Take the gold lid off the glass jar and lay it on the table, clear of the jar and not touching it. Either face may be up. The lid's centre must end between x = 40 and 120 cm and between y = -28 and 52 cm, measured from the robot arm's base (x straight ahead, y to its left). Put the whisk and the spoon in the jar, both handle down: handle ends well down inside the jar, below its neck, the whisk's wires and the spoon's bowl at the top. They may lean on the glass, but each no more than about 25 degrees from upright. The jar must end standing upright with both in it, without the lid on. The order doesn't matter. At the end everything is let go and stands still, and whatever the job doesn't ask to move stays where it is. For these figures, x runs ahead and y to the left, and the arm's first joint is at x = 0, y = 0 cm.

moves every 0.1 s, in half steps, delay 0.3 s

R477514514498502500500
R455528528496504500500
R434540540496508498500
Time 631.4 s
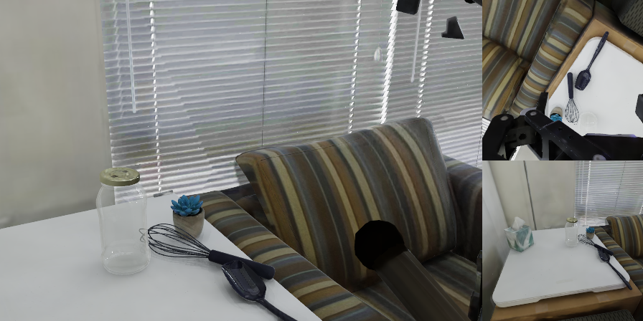C520 R548516423493597524446517417088e665454366

R440538539494508497500
R434536544494510495500
R427532545496510498500
R419534551496510498500
R432526544498510498500
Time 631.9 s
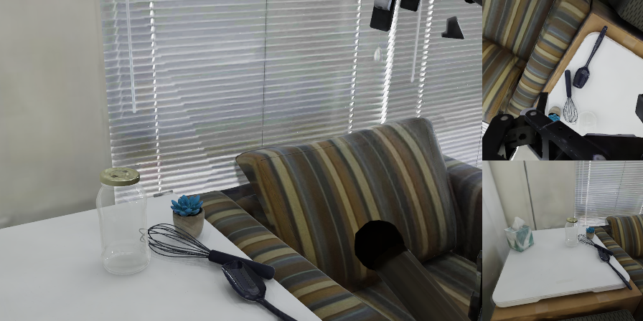C520 R541522426493597522445515418088e658448369

R429530546498510496500
R425530547498510496500
R419534553498510496500
R429528546498508498500
R427530547498508498500
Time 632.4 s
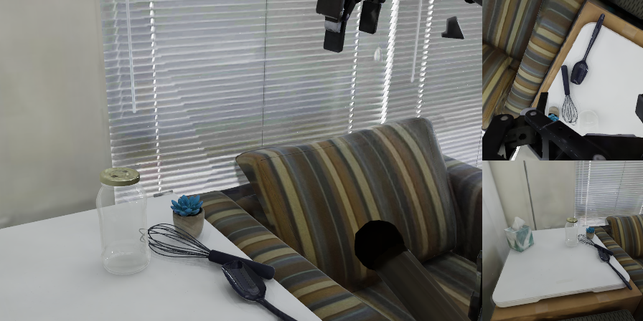C520 R531528432494598519442512419088e644441375

R425532549498510498500
R418536555498510498500
R429530546498508498500
R427532547498508496500
R423534549498508498500
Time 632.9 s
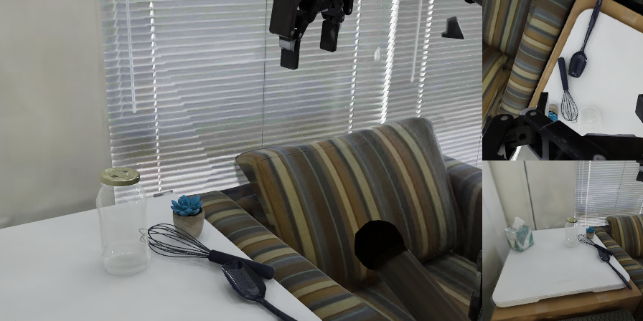C520 R519536439495599517439510422088e628437384

R414536554498510498500
R427530545498508498500
R425534547496508498500
R421536549496510498500
R414538554498510500500
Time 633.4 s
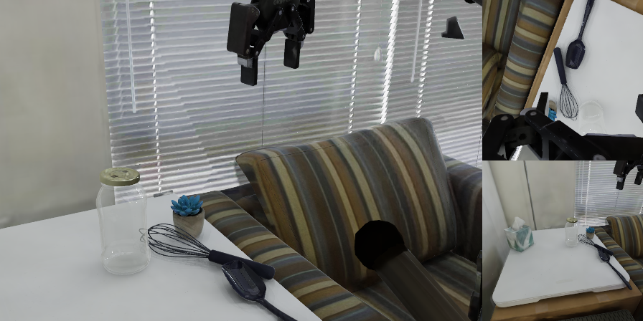C520 R508542445497599514436509423088e615436393

R427532547498508500500
R427536549498508500500
R425536551498510500500
R416540556498510500500
R429532550498508498500
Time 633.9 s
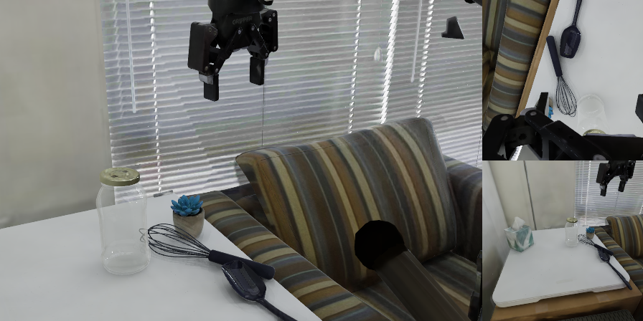C520 R495549453498599511433507426088e600440404

R427536551498508498500
R427538553498510498500
R422540557496510496500
R435532548496508496500
R433534548496508496500
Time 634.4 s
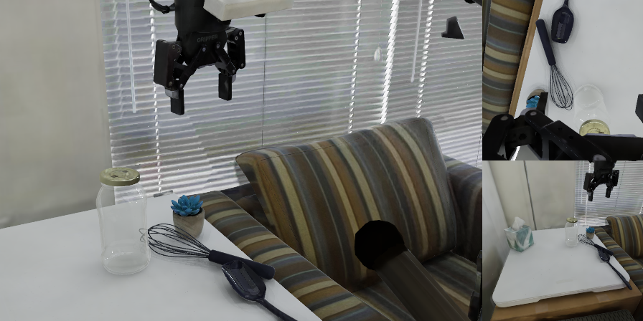C520 R485556459498600509431505428088e589446412

R429536550498510496500
R423540551497510494500
R436534544499508494500
R431536546499508494500
R429538548499508494500
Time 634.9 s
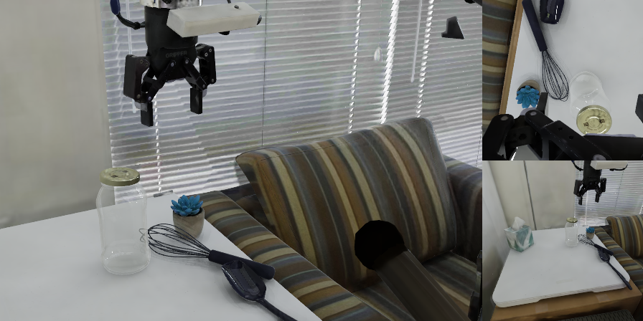C520 R472563467497600505428501431088e578456421

R425538551499510494500
R433534546498508496500
R438534542498508496500
R444528537498508496500
R451524533500508496500
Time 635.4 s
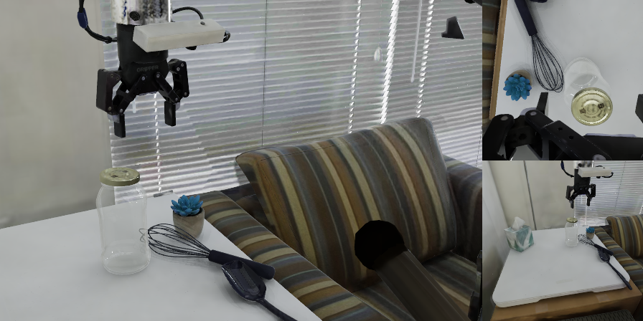C520 R462569473498600502426500433088e568467427

R455518528500506496500
R464516523500506496500
R470512519500506496500
R474510518500506496500
R478508516500506496500
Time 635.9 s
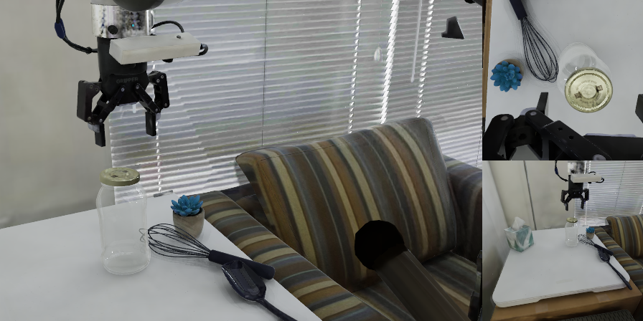C520 R452576479498600500424499435088e560481431

R480508516500504496500
R481508514500504496500
R485506513
R489502509
R493500505
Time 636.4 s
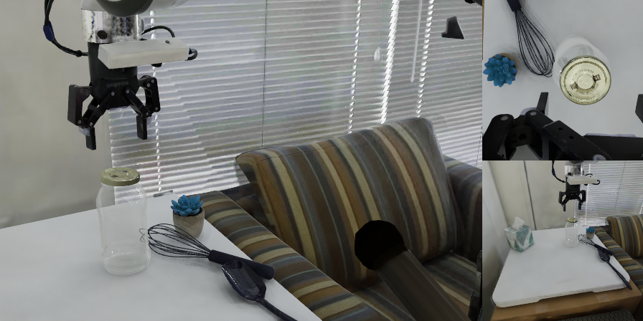C520 R448578481499600500423499436088e557488432

R498498504
R500498504
R502498502
R502498502
hold
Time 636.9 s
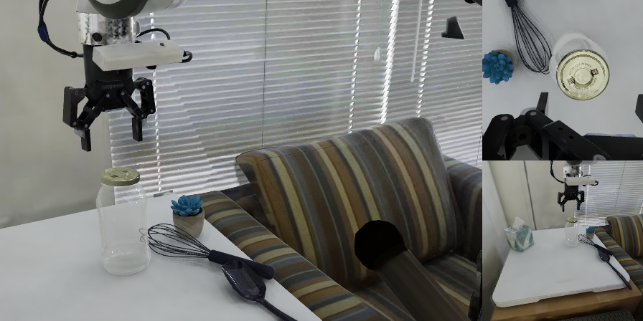C520 R446579482498600499423498437088e555493432

hold
hold
hold
hold
hold
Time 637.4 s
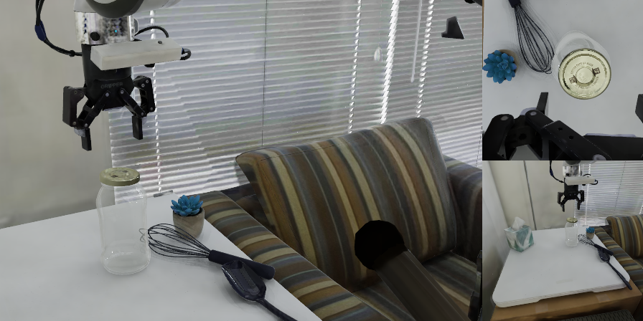C520 R446578482500600500422500437088e554495432

hold
R506522497
R513542493
R515554491
R513546493
R508540497
R506534499
R504530500
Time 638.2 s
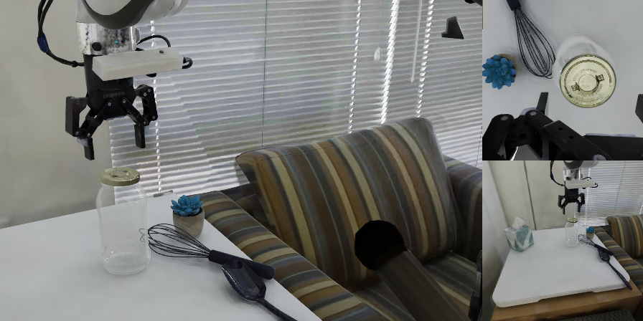C520 R447582482501600500422501437088e554496432

R502530500
R502528500
R502526500
R500524500
R500524500
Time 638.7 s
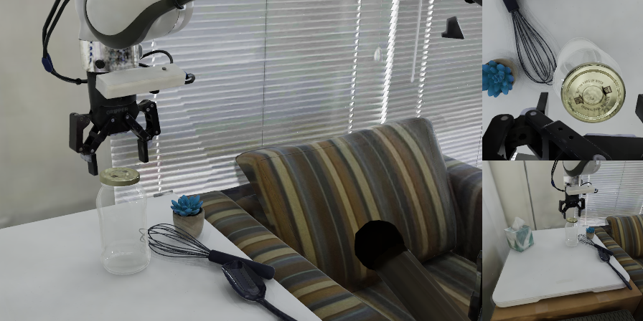C520 R448588481502600500422501437088e554497432

R500518500
R500512500
R500508500
R500504500
hold
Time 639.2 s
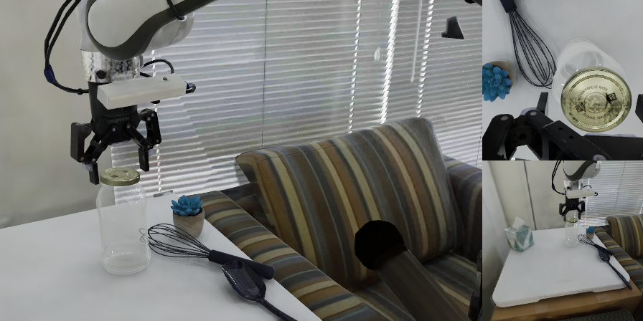C520 R449592481502600500422501437088e554498432

hold
R502502498
R506500499
R506496499
R506492499
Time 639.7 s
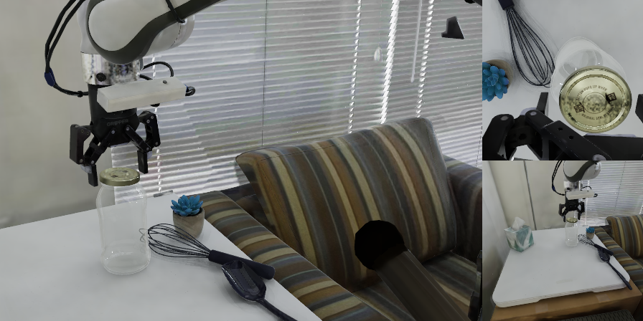C520 R448593482501600500422501437088e554498433

R504490496
R502492496
R500496496
hold
hold
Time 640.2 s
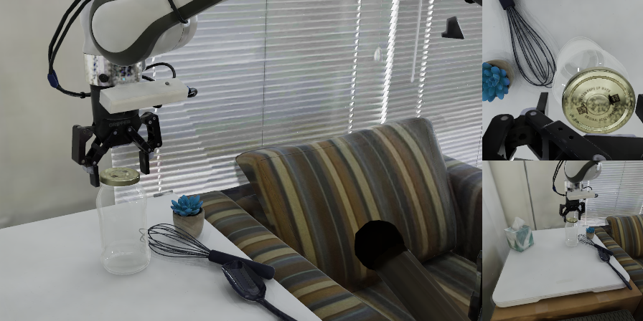C520 R449593482500600500422500437088e554497433

hold
hold
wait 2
R498502502500500500460
R498502502500500500460
R498502502500500500460
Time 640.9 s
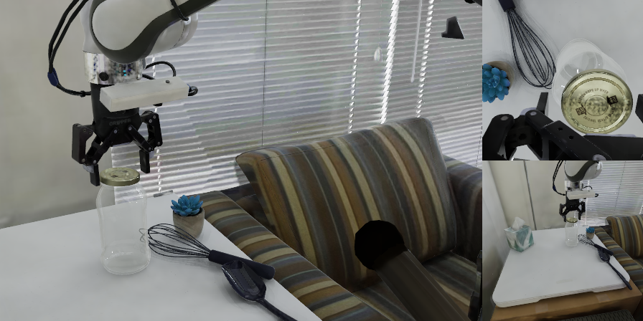C520 R449593481500600500422500437088e554496433

R498502502500500500460
R500502502500500500460
R500502502500500500460
R500502502500500500460
hold
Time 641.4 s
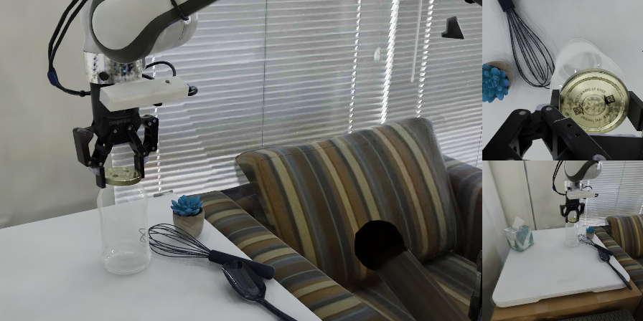C520 R449593481500600500422500437067e554496433

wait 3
R500514502
R500528502
R498528502500472500490
R498528502500444500490
R500528502500414500490
R500528502500394500490
R500528502500376500490
R502528502500364498490
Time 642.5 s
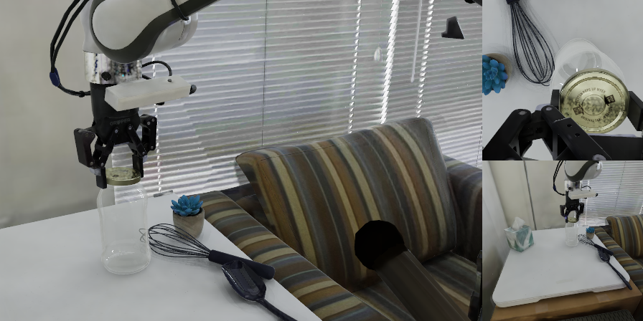C520 R448593481500600500432500427067e555496433

R502528502500356498490
R502528502500354498490
R502528502500360498490
R502528502500366498490
R502528502502378498490
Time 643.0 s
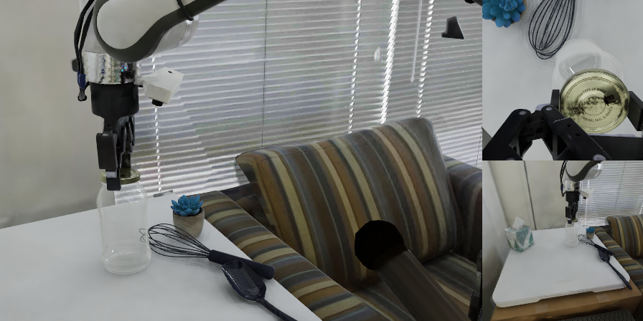C520 R448593481499600500503500400067e556497436

R502528502502388498490
R502510502502424498490
R502490502500454498490
R502460504500476498490
R502430502502486498490
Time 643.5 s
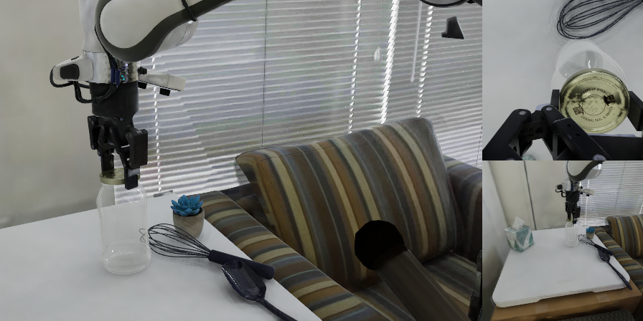C520 R448593481499600499572500430067e557498438

R502434502502490498490
R504448502502492498490
R506468501502492496490
R508484499502492496490
R506490499502494496490
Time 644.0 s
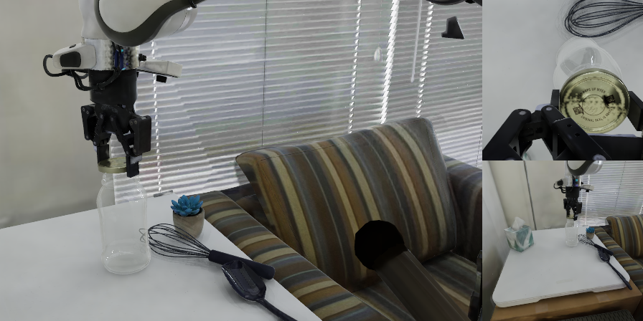C520 R447588481499600499580500439067e557497438

R506490499502494496490
R504488500502494498490
R502488500
R502492500
R502496498
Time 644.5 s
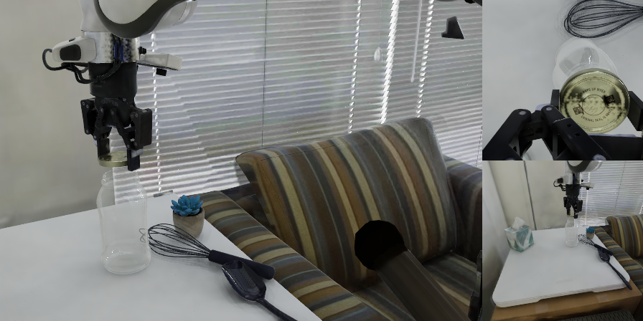C520 R448585482499600499581500441067e558496438

hold
R502502498
R502504498
R502504498
hold
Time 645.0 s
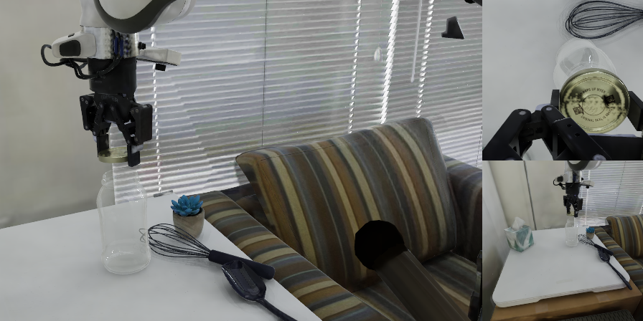C520 R448584482500600500582500442067e558495437

hold
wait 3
R504492474500516500490
R509486445500530500490
R510484441500530500490
R515488427500538502490
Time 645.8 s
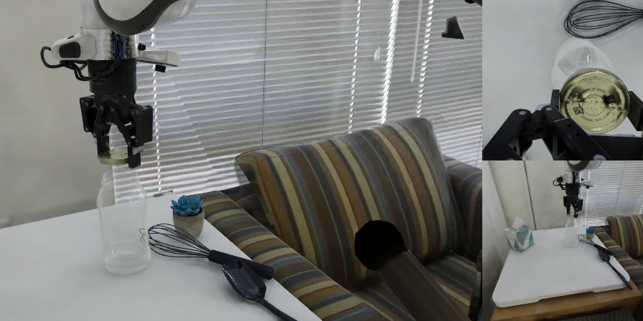C520 R448584481500600499582499442067e558494437

R520496421500544502490
R528514418500552502490
R534526421498554502490
R539542429498556502490
R540550438498556504490
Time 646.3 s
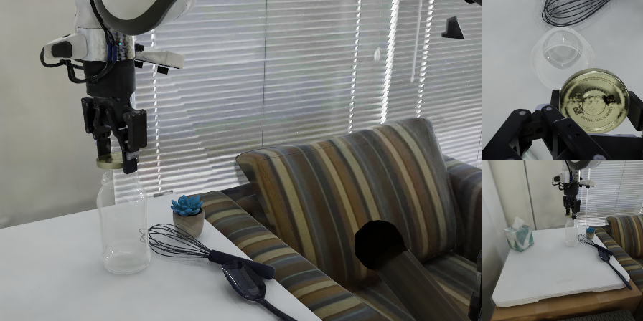C520 R450583470501600501568500427067e560486435

R541562448498558504490
R541568452498556504490
R527548464498542504490
R523550468498540504490
R521556472498542504490
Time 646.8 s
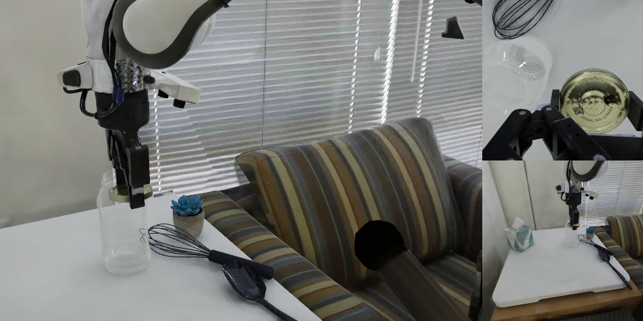C520 R457593460502600501541500409067e562479432

R514548475497538506490
R517558471497540506490
R517564469497542506490
R511556473498536504490
R511564471500538504490
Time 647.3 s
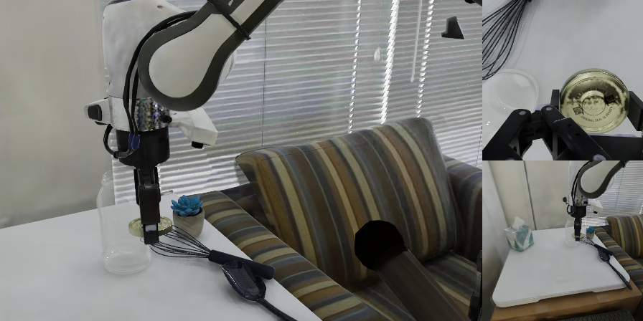C520 R464604456502600501518500402067e562478431

R509568471498540504490
R505568472497538506490
R496570476497528506490
R488564481497520506490
R481556484498514504490
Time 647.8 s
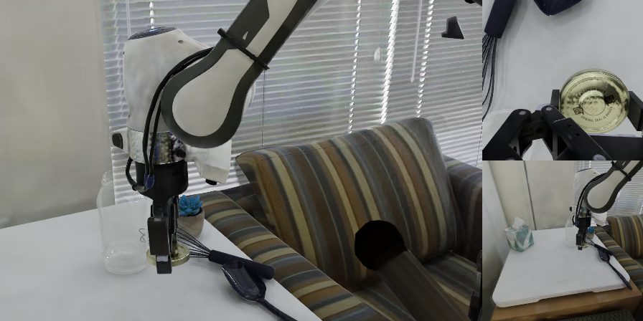C520 R471614453502600501498501400067e561478430

R477550486498512504490
R475542488498510504490
R471538489497508506490
R469534489497506506490
R469534491497506506490
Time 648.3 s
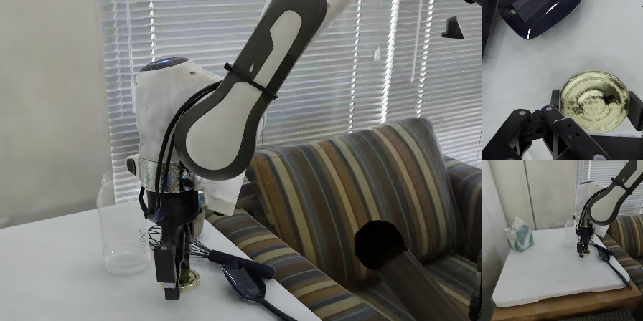C520 R475625451502600501487501401067e559482430

R469532491497508506490
R467532491498508504490
R467528491498506504490
R465522491498506504490
R463518490499504506490
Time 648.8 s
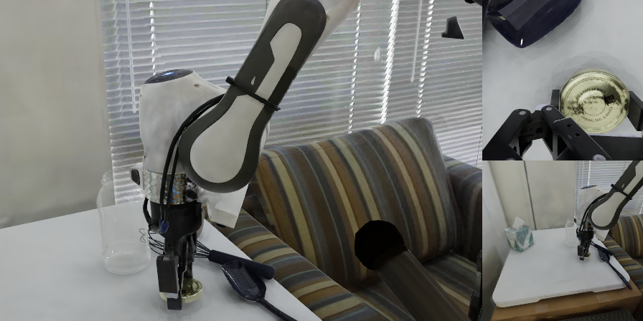C520 R476629451502600501485501401067e558484430

R463516492499504506490
R463514492499504506490
R465516493498504504490
R469514493
R474510498
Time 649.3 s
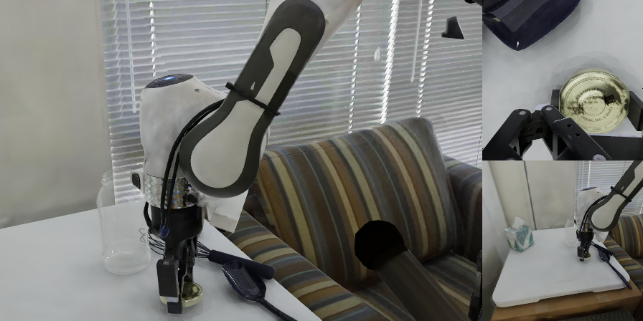C520 R475630451502600501484501401067e557485430

R484504502
R494500503
hold
R506500501
R506500501
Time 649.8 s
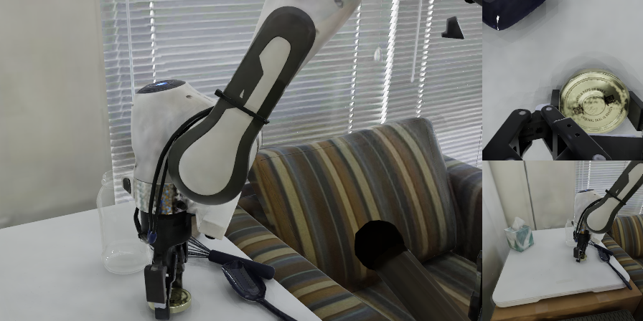C520 R471632450500600500483500402067e555488429

R506500501
R506500501
R506500501
R506500501
R506500501
R506500501
R506500499500500500519
R506500499500500500519
R506500499500500500519
R502498498500500500512
R500494496
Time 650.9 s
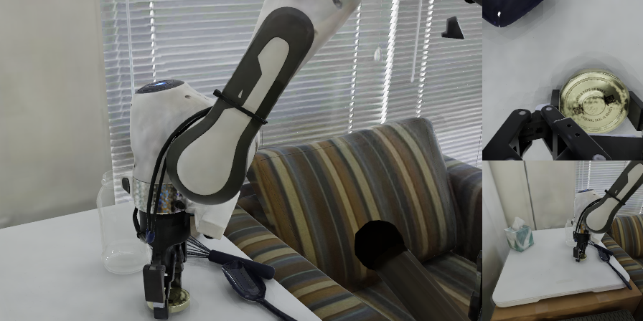C520 R471632450500600500483500402067e555489429

R498492496
R498492496
R498492496
R498492496
R498494498
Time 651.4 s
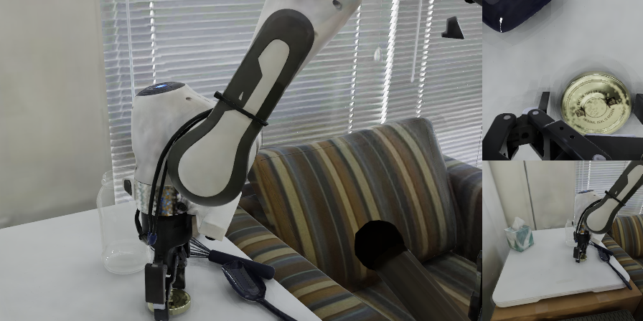C520 R471633450501600500482500402085e555489429

R498494498
R500494500
R502496500
R506468501
R508440501500504498500
R528428503497516490495
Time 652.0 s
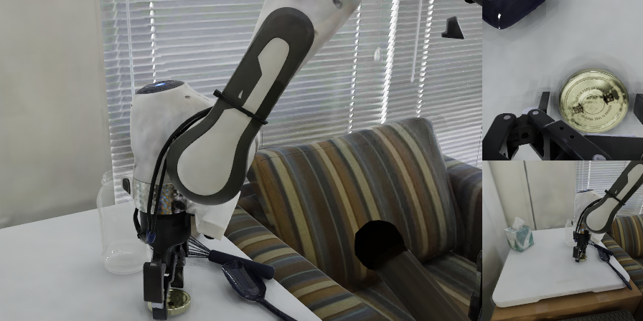C520 R471632450500600500482500402085e556488429

R548426503494528481495
R564444502492536475491
R572462505491540473495
R574476505489542473491
R571484509489544473495
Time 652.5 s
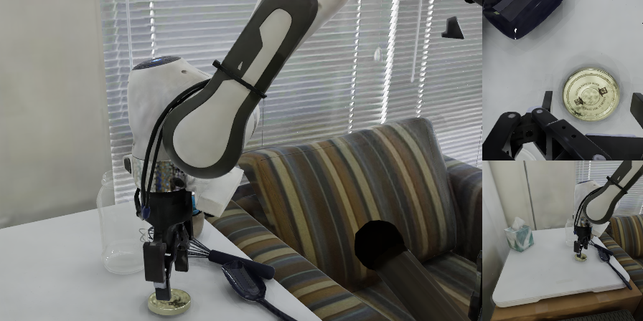C520 R474623450505600499475500403079e558482428

R569486509488544475491
R567486510486544475495
R566484508484544476491
R563482510484544476495
R541486510489532485500
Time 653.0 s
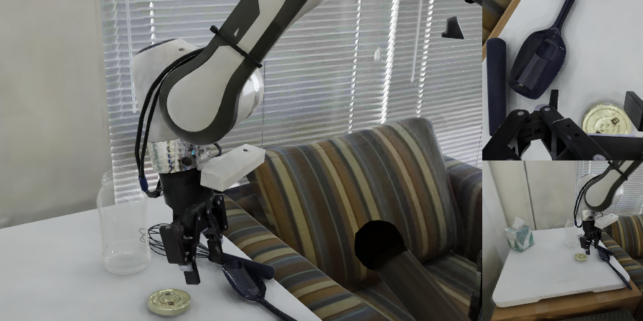C520 R487618450520597488452500412067e561477429

R535486507489528485495
R532488505489528487495
R532488503489528487500
R522492506491520491500
R519492508493518491495
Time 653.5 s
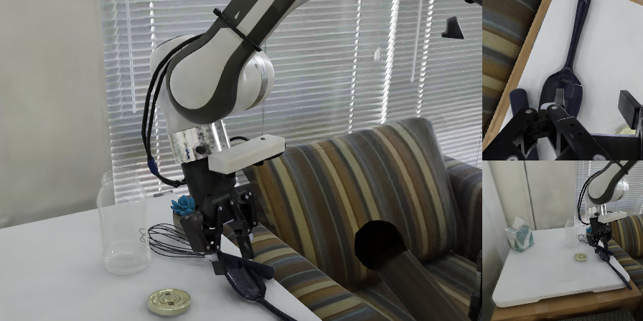C520 R498615451528593475434500425057e564476432

R516494505493516493495
R516492505493518493500
R515492507493518493500
R517492508493516493500
R517492508493516493500
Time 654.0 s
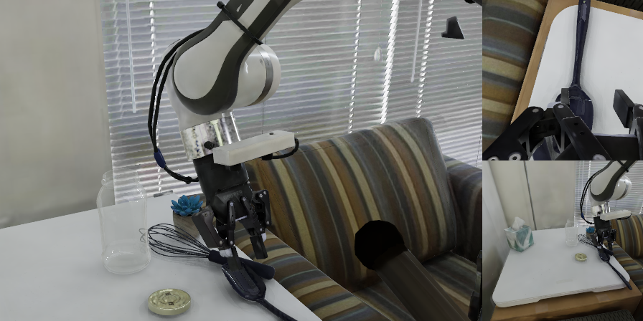C520 R502614451530590468427500432050e565476434

R511494507495514493500
R505496507496510496500
R501498506498506498500
R497498506
R497498506
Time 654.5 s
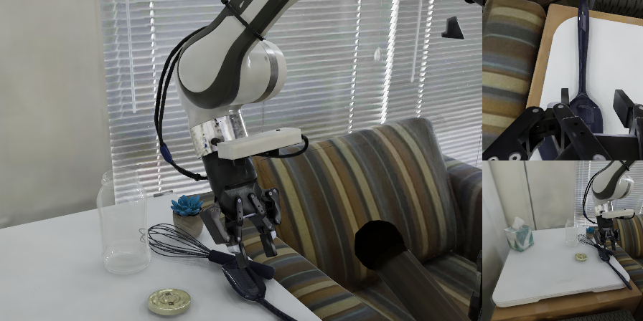C520 R506613452530587461421500438050e567476436

R497498506
R497498506
R497498506
R495498506
R496500504
R496502502
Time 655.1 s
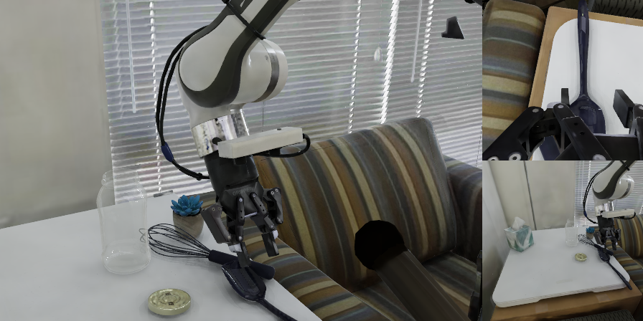C520 R506612452530587460420500440050e567476436

R496502500
R498504500
R498504500
R509528485
R521550468
R526560462
R523578466
R517586471
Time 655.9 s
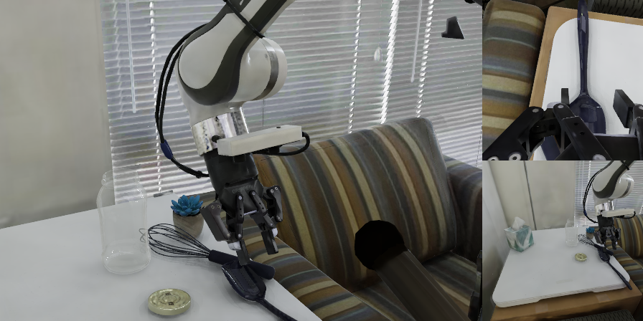C520 R507612452530586460420500440050e567476436

R508584483
R503580490
R498564496
R494550499
R490534503
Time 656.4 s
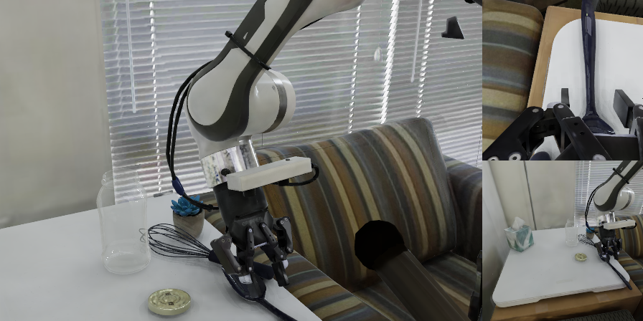C520 R510623447531585459420500440050e565480437

R489522505504498504500
R489520505504498504500
R491520505504498504500
R492520503504498502460
R492520503504498502460
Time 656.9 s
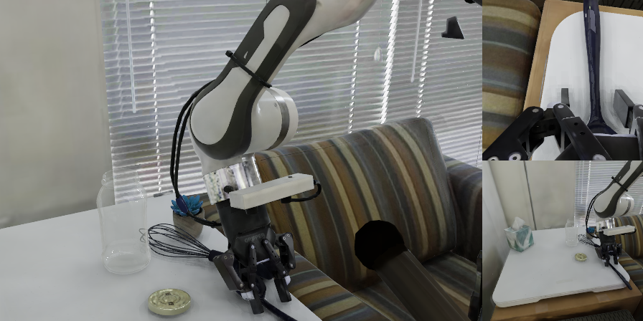C520 R511630446531585458419500441050e563484438

R493520505504496502460
R498520504504496502462
R500522504504496502471
R504522504504496500481
R506522505504496500488
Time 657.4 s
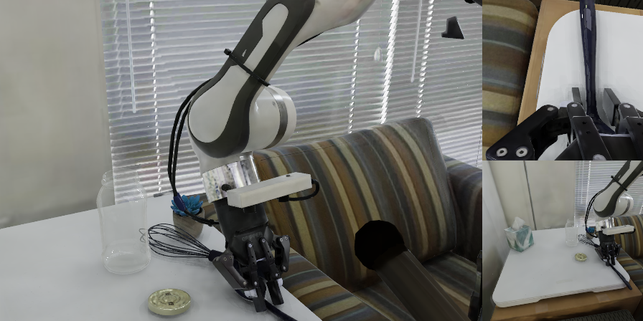C520 R510629446530586458419500441028e563484438

R506522505504496500488
R506522505504496500488
R506522505
R506522505
R506522505
R506522505
R506496505
R506468505
R497424510510498505490
R489380513513500507490
R472352523525506514490
R462340524534510519490
R456350524540514524490
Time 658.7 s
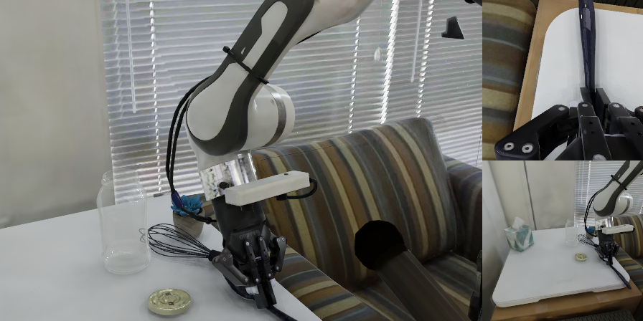C520 R508627447529586459419499441012e564482437

R456366524544516524490
R460378524546516522490
R461386528548518523490
R459390528548518521490
R457390530548518521490
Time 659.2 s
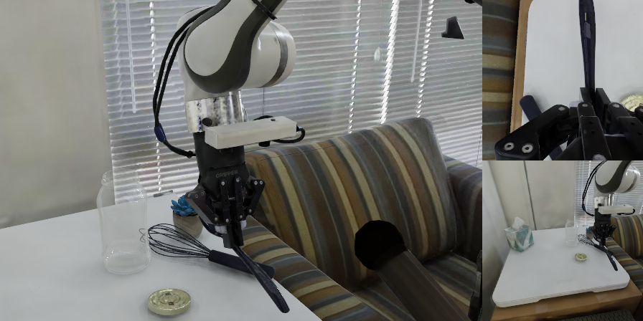C520 R495605454513596476415498447012e570467429

R457388530548518521490
R455388530548518521490
R453388530548518521490
R453390530548518521490
R451392529548518519490
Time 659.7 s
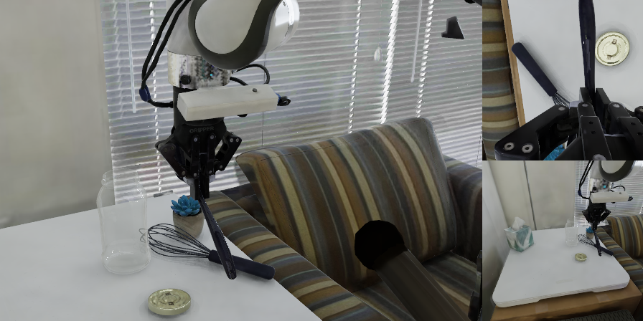C520 R481588462497600506410500457012e573458418

R449392533548518519490
R442390535549518517490
R436390538549518517490
R434390542549518515490
R433394546551520513490
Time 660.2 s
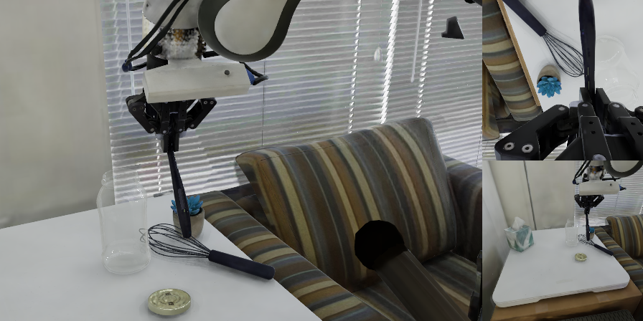C520 R470570468488592537406501467012e574454408

R431398548553520511490
R427400549553520509490
R440432540544516506490
R455460534532514505490
R471484527524510502490
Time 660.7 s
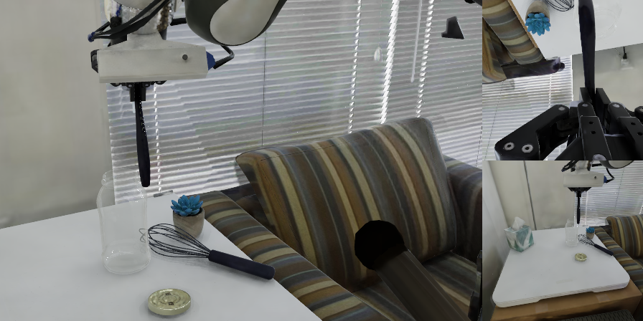C520 R457551475484575564403499477012e570455401

R479494526520508502490
R484494525518508500490
R486492521518508500490
R491488515514506499490
R495486512510504499490
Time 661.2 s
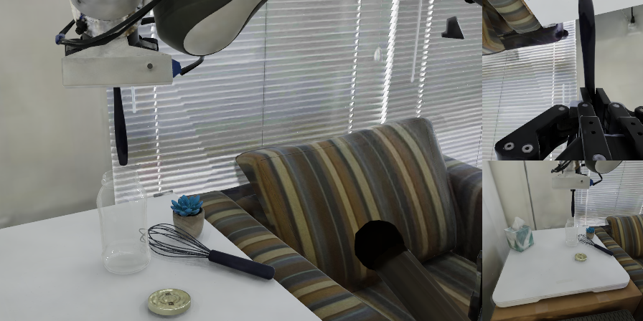C520 R450547479486563576401499483012e564461397

R499484510508504499490
R503484510506504499490
R505484511506502499490
R505486509
R505488507
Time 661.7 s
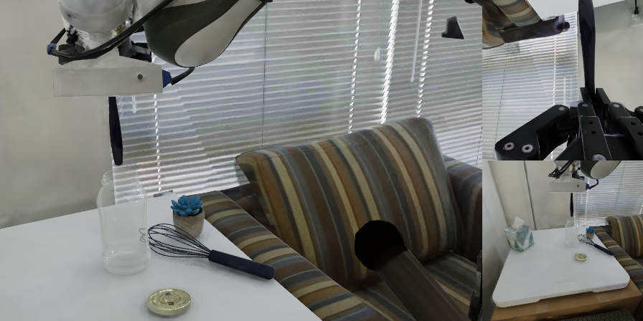C520 R448548480487560579401500484012e561464396

R506492503
R504496500
R502498498
hold
hold
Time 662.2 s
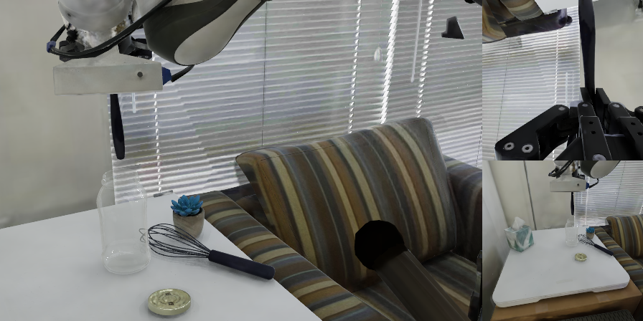C520 R448546481488557581401501485012e561464396

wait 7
R500526500496500504490
R498556504491502505490
R497584510487500505490
R495608516484500504490
R492616521482498504490
R492620519477500506490
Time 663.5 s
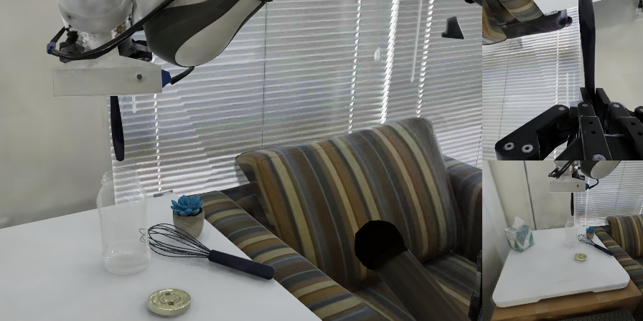C520 R448548481489558581401500486012e560465397

R491618515475500506490
R487610511475500506490
R485584509481500506490
R481574508483498506490
R481564508483498506490
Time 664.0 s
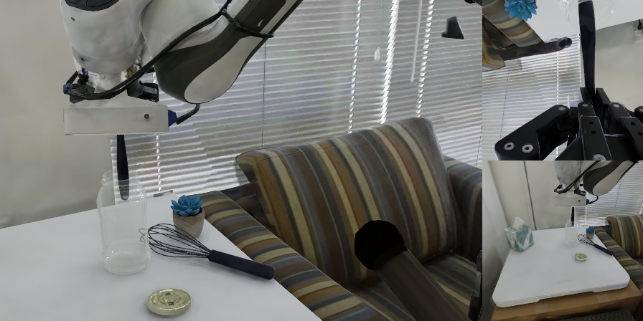C520 R449566483488565575401498487012e557470401

R481560508483500506490
R483556510485500505490
R481550510487498505490
R481546508489498505490
R481542508490498503490
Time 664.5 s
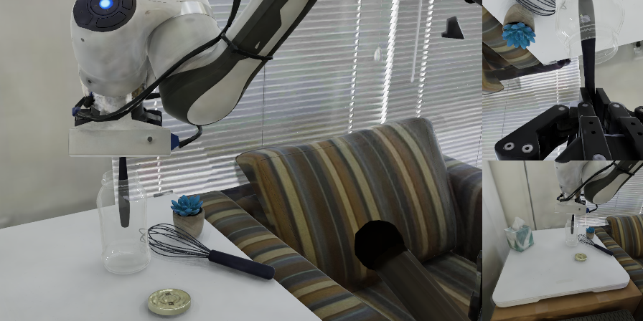C520 R450576483488570570401495487012e555474404

R483540508490498503490
R483540508490498503490
R483538508490496503490
R483532508492496503490
R485526509492496503490
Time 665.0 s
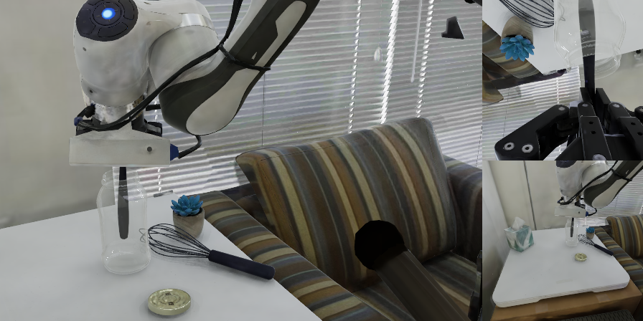C520 R449581483488572568401494488012e554476405

R485522509494496501490
R485520509494496501490
R485520509494496501490
R485520509494496501490
R487518509
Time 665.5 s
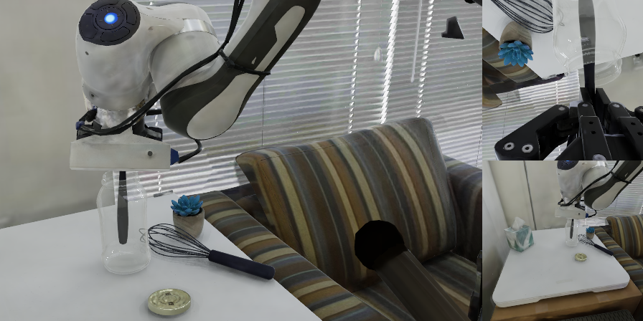C520 R449583483487573567401493488012e553477406

R491512507
R494506503
hold
R498498496
R500496496
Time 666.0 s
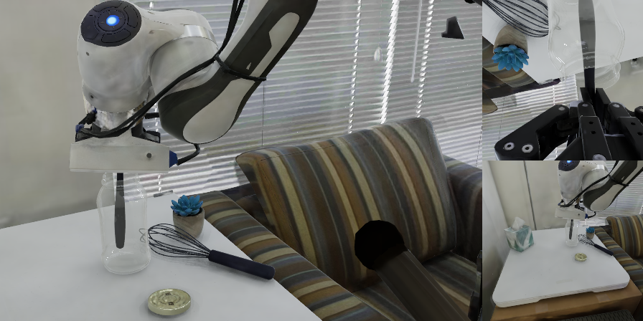C520 R448586485485575564401492487012e552479408

R504498498
R504498498
R506498501
R506498501
R506498501
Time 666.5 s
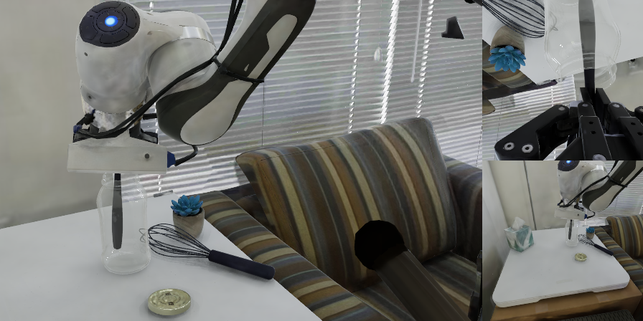C520 R447586485485575564401492486012e552480408

R506498501
R506498501
R506498499500502500540
R506498499500502500540
R506498499500502500540
R504498498500502500540
R504498498500502500540
R504498498500502500533
R504498498500502500524
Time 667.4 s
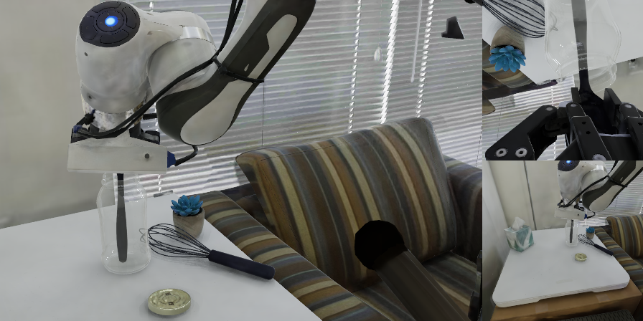C520 R447586485485575564401492486030e552480408

R504498498500502500515
R504498498500502500507
R504498496
R504498496
R502500496
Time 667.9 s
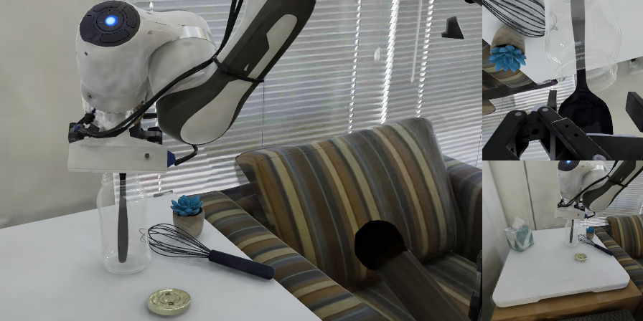C520 R447586485485575564401492487072e552480408

hold
hold
hold
hold
R506474480500498500500
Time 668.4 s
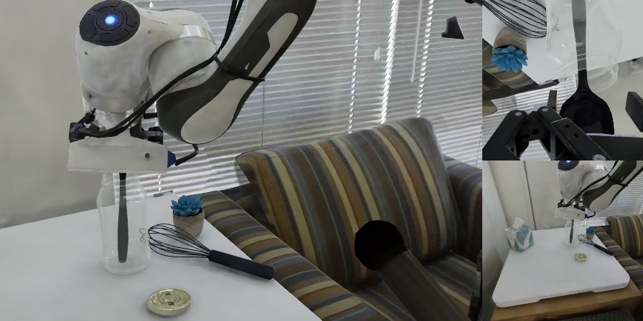C520 R447586484486575564401492487072e552479408

R512448457
R533450445488484497500
R554462443481472492500
R568494460471462489500
R573520477465456489500
R569536489463452486500
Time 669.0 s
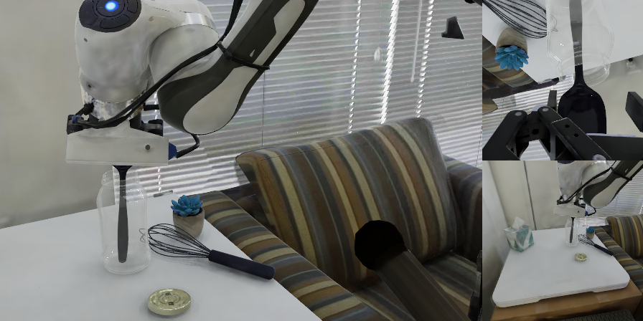C520 R449581479484576563401492485072e555474406

R565540494465450487500
R555540497465450487500
R546538498467450487500
R538538504469452487500
R533538511471452487500
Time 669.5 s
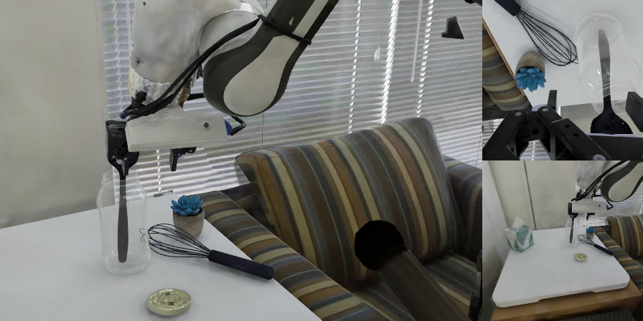C520 R462586476481589542407497464072e564465415

R528542521473452483500
R524548526474454481500
R513556535474454479500
R500558544474456479500
R489558551476458482500
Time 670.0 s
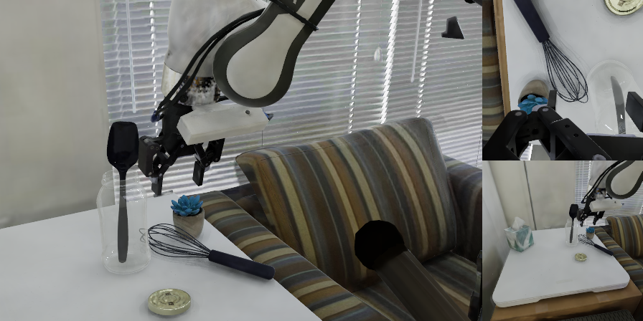C520 R474594475485597519420499440072e572465429

R481556554479464484500
R475550554483470488500
R470536545488480495500
R470530541490484497500
R474524540490488497500
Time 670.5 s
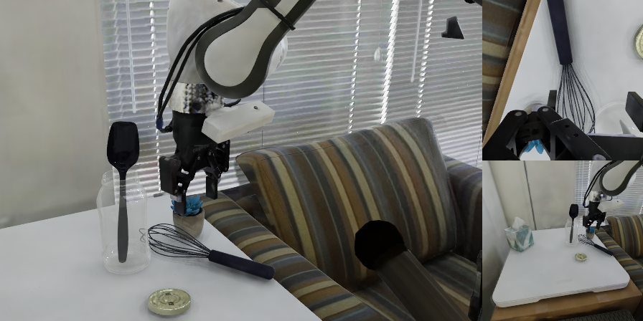C520 R480602478498600504437502422072e573472439

R478522542492488497500
R478522544492490497500
R478522542492490497500
R478522542494490497500
R478524542494490497500
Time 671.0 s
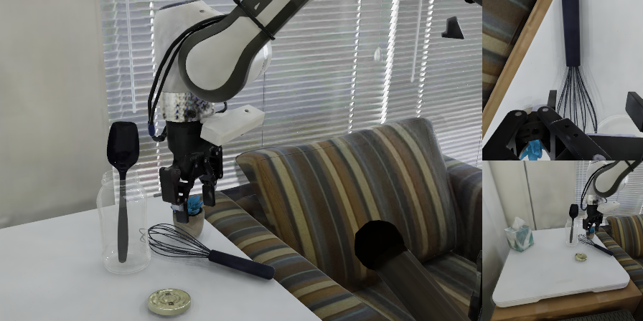C520 R480608481506600498448502415072e570480443

R478518538496494500500
R478514536
R477510532
R479508530
R479506528
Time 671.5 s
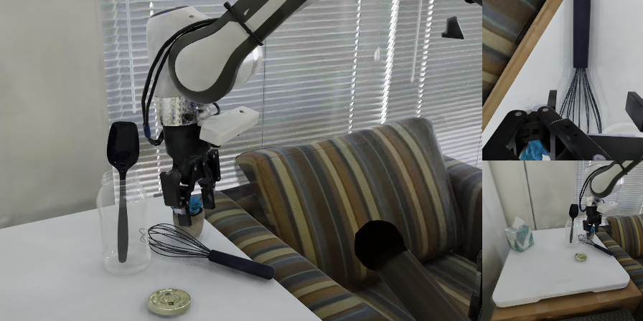C520 R480610483511599495453501412072e568485444

R481504528
R484500525
R488496519
R493494511
R497494506
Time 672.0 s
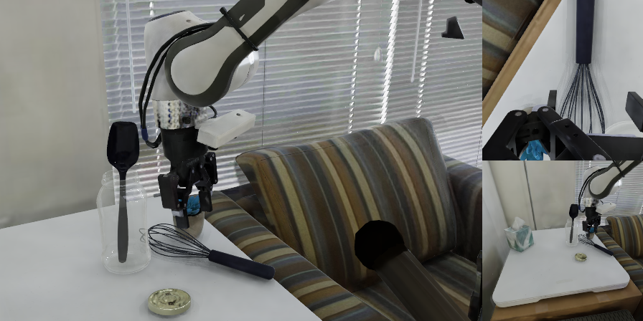C520 R479612485511599495453501412072e567488445

R502496500
R504498498
R504498496
R504500496
R504500496
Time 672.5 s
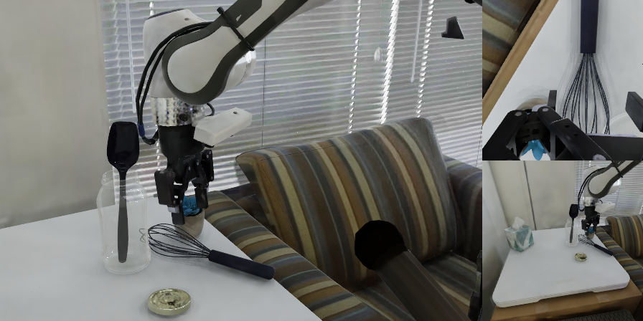C520 R477612488510599495453500412072e566490446

R504500496
R504500496
R504500498
R504500498
R504500498
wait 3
R500496500
R500496502
R504524496500498502500
R511554493
R509574493
R504586498502498502500
R500582504
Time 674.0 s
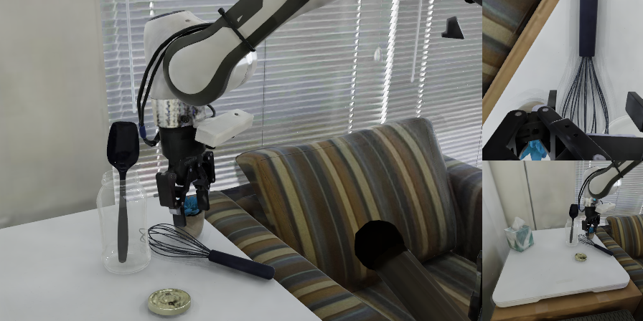C520 R478613487510599494453500412072e567490446

R493572509
R489554513506498501500
R487542515506498501500
R482528518506498501500
R480520518508498501500
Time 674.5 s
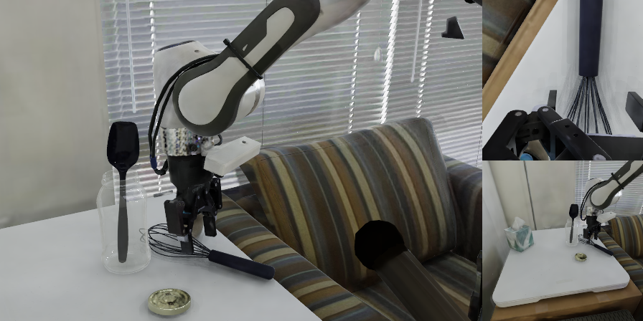C520 R481625484510599492453498412072e566494447

R480516518508498501500
R480516518508498501500
R480516518508498501460
R482516518508498501460
R483516514506498501460
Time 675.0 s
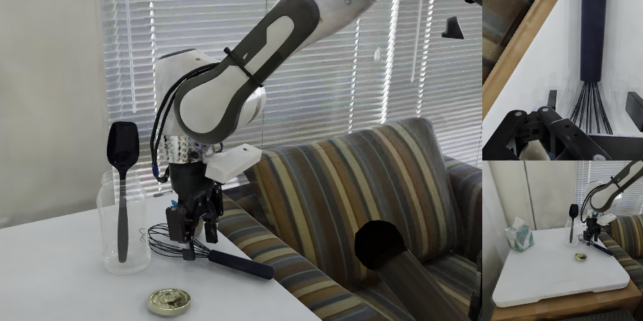C520 R481627484510599492453497412072e566496448

R487512509504500502460
R491506507502500502460
R497500506500502500460
R502500502500502500461
R502500500500500500461
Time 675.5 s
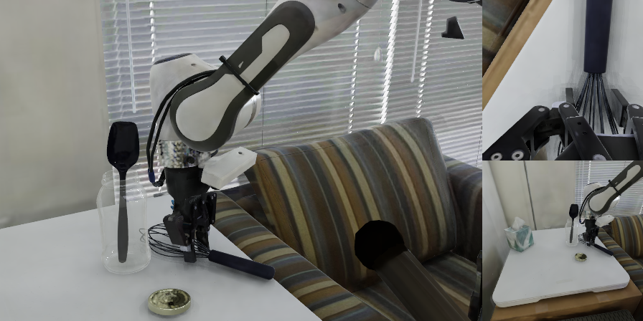C520 R479629486510599495455500411040e564499447

R504500496500500500461
R504500496
R504500496
R504500496
R504500496
R504472496
R504446496
R513402493503506506490
R523364486507510513490
R545350474512518523490
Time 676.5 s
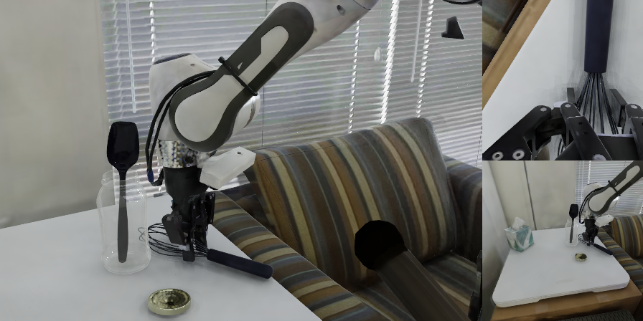C520 R479629486509599496455500411038e564499447

R568350460515524530490
R589362450517528532490
R587402452512522521490
R591408452514522519490
R586404458520524524490
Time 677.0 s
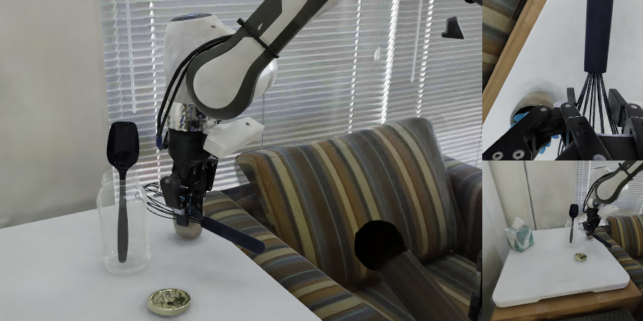C520 R477610487494600504448500415038e570482444

R584394460525528529490
R582386458529530529490
R575380453529532529490
R556390455528530527490
R540406458520524522490
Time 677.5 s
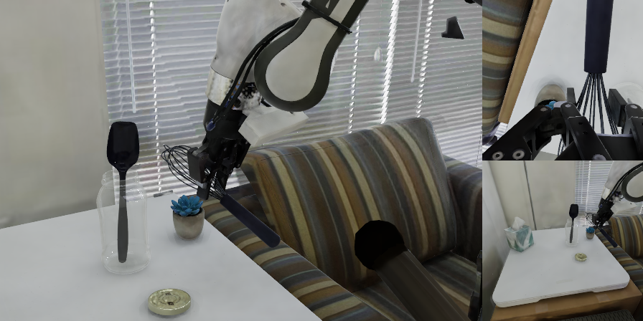C520 R487596483478596518437500423038e579462434

R527424464516522520490
R519436472512520519490
R512448479514520517490
R504446484514518517490
R497456488517520516490
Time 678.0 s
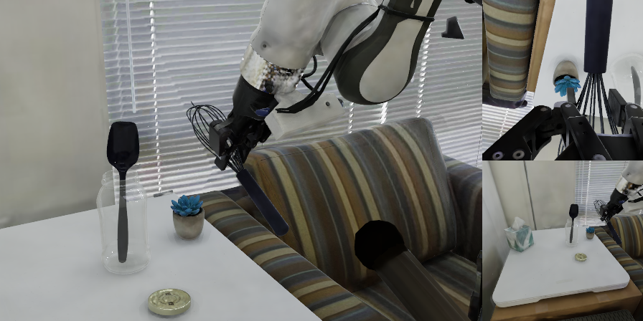C520 R494582478469588537427502432038e581451414

R487454491517518516490
R473448491526520519490
R461438492534524519490
R444432495542528522490e447606298
R428430495546530522490
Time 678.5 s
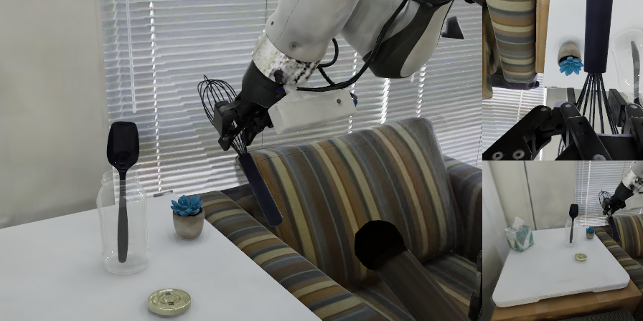C520 R495572474464580548419499441038e576452391

R418432500548530523490
R411432508550532523490e483590388
R404432513546530520490
R402438513544528518490
R415454510535524513490e473562467
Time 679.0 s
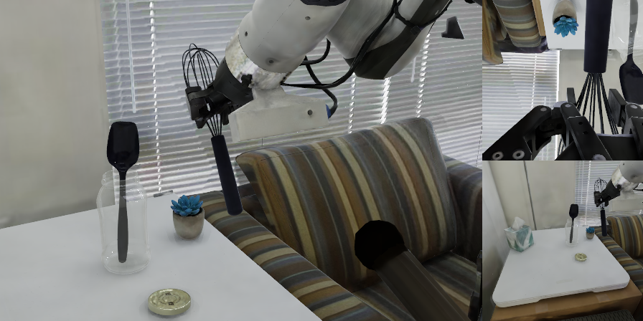C520 R485561470464561570411500454038e569465361

R415460508533524513490
R415460508533524511490
R421466507529522507490
R417468506531522507490
R416472512529524507490
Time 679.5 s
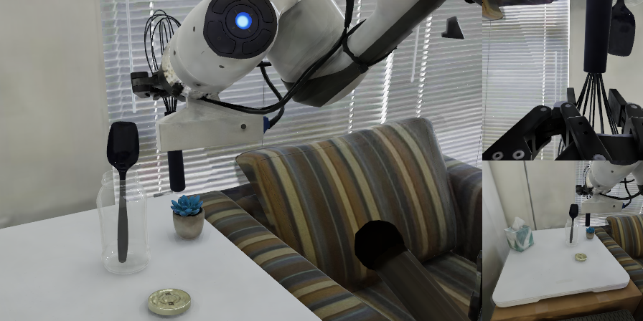C520 R470550470470538588405500468038e567477351

R420474515527522507490
R433490530522518504490
R450504541514514501490
R465514549508512499490
R475516548504510498490
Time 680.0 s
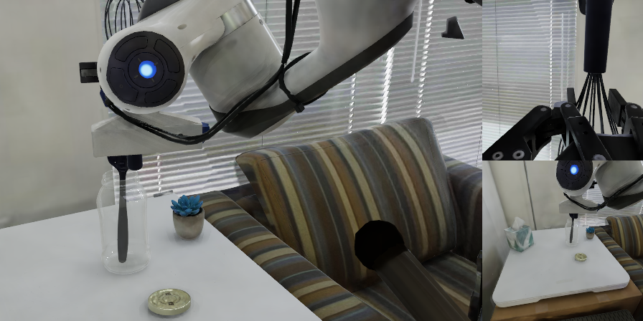C520 R456542469479518596402500479038e561487349

R482516538502510498490
R485514531500510500490
R488516525500510500490
R488516523498508500490
R490516523498508500490
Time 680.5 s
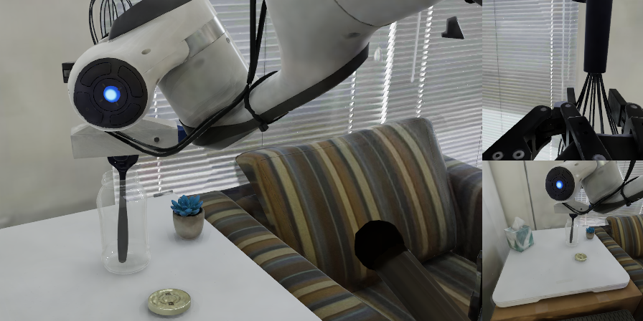C520 R451541476481511598402500481038e556494353

R492516523498508500490
R494516518498508500490
R497518514496508500490
R499518510496508500490
R499516508496508500490
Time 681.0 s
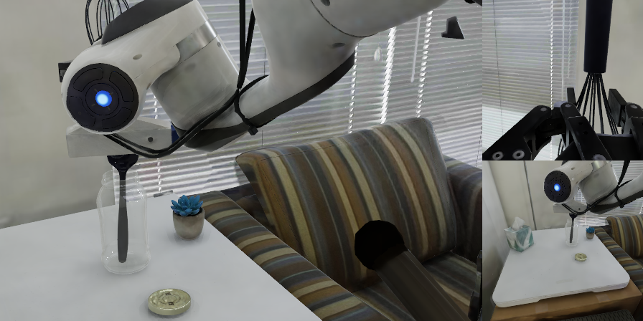C520 R449541479482510598402500482038e553496356

R501516508496508500490
R501516508496508500490
R501514508496506498490
R499508506496504498490
hold
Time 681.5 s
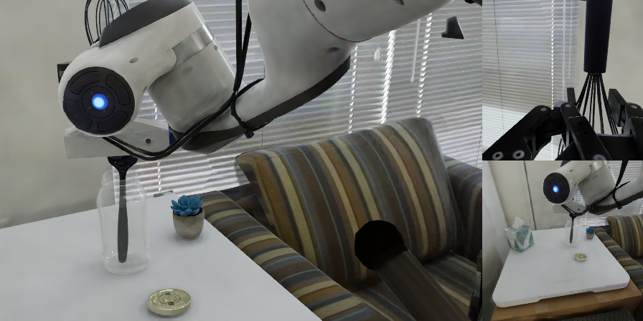C520 R448542479483509598402500483038e553497357

hold
hold
R502500496
R502500496
R504500496
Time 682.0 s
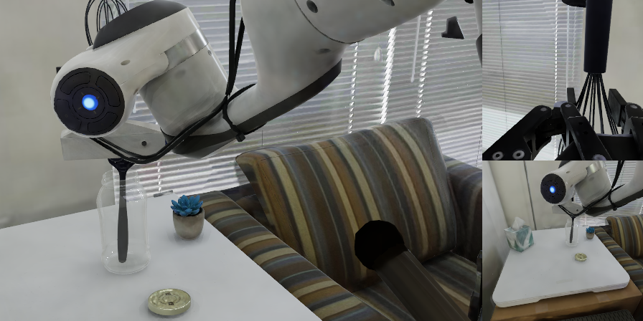C520 R448544481485510598401500485038e552498359

R504498498
R504498498
R504498498
R504500498
R504500498
R504502498
R504502498
R504502500
R504502500
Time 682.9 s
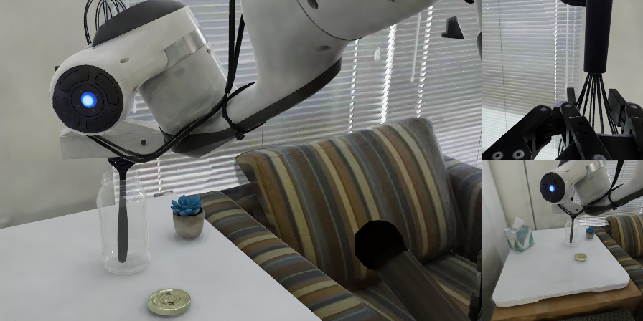C520 R448543480485511598401500485038e552497359

R504500500
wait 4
R498528498500500496490
R498556500
R496582504501500492490
R493596509501500492490
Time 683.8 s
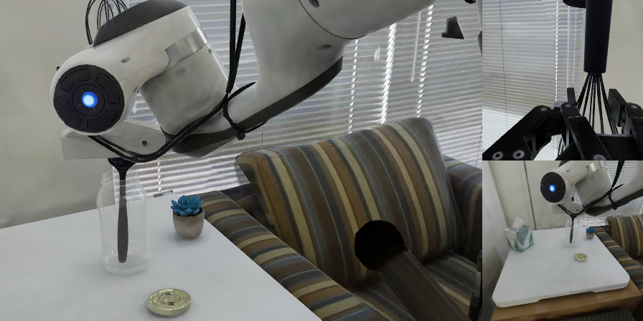C520 R448544480486511598401500486038e552497359

R488598517503500492490
R484608519503500494490
R480608518503500494490
R480602518504500496490
R480578518
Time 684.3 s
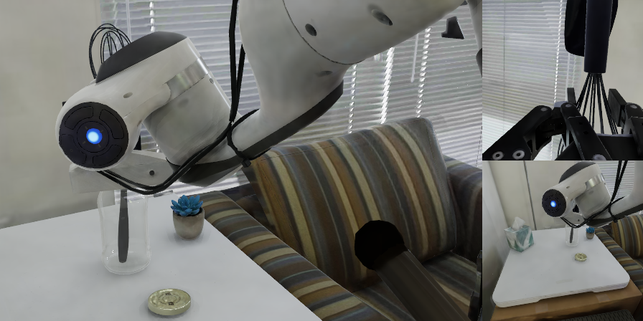C520 R450556479487515598401505486038e551500359

R482568518506500499490
R482560518
R484556517504500500490
R486552519e485542529
R486546519504500500490
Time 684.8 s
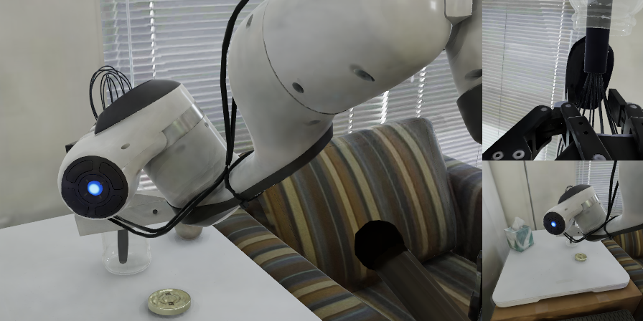C520 R450571479488517598402511486038e548508362

R486542519
R486536519
R486536519
R486536519506498501490
R488536519506498501490
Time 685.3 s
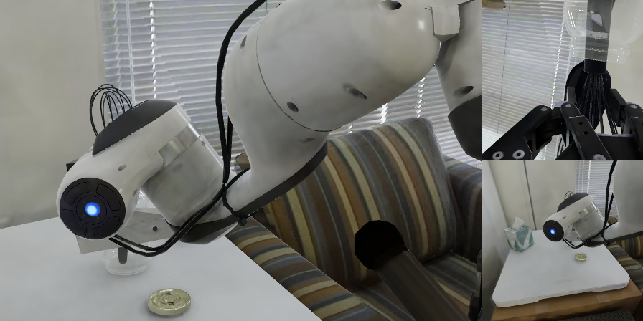C520 R449578479489518598402512486038e547511364

R488530519506498501490
R488524519506498503490
R488520519506498503490
R488518519506498503490
R488516519506498503490
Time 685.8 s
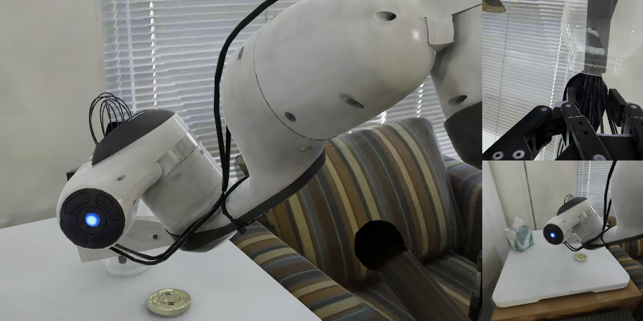C520 R449582479489518598402514486038e547512365

R488516519506498503490
R490516519506500503490
R493512515
R493506507
R496500502
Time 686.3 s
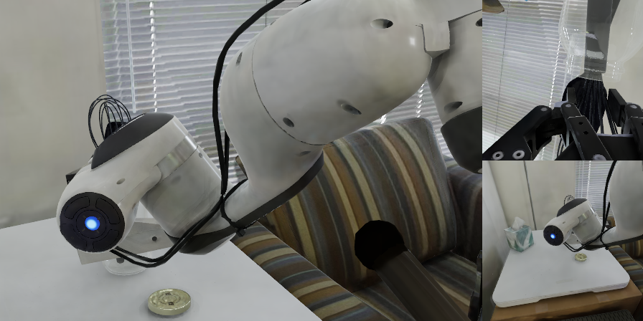C520 R449583480488517598402513486038e546514366

R496498496
R498498496
R500498496
hold
hold
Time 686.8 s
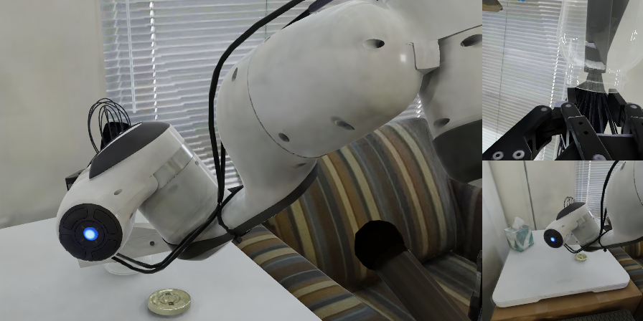C520 R448584482489515598402513487038e545517368

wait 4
R502500498498498500540
R502500498498498500540
R502500498498498500540
R504500498498500500540
R506502499498500500534
R506502499498500500525
R506502499498500500516
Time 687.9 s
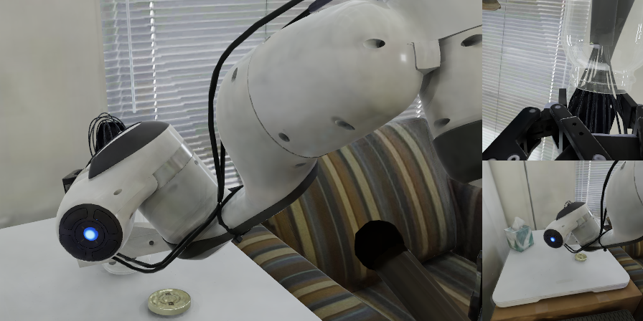C520 R447584481488515598402513486058e545517367

R504502500498500500507
hold
hold
hold
hold
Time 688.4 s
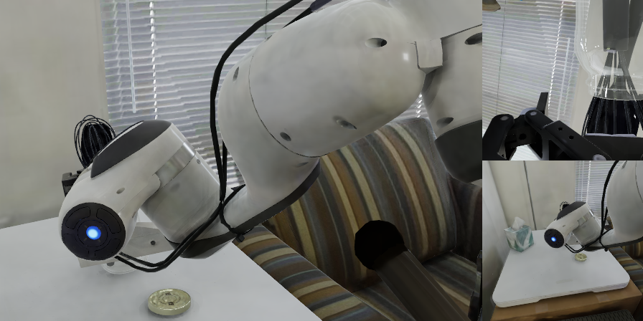C520 R448584481487515598402513485088e546516367

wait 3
R502492478
R504484458
R508474434
R513468425
R519466429
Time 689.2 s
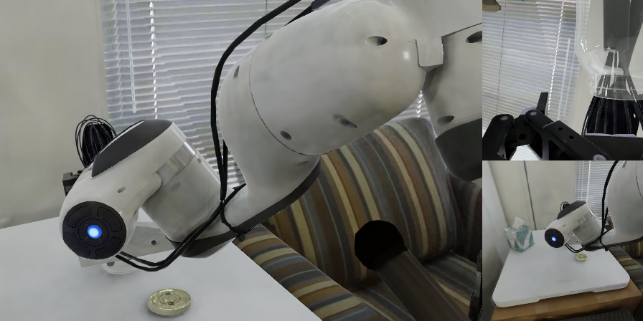C520 R448584481487516598402513485088e546516367

R520470454502506500500
R523472468502508500500
R522474476502508500500
R520476480502508500500
R518476480502508500500
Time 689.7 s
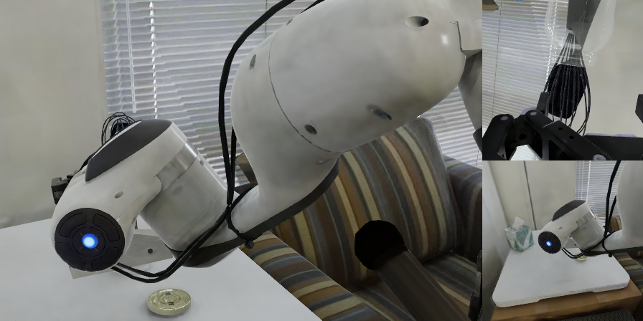C520 R447581468484516597402512482088e549512358

R516476479502508500500
R516476481502508498500
R516478483502508498500
R515478485502508498500
R515478487502508498500
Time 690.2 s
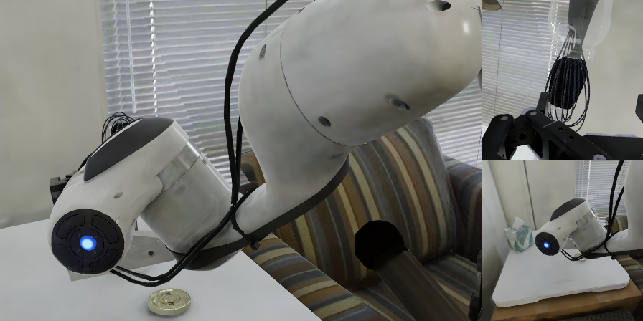C520 R448579463485517597402512482088e551509355

R515480491502506498500
R514482497502506498500
R514484501502506498500
R512484503502506498500
R510484503502506498500
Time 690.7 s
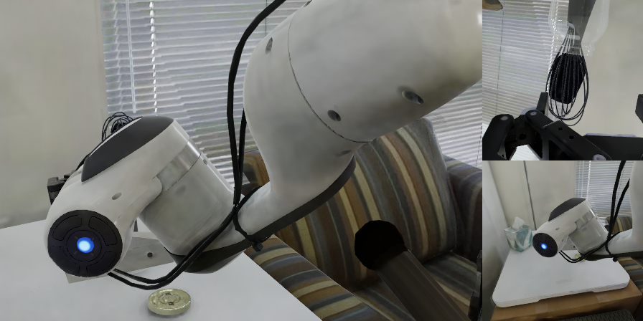C520 R449578460485517597402512483088e552508354

R508484503502506498500
R506490501
R502496498
hold
hold
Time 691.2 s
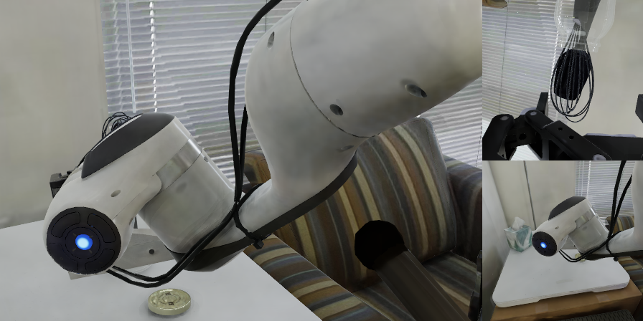C520 R450576461487516598402512485088e552507354

hold
hold
hold
hold
hold
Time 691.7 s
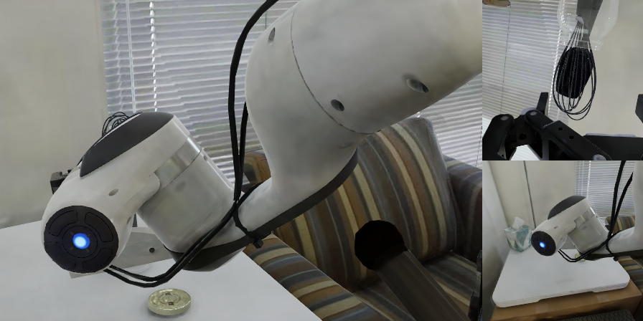C520 R451576460488516598402513486088e552507353

hold
hold
hold
hold
hold
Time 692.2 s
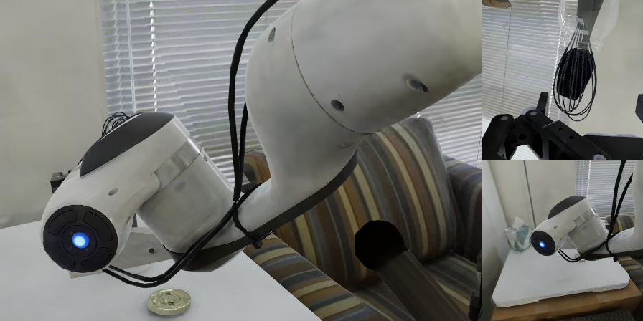C520 R451576460488516598402513486088e552507353

hold
hold
hold
hold
hold
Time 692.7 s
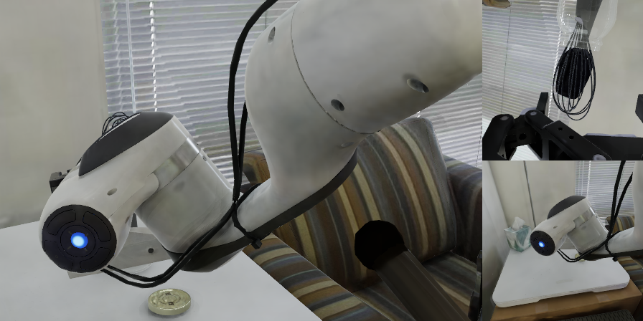C520 R450576460488516598402513486088e552507353

done
